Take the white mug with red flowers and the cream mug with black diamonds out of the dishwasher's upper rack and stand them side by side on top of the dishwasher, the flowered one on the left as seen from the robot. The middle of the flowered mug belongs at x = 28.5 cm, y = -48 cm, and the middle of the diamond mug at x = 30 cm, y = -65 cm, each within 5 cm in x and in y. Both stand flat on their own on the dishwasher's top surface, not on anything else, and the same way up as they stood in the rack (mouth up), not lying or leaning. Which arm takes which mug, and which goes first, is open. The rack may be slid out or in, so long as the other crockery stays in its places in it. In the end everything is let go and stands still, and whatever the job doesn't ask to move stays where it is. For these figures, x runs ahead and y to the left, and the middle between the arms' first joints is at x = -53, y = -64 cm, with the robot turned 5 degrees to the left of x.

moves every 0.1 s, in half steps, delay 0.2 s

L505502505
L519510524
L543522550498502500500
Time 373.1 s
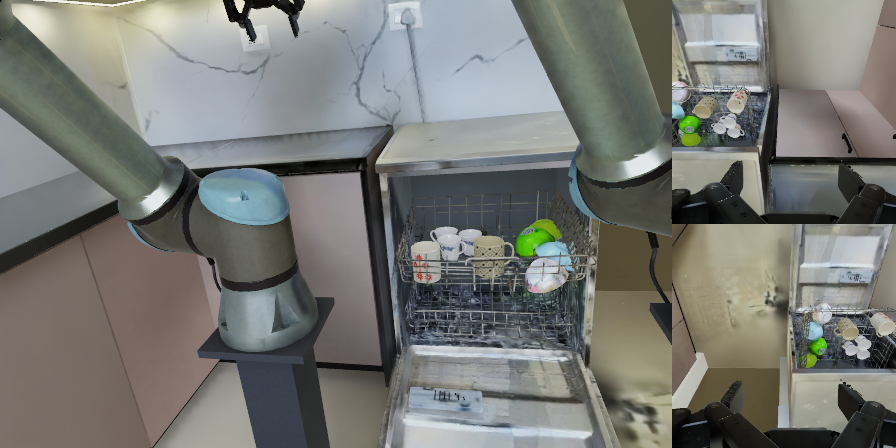C520 R650493456513588546403501525088 L471493501513588546403501526087

L568540577
L588556596496502501500
L607574612496502501500
L624598622494502501500
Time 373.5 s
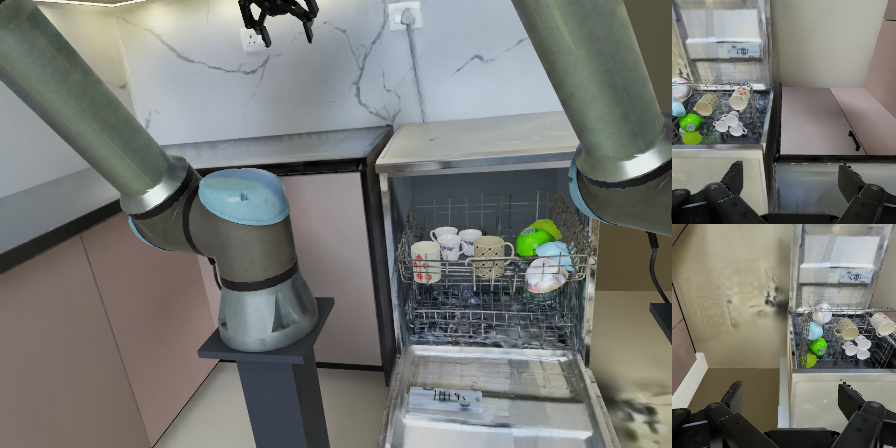C520 R650493456513588546403501525088 L479498511513588545404501527087

L637620627494504501500
L648646623494504501500
L652670614493504503500
L651692599495504503500
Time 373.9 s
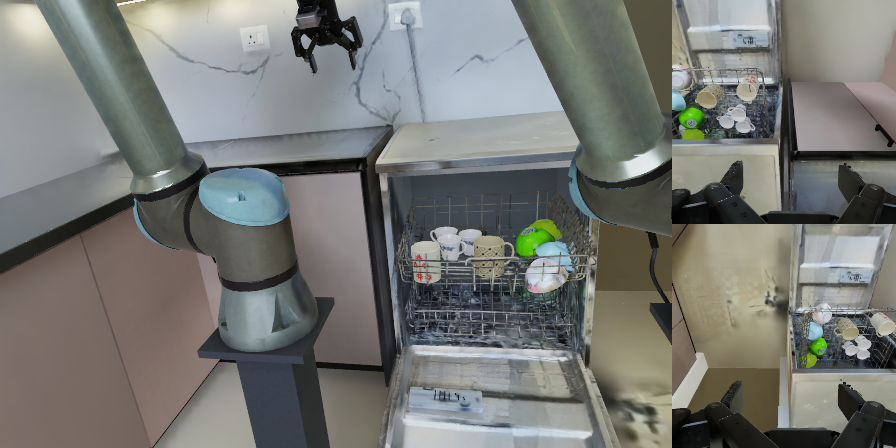C520 R650493456513588546403501525088 L502516532513590541404501528087

L646710584495504503500
L636726565496504501500
L624736544494502501500
L607734525493504503500
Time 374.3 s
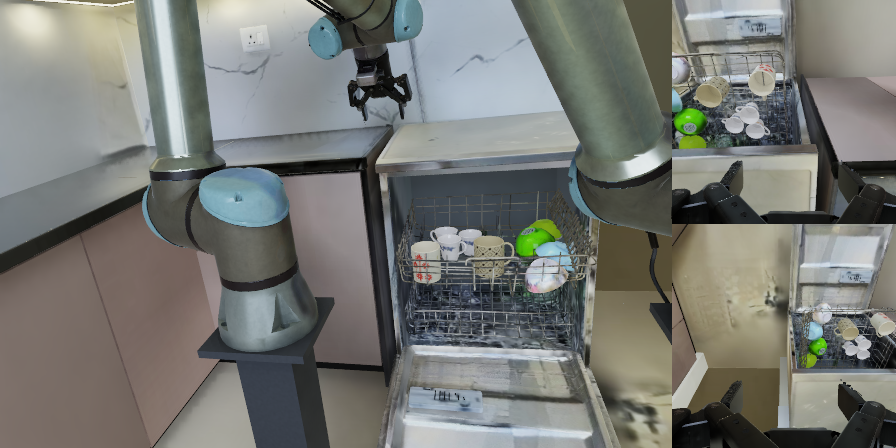C520 R650493456513588546403501525088 L528551550513592538405501531087

L591728507493504503500
L573714495495504503500
L555696483
L541672478498502502500
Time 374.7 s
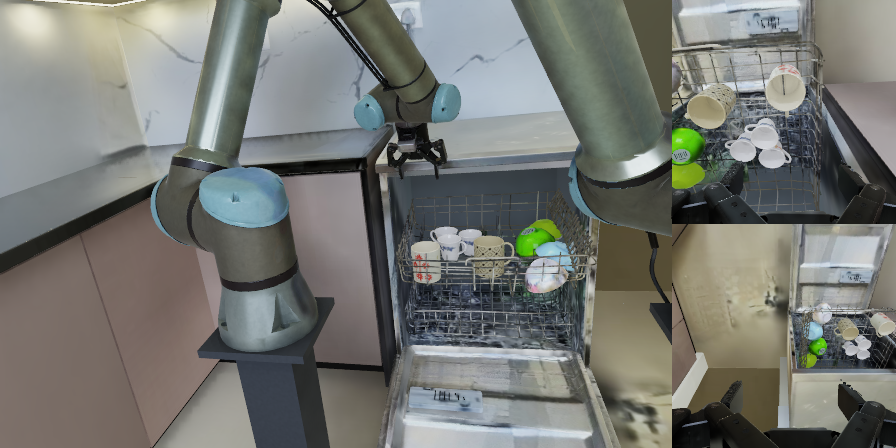C520 R650493456513588546403501525088 L547593554512593534405501533087

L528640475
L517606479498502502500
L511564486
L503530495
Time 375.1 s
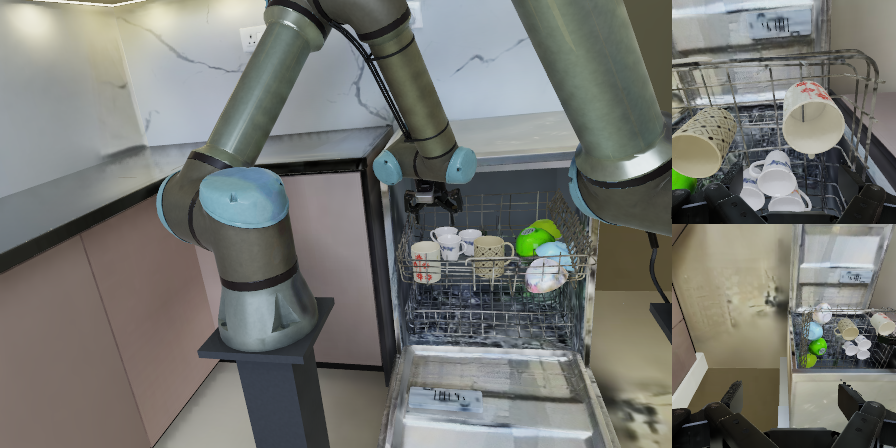C520 R650493456513588546403501525088 L554622550512594533406500534087

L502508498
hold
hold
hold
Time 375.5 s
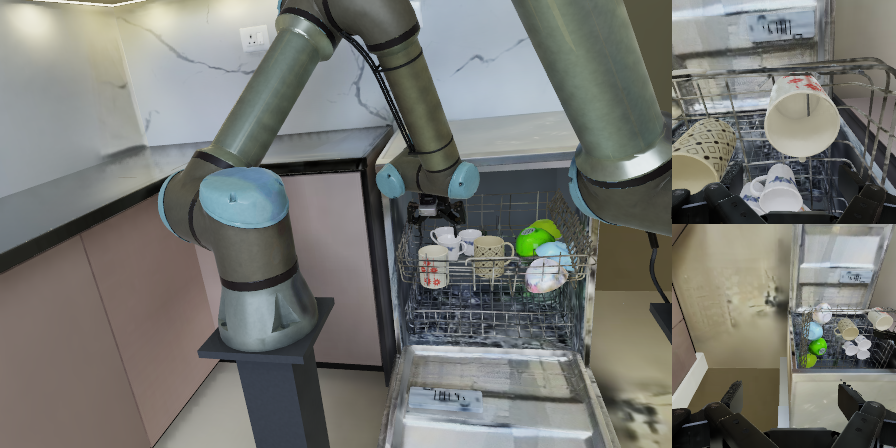C520 R650493456513588546403501525088 L555628549512594532406500534087

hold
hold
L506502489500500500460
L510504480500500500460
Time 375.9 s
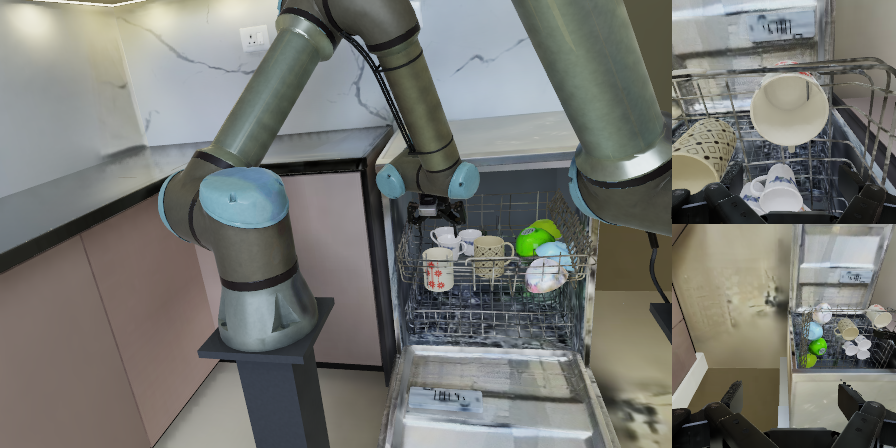C520 R650493456513588546403501525088 L555628549512594532406500534087

L512508470500500502460
L512506470500500500469
L512506470500500500484
L512504470500500500493
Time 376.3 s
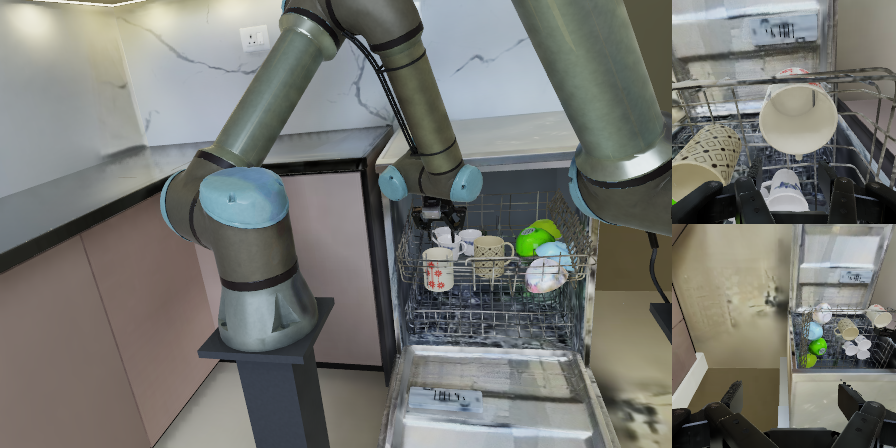C520 R650493456513588546403501525088 L556629545511594532406500534051

L511502478
L510508482
L508516483
L508524479
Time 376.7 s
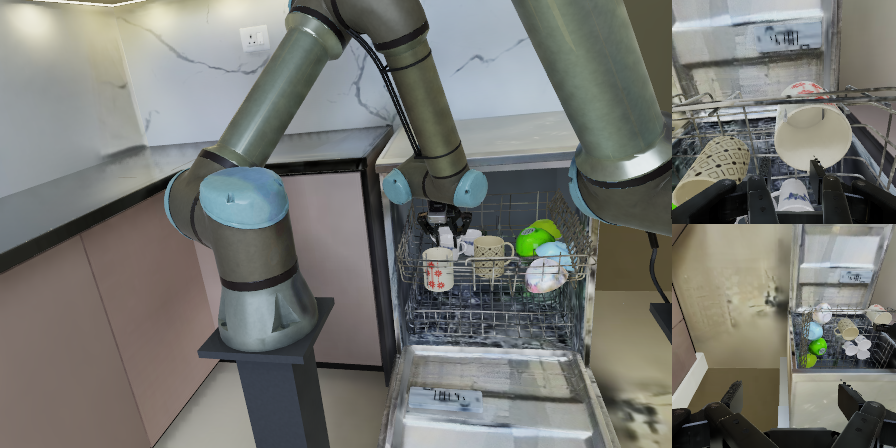C520 R650493456513588546403501525088 L558630540511594532406499534039

L506522483
L504524491500500500490
L501528496500500500490
L501532496500500500490
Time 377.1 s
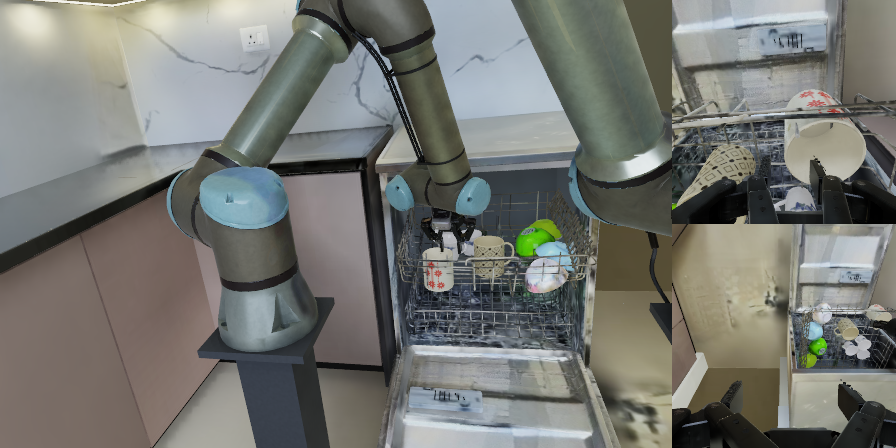C520 R650493456513588546403501525088 L560634537511594532406500534039

L500528498
L500526498
L500522500
L502520500
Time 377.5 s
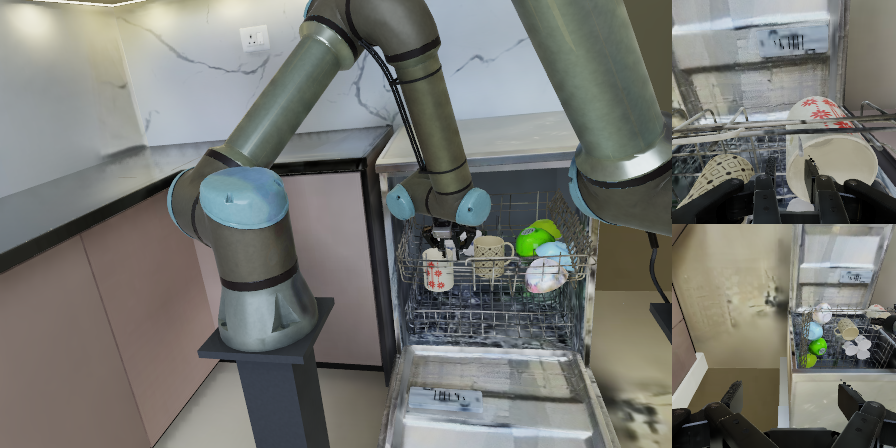C520 R650493456513588546403501525088 L560639537511594532406500534030

L502514500
L502510500500500500488
L502506500500500500488
L502504500500500500470
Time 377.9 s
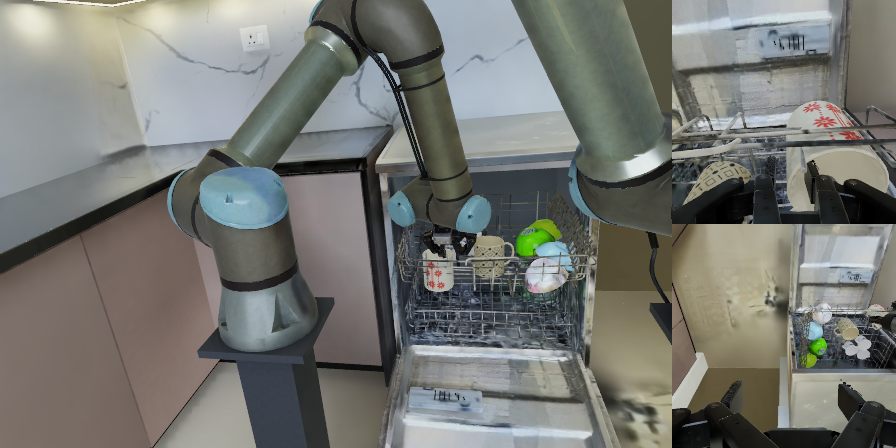C520 R650493456513588546403501525088 L560642537511594532406500534030

L500504500500500500481
L500502500500500500482
L500502500500500500493
L502490502500500500492
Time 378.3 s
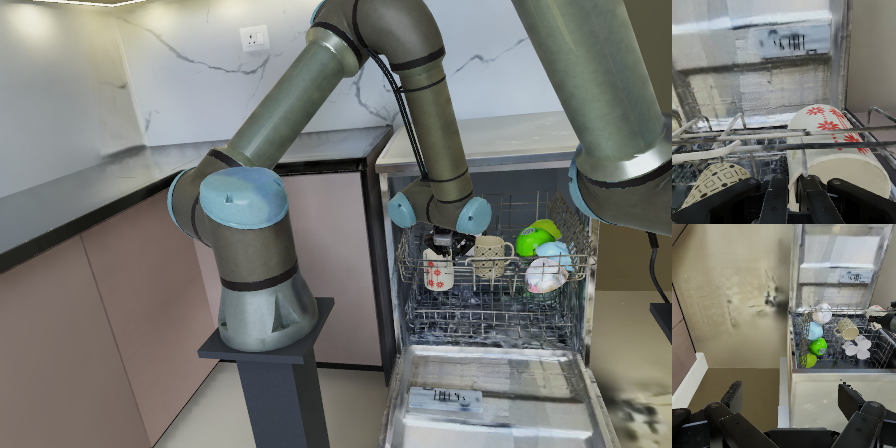C520 R650493456513588546403501525088 L560643537511594532406500534007

L503478507500500500492
L502466509
L504462511
L504470509
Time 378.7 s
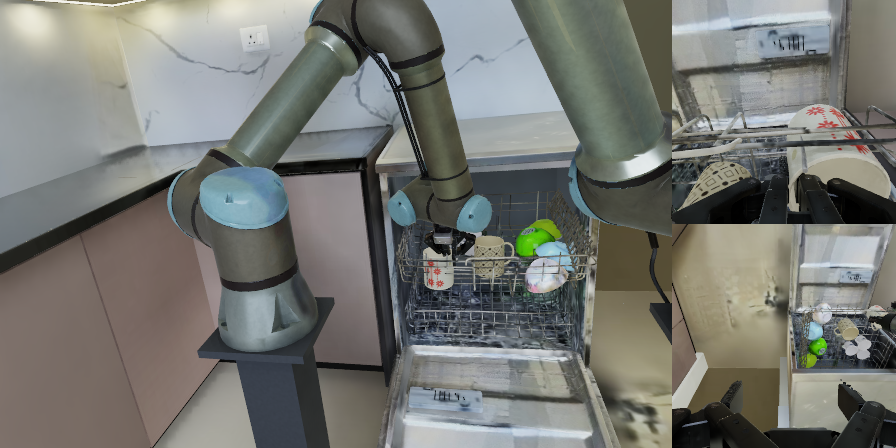C520 R650493456513588546403501525088 L560642537511594532406499534007

L503482507
L501492504
L502494502
L502494502
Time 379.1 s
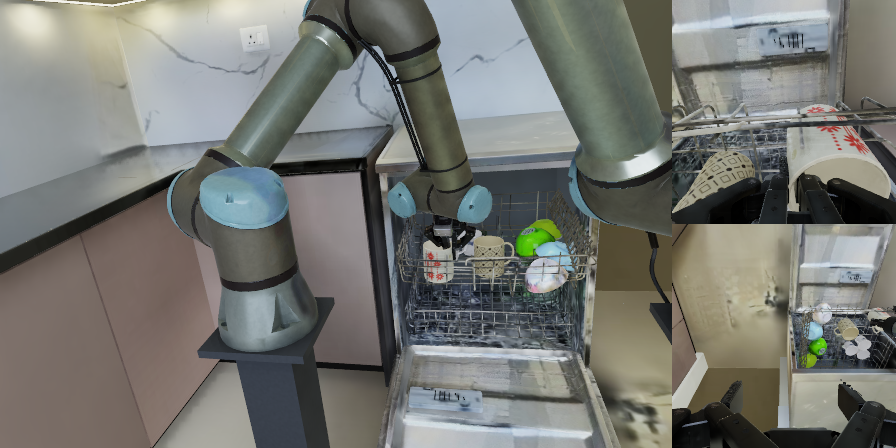C520 R650493456513588546403501525088 L560638538511594532406499534007

L502494502
L502494502
L502496502
hold
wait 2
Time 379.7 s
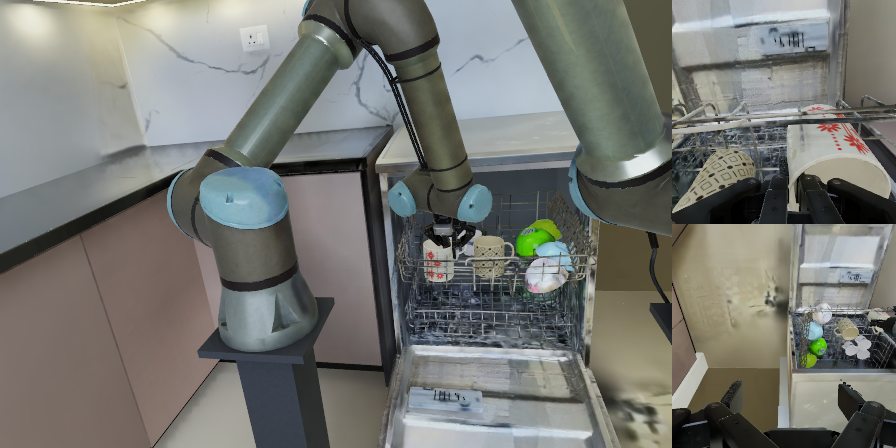C520 R650493456513588546403501525088 L561637538511594532406499534007

L504486503
L511452508
L521400515
L527348516
L524310513
L516284503
L501270494
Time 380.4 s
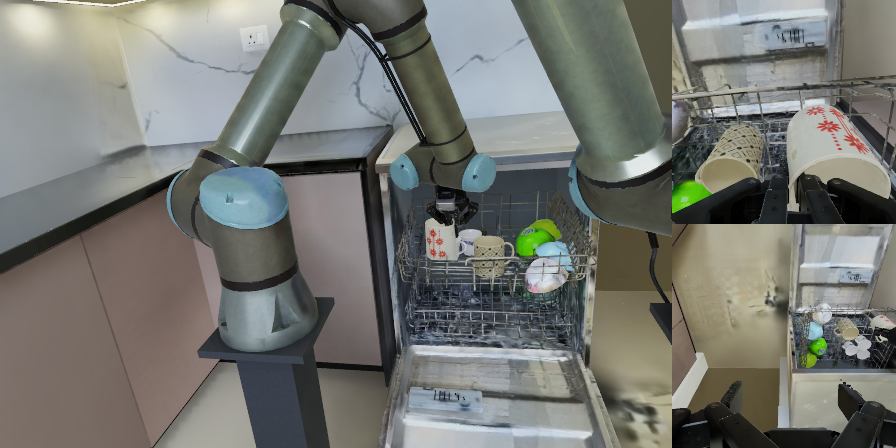C520 R650493456513588546403501525088 L564618540511594532406499534007

L488270481
L473288472
L466316468
L467358471
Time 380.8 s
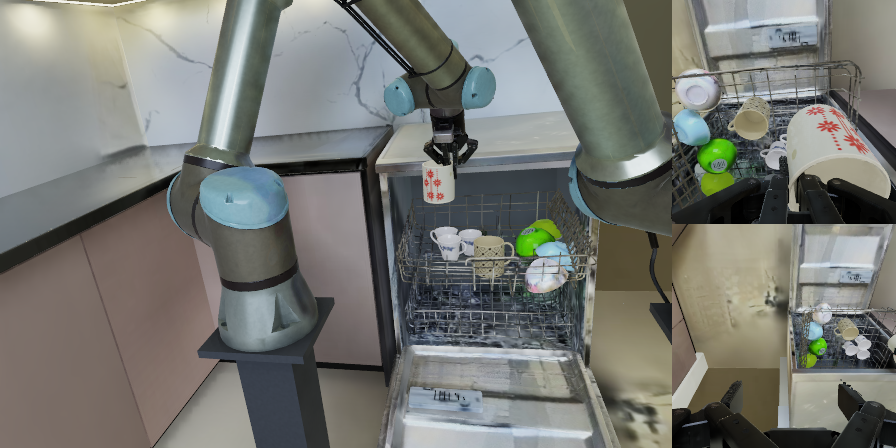C520 R650493456513588546403501525088 L563578539511594532406499534007

L476410479
L490460490
L498488498
hold
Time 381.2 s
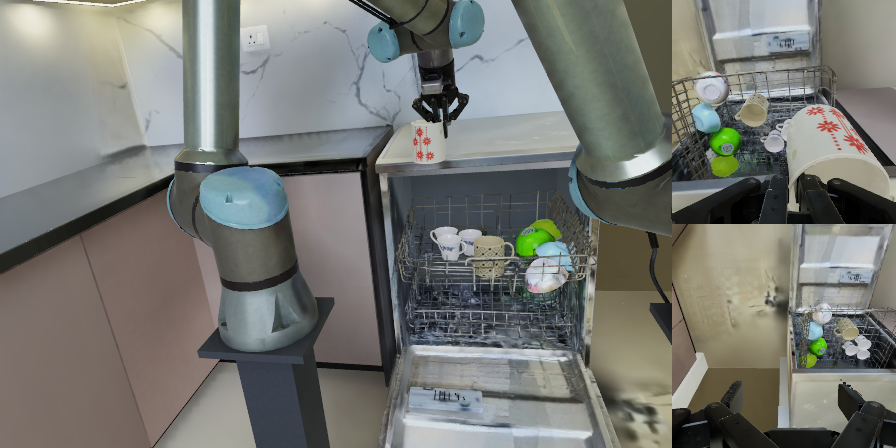C520 R650493456513588546403501525088 L558555534511594532406500534007

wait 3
L507500508
L520496533
L539494569
L552494605
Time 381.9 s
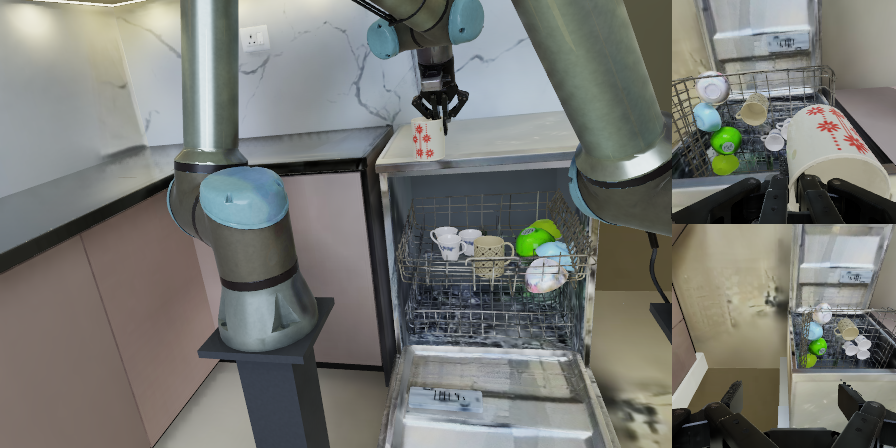C520 R650493456513588546403501525088 L559554535511594532406500534007

L561498629
L559504647
L555510657
L543520656
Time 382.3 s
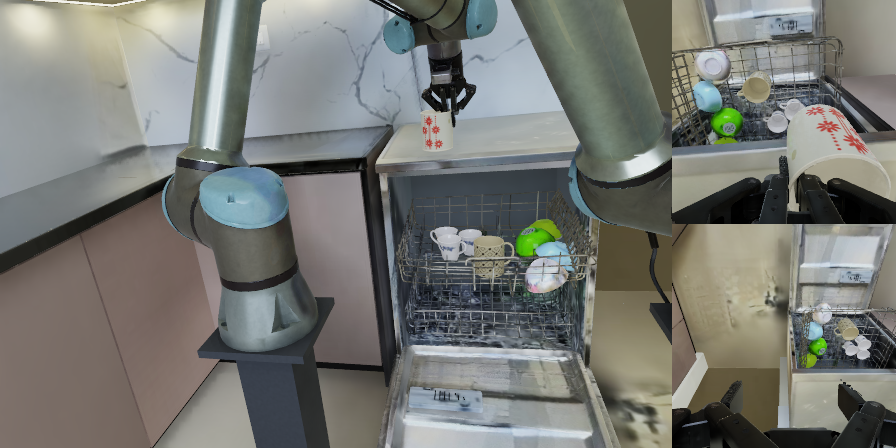C520 R650493456513588546403501525088 L568552554511594532406500534007

L531526643
L517530624
L509528596
L504520560
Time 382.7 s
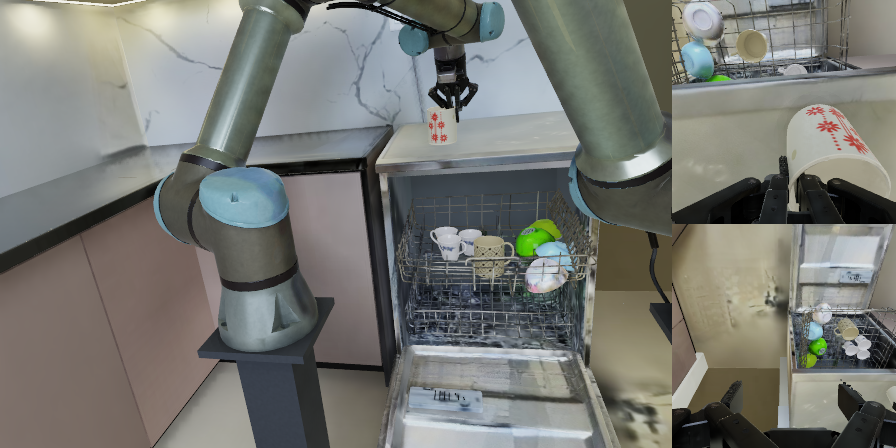C520 R650493456513588546403501525088 L576555581511594532406500534007

L501514527
L499506506
L498504502
hold
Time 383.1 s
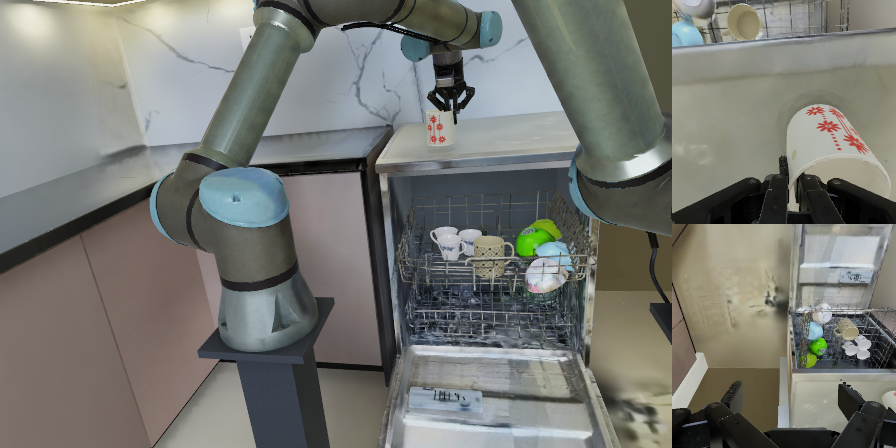C520 R650493456513588546403501525088 L577558591511594532406500534007

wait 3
L500512500
L500522500
L500524500
L498520500
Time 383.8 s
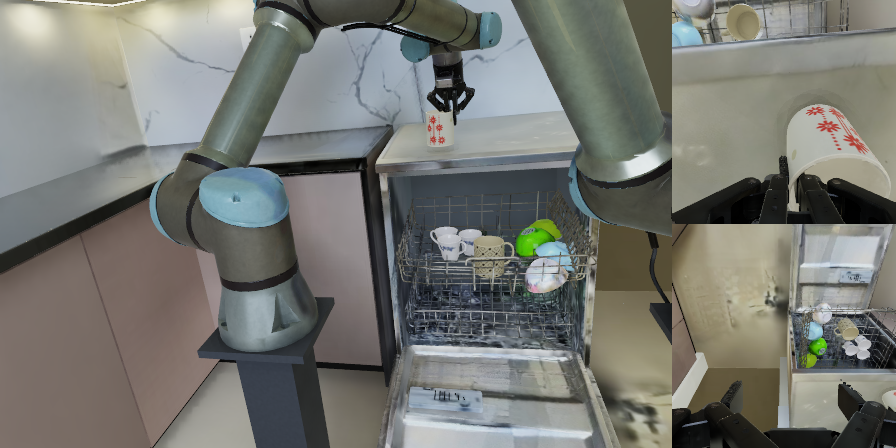C520 R650493456513588546403501525088 L577559591511594532406500534007

L498510500
L498508500
L500504498500500500532
L500502498500500500532
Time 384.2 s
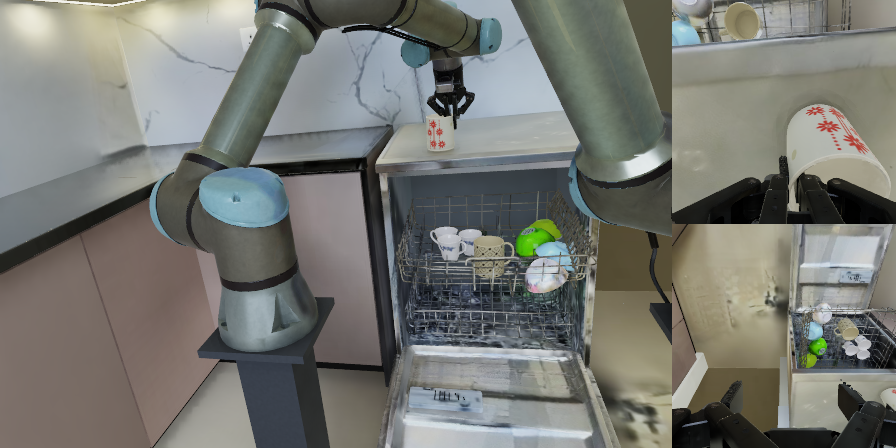C520 R650493456513588546403501525088 L577561591511594532406500534007

L500500498500500500532
L500500498500500500522
L500488498500500500509
L500476498
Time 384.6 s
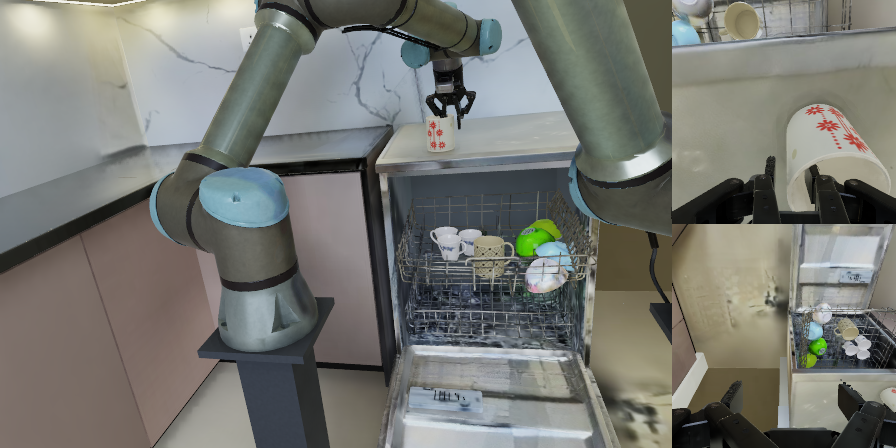C520 R650493456513588546403501525088 L577562591511594532406500534035

L500464498
L500460500
L500460500
L500460500
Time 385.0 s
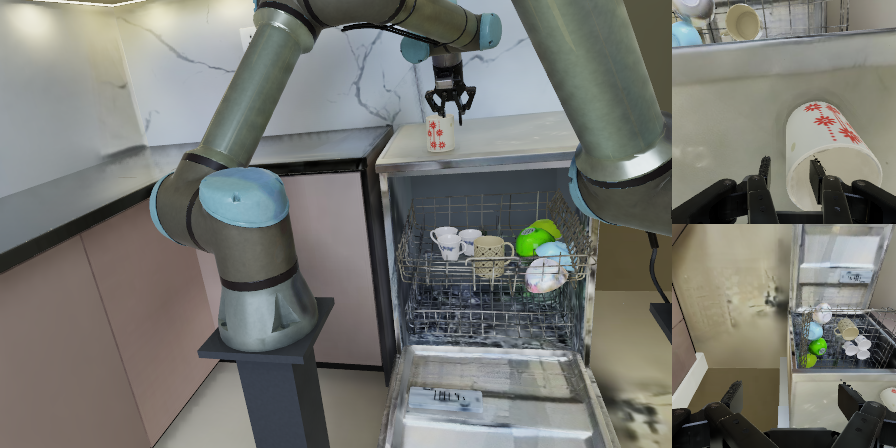C520 R650493456513588546403501525088 L577558591511594532406500534039

L500460500
L500464500
L500476500
L500488498
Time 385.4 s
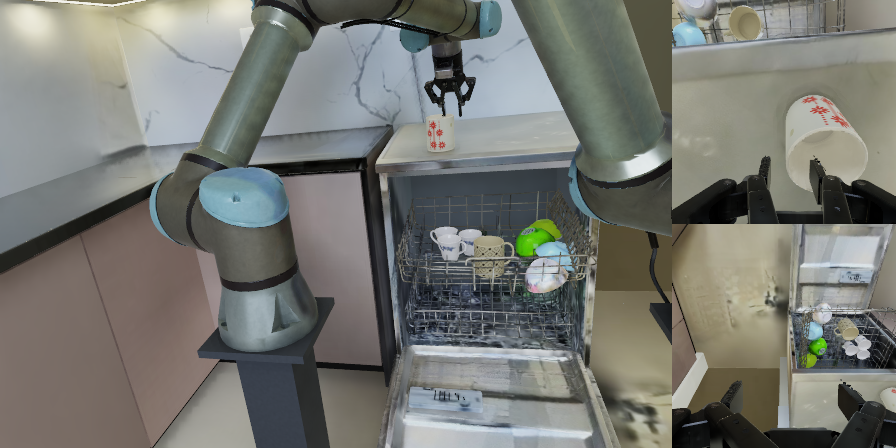C520 R650493456513588546403501525088 L577552591511594532406500534039

L500494498
L500494498
hold
hold
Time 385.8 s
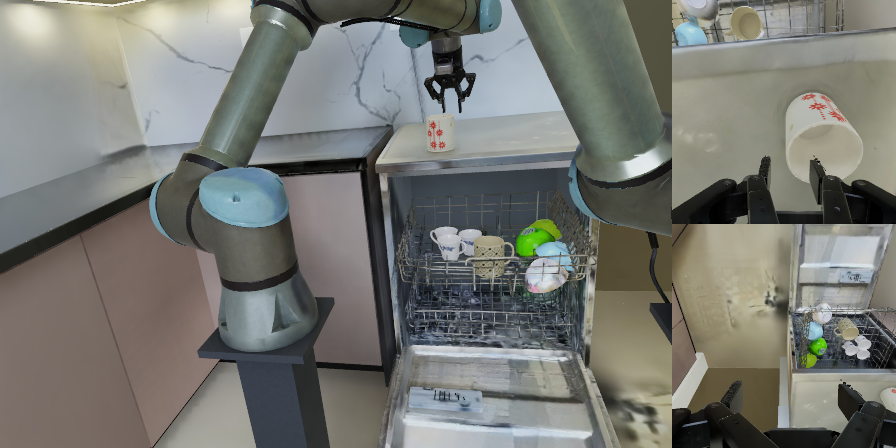C520 R650493456513588546403501525088 L577550591511594532406500534039

hold
hold
hold
hold
hold
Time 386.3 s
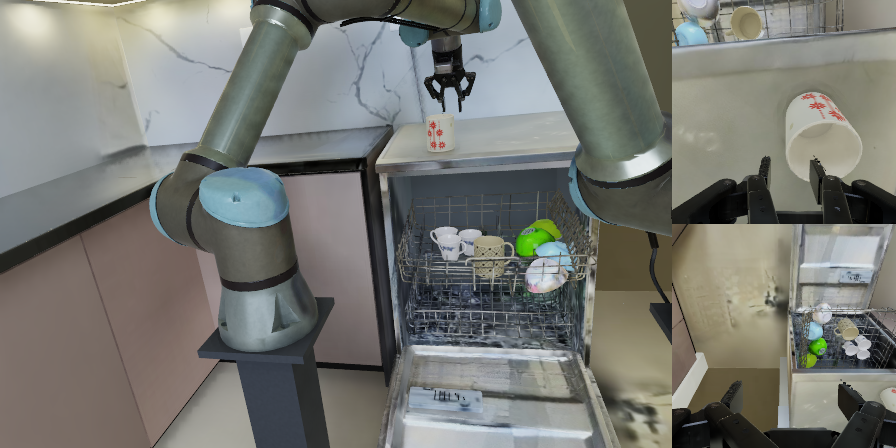C520 R650493456513588546403501525088 L577550591511594532406500534039

L500500490
L502496464
L501494425
L499492387
L488494363
L478498350
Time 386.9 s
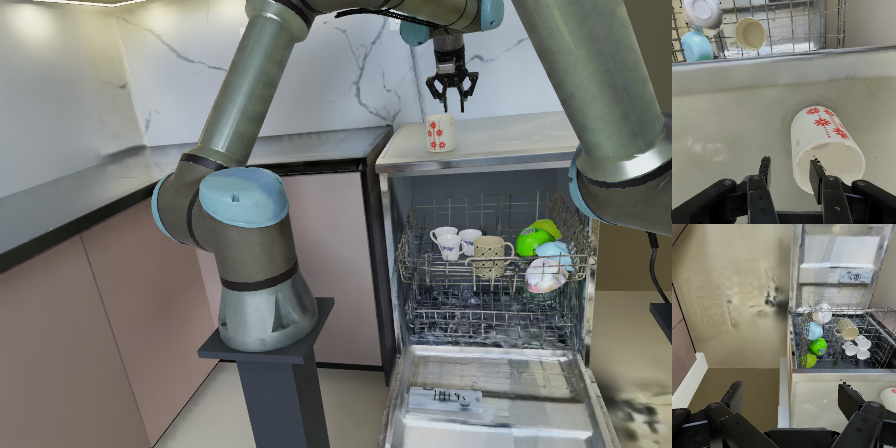C520 R650493456513588546403501525088 L577549582511594532406500534039

L468504352
L463510366
L463510392
L474508429
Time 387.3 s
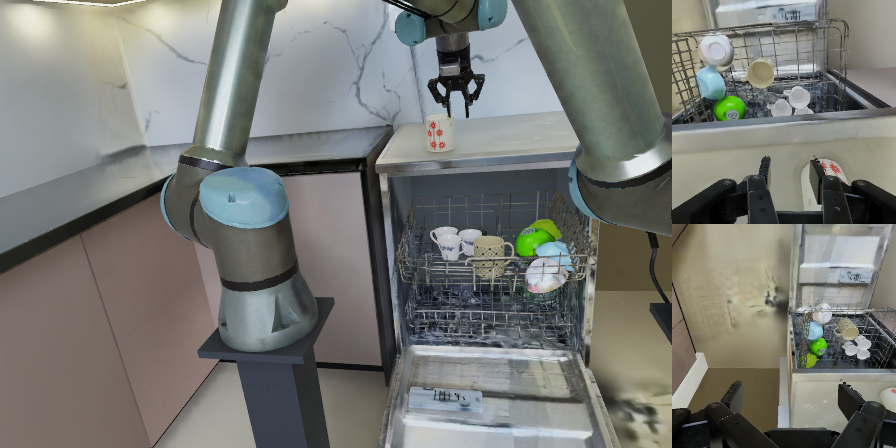C520 R650493456513588546403501525088 L572550556511594532406500534039

L490504469
L499502494
hold
hold
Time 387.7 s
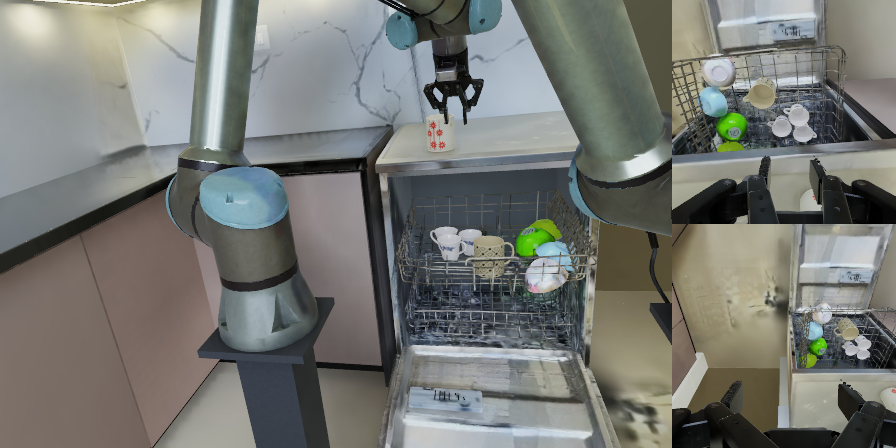C520 R650493456513588546403501525088 L568551544511594532406500534039

hold
L509522506
L526576520
L548654533
L560726537
L553774530
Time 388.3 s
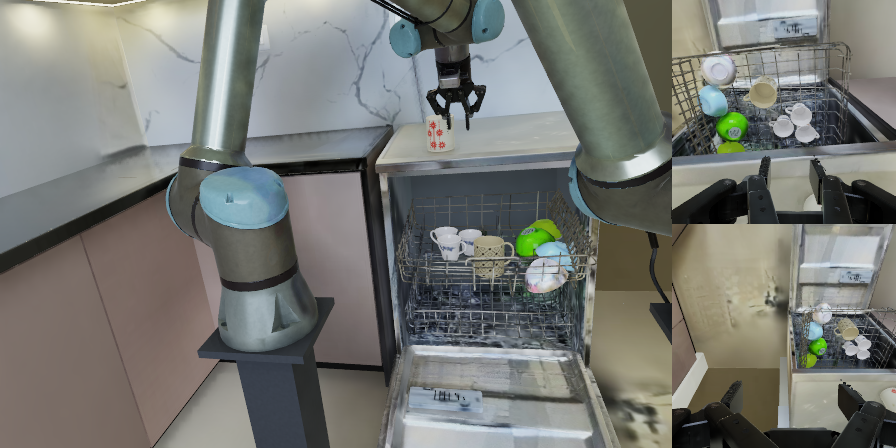C520 R650493456513588546403501525088 L571558546512594533406500534039

L535788518
L512774502
L496726491
L490650488
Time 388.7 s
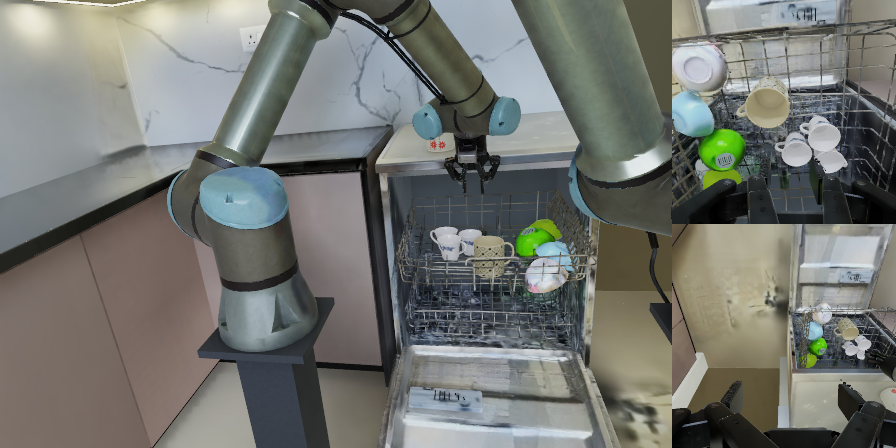C520 R650493456513588546403501525088 L580605551512594533406500534039

L493568492
L496520497
hold
hold
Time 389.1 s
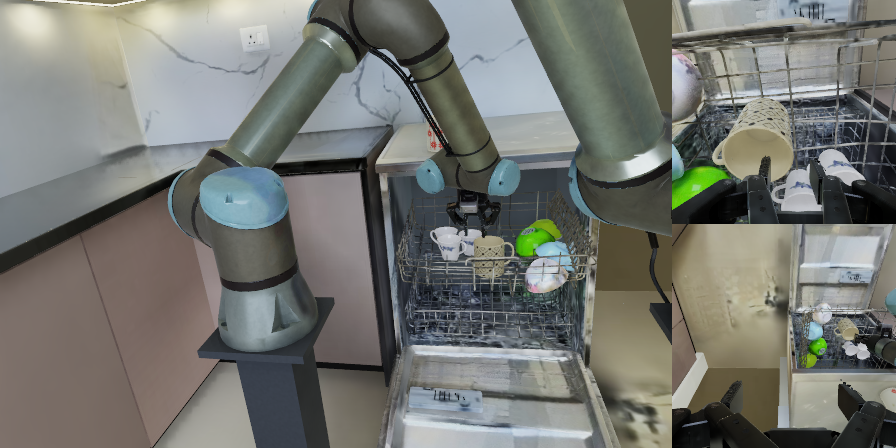C520 R650493456513588546403501525088 L579629550512594533406500534039

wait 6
L503510507
L503520513
L507526518
L507524518
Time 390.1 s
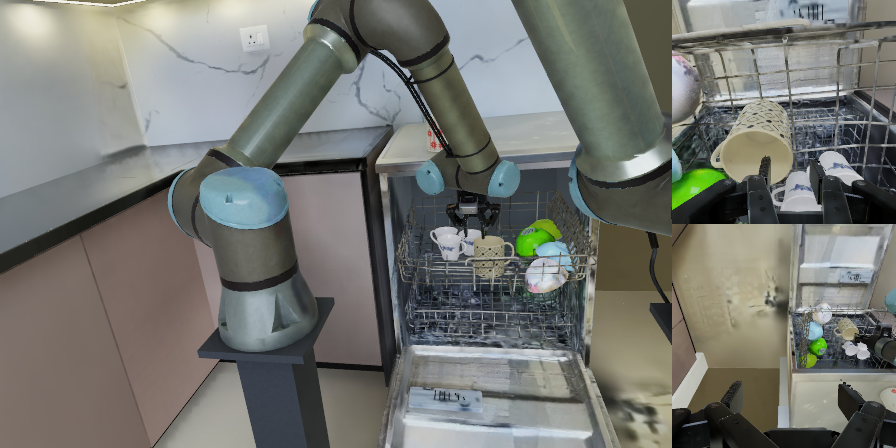C520 R650493456513588546403501525088 L579631550511594532406500534039

L505526513500500500490
L502528509500500500490
L502528502500500500490
L502526502
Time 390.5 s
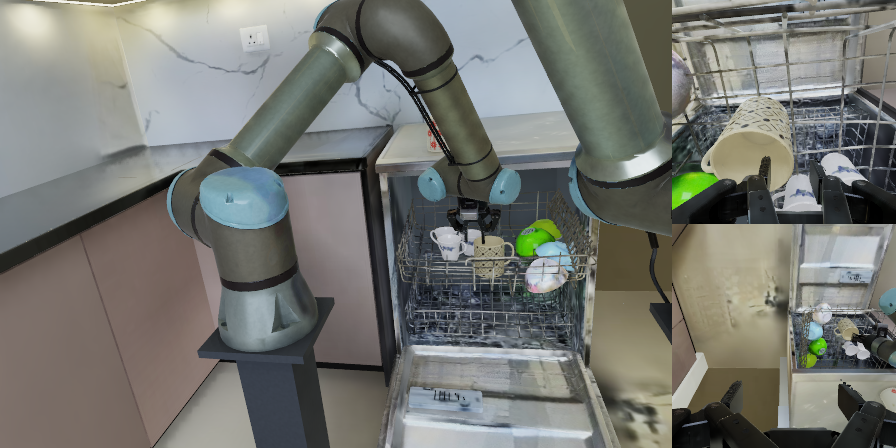C520 R650493456513588546403501525088 L580636553511594532406499534035

L504524503
L503522505
L503518505
L502514502
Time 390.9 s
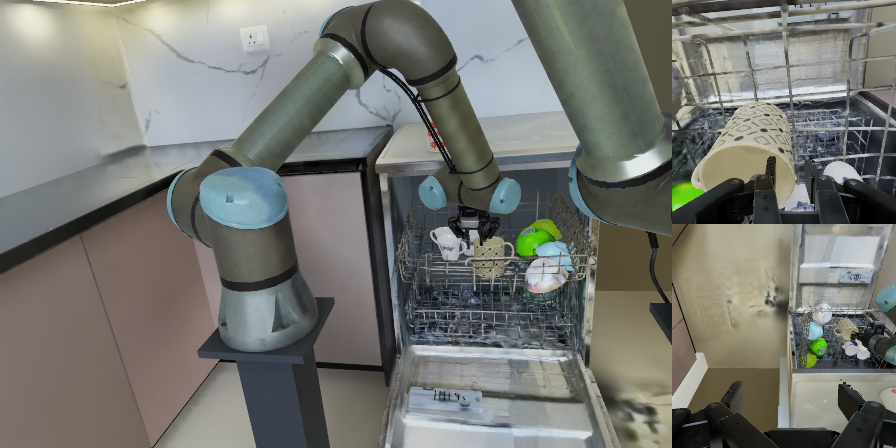C520 R650493456513588546403501525088 L580641553511594532406499534029

L502508502500500498488
L502506502500500498488
L502504502500500500470
L500504500500500500481
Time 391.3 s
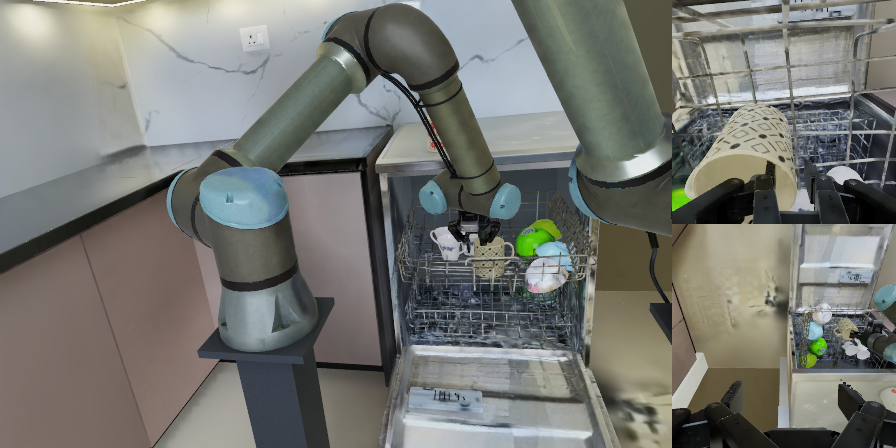C520 R650493456513588546403501525088 L580643553511594532406500534024

L502500500500500500483
L502500500500500500492
L500488500498500500492
L500476500498500500492
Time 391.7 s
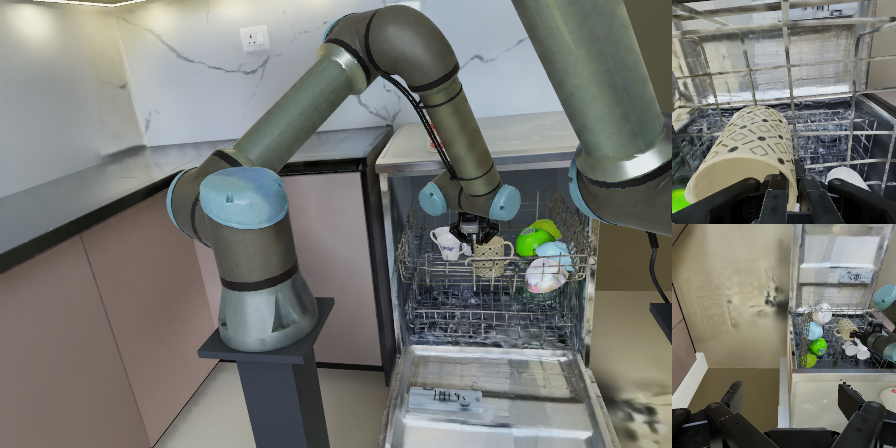C520 R650493456513588546403501525088 L580644554512594533406500534008

L502464500
L504458503
L504468503
L502482502
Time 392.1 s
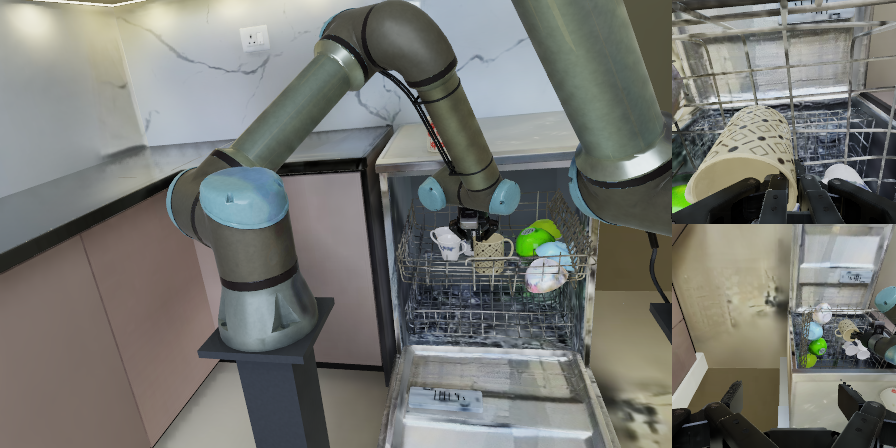C520 R650493456513588546403501525088 L580641553511594531406500534008

L502492502
L502494502
L502494502
L504492503
L502494502
L502496502
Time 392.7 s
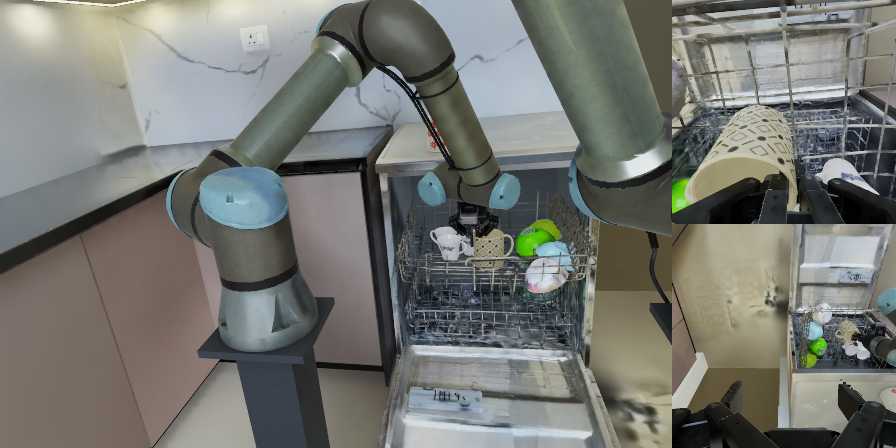C520 R650493456513588546403501525088 L580638553511594531406500534008

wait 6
L504484499
L512444492
L520388482
L521336468
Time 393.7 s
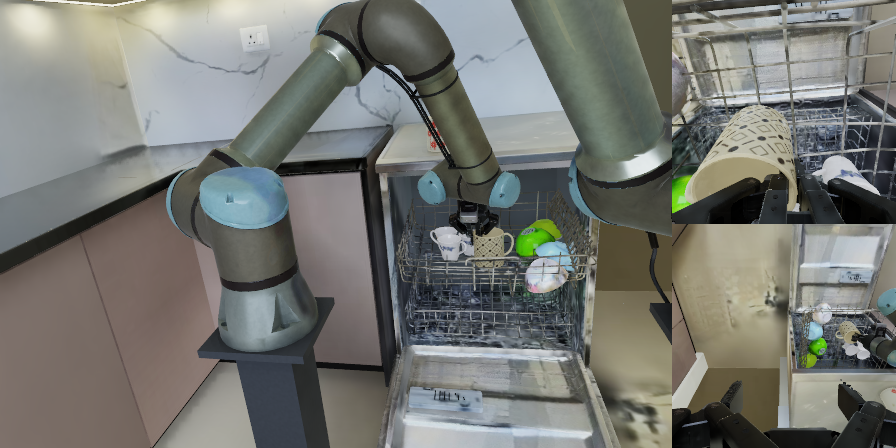C520 R650493456513588546403501525088 L580636554512594532406500534008

L516298454
L504278440
L491270427
L476282419
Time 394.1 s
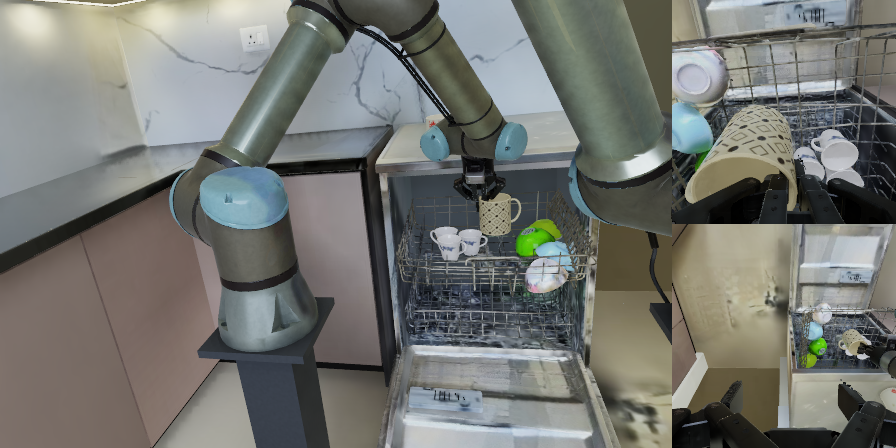C520 R650493456513588546403501525088 L583606548512594532406500534008

L464302419
L457336424
L458376438
L470424459
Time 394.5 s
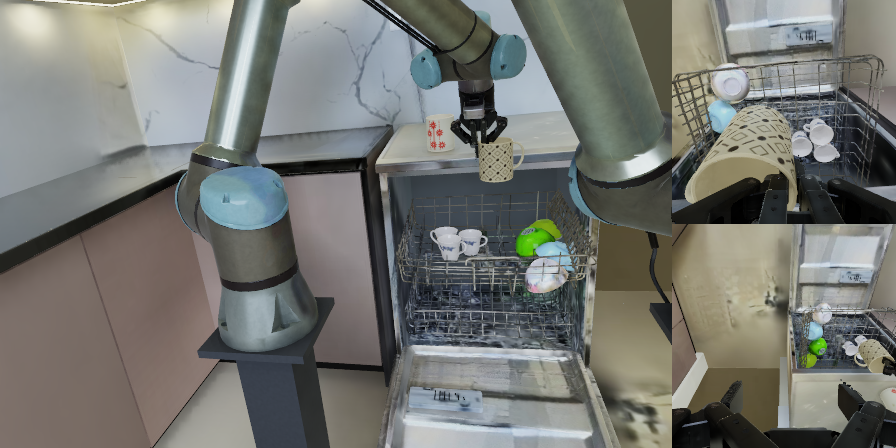C520 R650493456513588546403501525088 L579568534512594532406500534008

L486468481
L495496493
L500504498
L500504498
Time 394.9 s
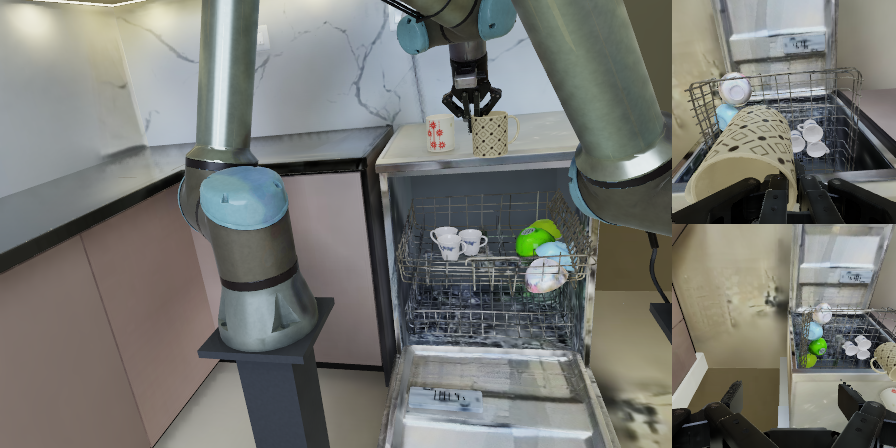C520 R650493456513588546403501525088 L574554528512594532406500534008

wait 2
L505502505
L518498522
L537494547
L554490575
L564492595
L570494613
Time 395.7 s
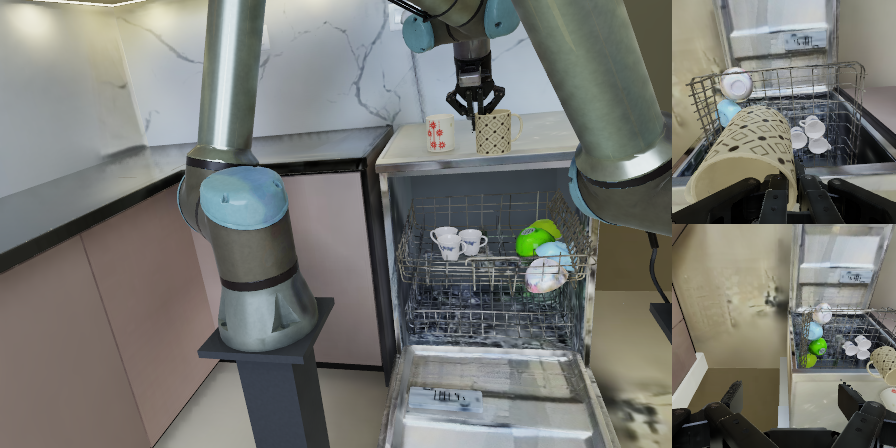C520 R650493456513588546403501525088 L579554532512594532406500534008

L570500623
L565508630
L556514630
L547520628
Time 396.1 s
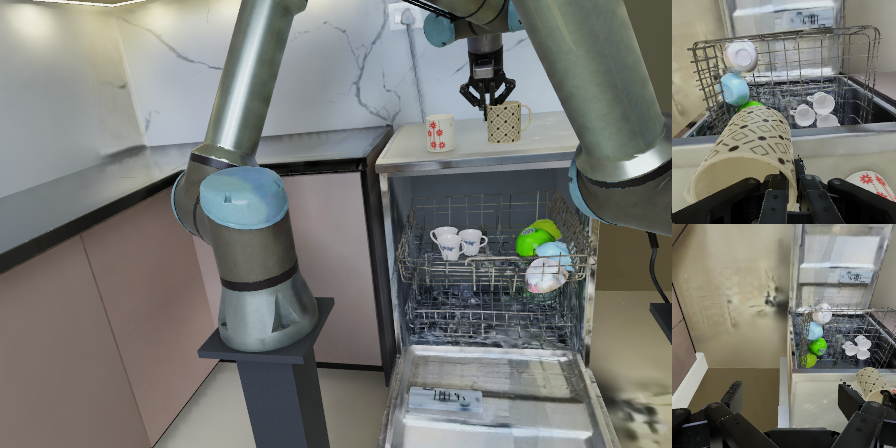C520 R650493456513588546403501525088 L591552552512594532406500534008

L536524620
L525526607
L516526587
L511522566
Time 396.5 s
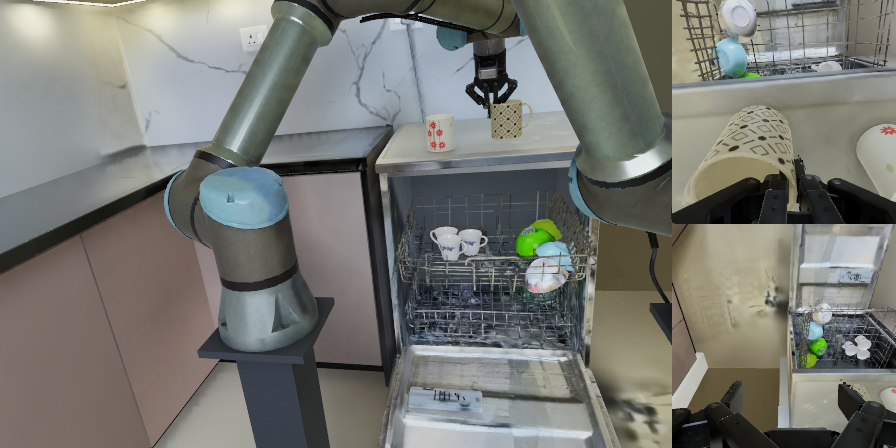C520 R650493456513588546403501525088 L599555575512594532406500534008

L504516542
L500508518
L499504506
hold
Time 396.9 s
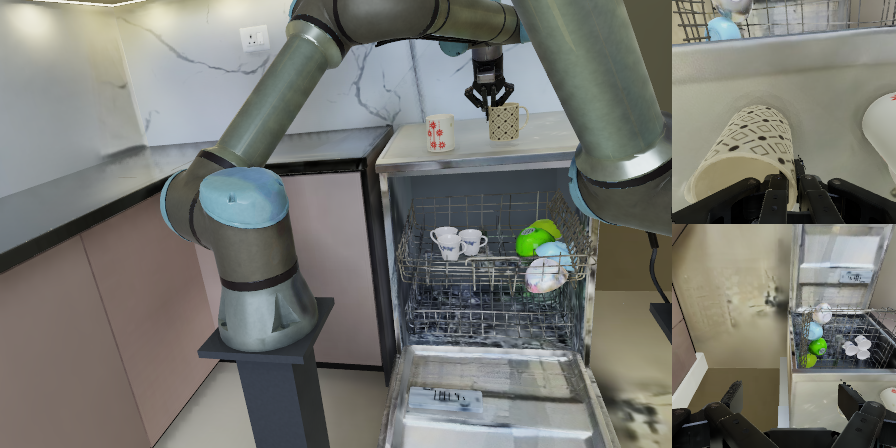C520 R650493456513588546403501525088 L601558586512594532406500534008

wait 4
L500512500
L500520500
L500522500
L498518500
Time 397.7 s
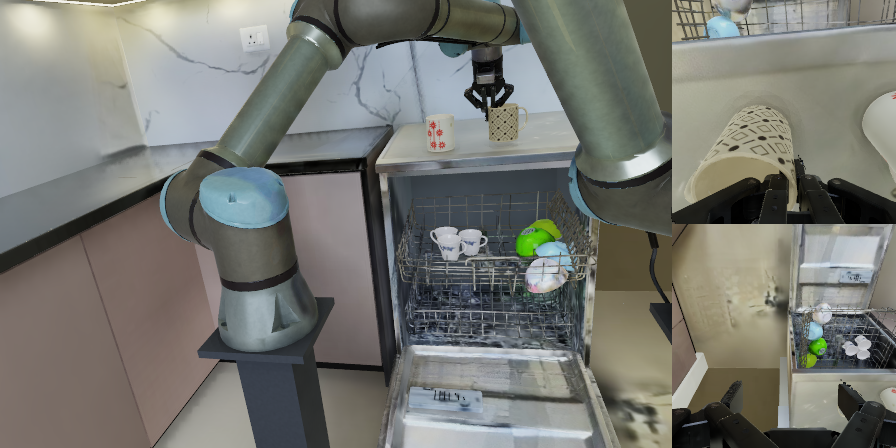C520 R650493456513588546403501525088 L601559586512594532406500534008

L498512500
L498510500
L500504500500500500532
L500502500500500500532
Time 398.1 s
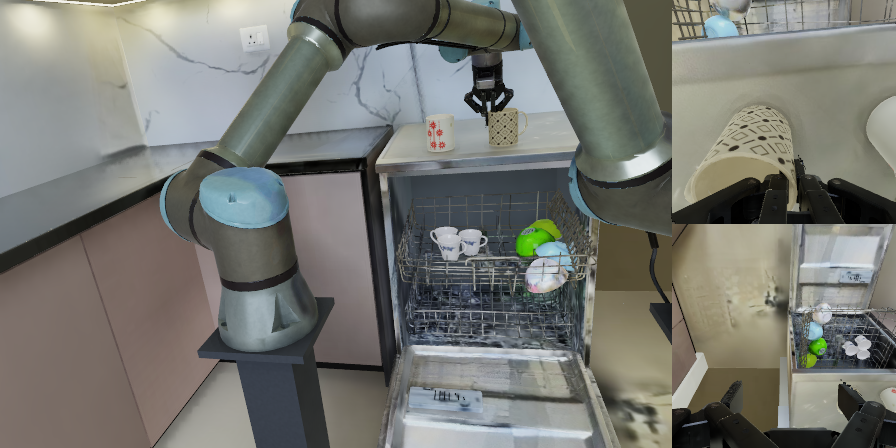C520 R650493456513588546403501525088 L601562586512594532406500534008

L500500500500500500532
L500498500500500500522
L500486500500500500509
L500476500
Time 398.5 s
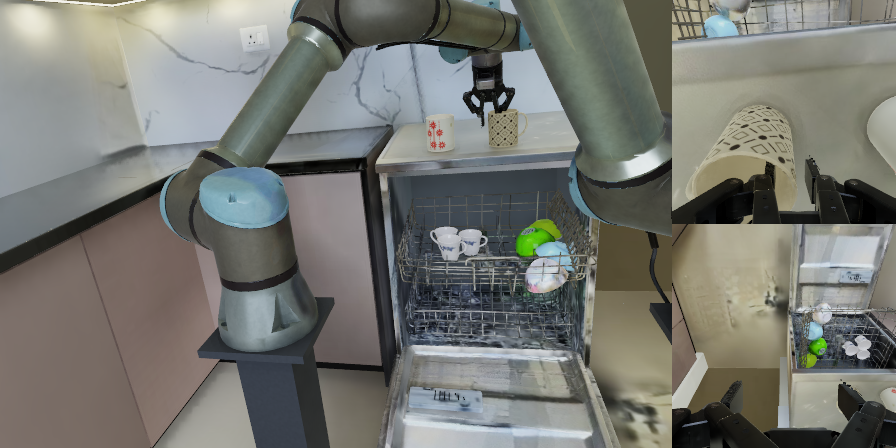C520 R650493456513588546403501525088 L601562586512594532406500534035

L500466500
L500462500
L500468500
L498468498502500500540
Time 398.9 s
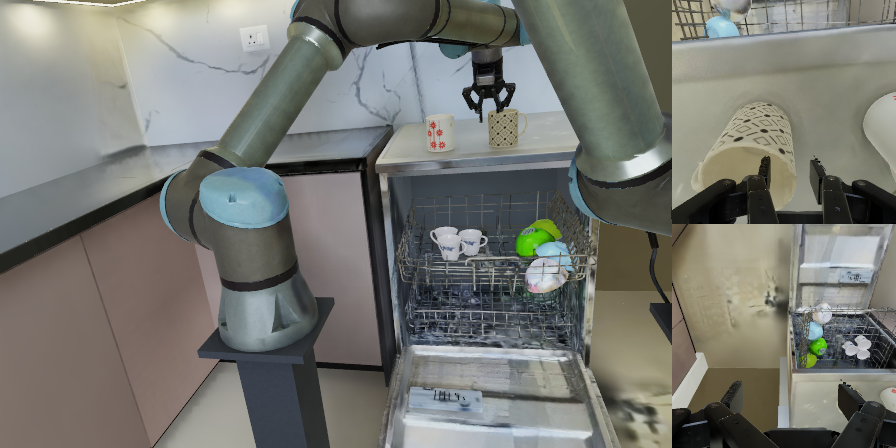C520 R650493456513588546403501525088 L601559586511594532406500534040

L498466498502500500540
L500458500502500500540
L502464498500500500535
L502476498500500500522
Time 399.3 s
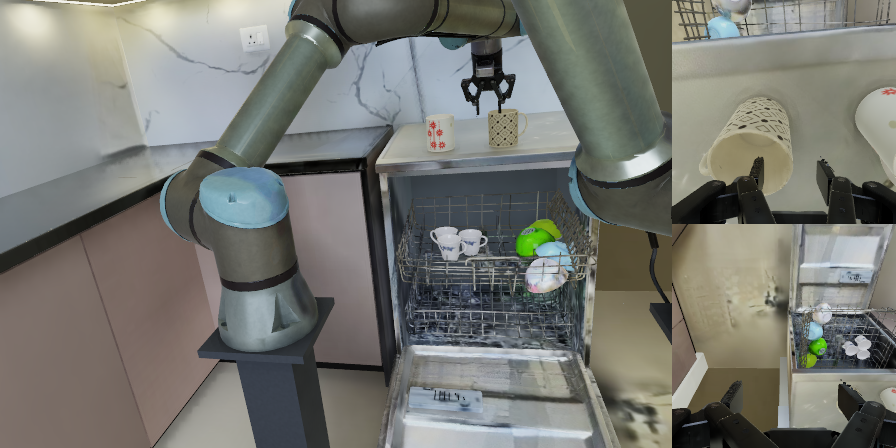C520 R650493456513588546403501525088 L601554586511594532406500534059

L500490498500500500509
L502494498
L502496498
L502496498
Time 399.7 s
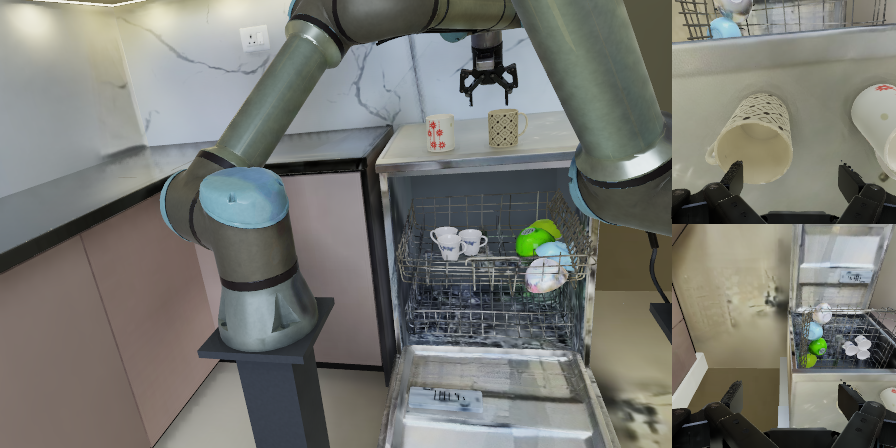C520 R650493456513588546403501525088 L601551586511594532406499534087

L500496498
L500496498
L500496498
L500496498
L500496498
L502496498
hold
L496474481
L481426437
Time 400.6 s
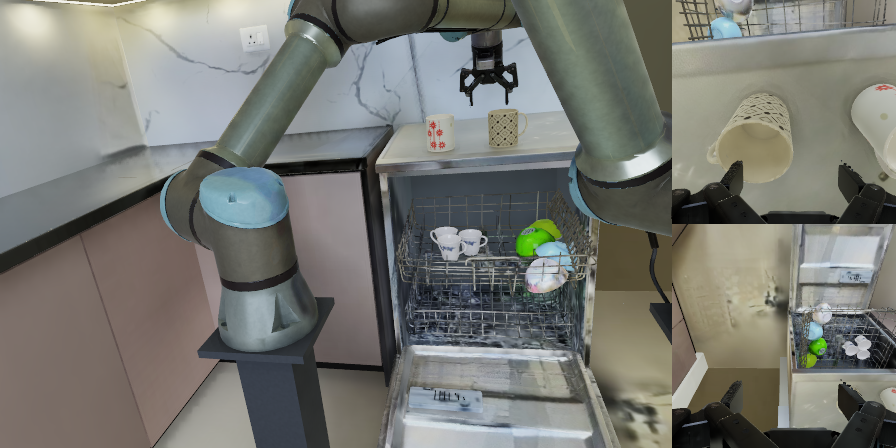C520 R650493456513588546403501525088 L601550586511594532406500534087

L463384394
L460392398
L475442444
L493486484
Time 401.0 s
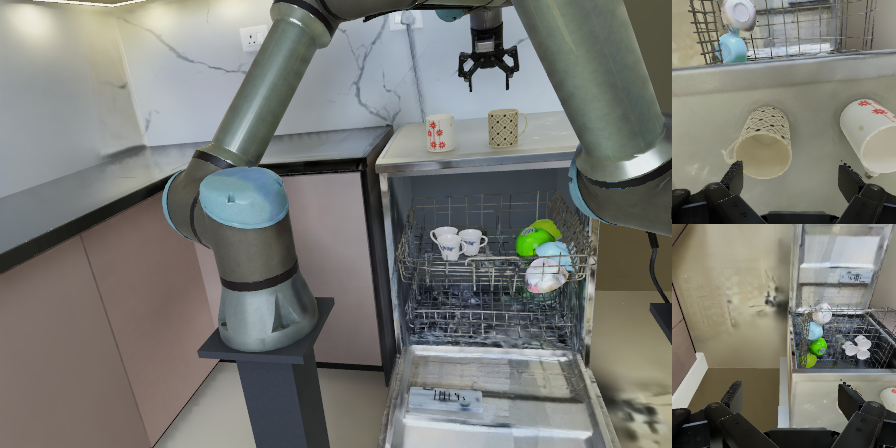C520 R650493456513588546403501525088 L597537574511594532406500534087

hold
hold
hold
hold
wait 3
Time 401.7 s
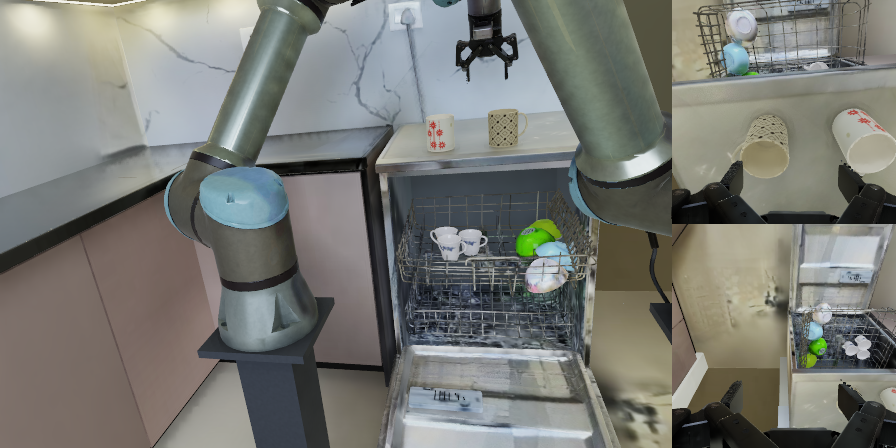C520 R650493456513588546403501525088 L595532570511594532406500534087

hold
hold
hold
hold
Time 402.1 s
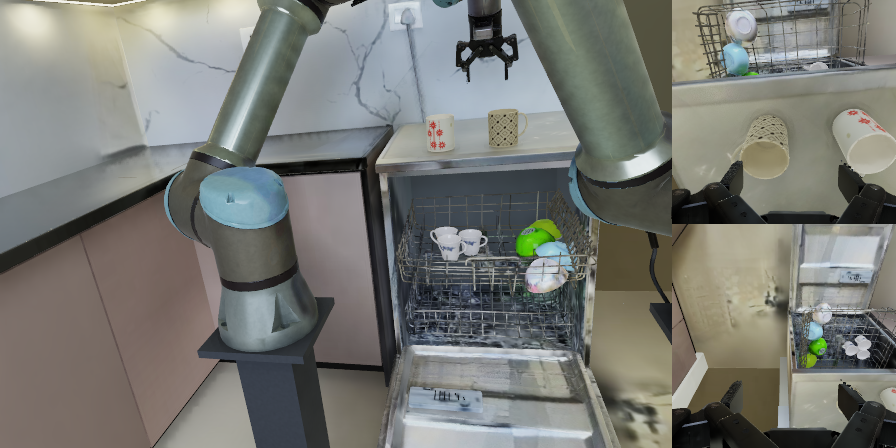C520 R650493456513588546403501525088 L595532570511594532406500534087

hold
hold
hold
hold
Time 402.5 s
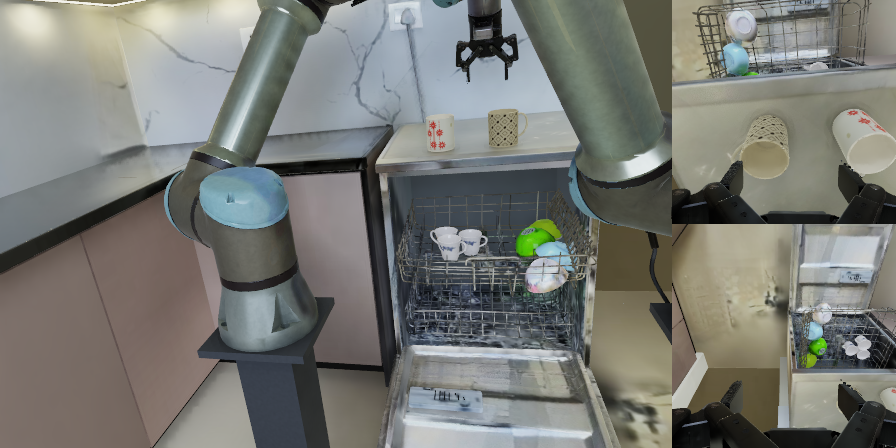C520 R650493456513588546403501525088 L595532570511594532406500534087

done
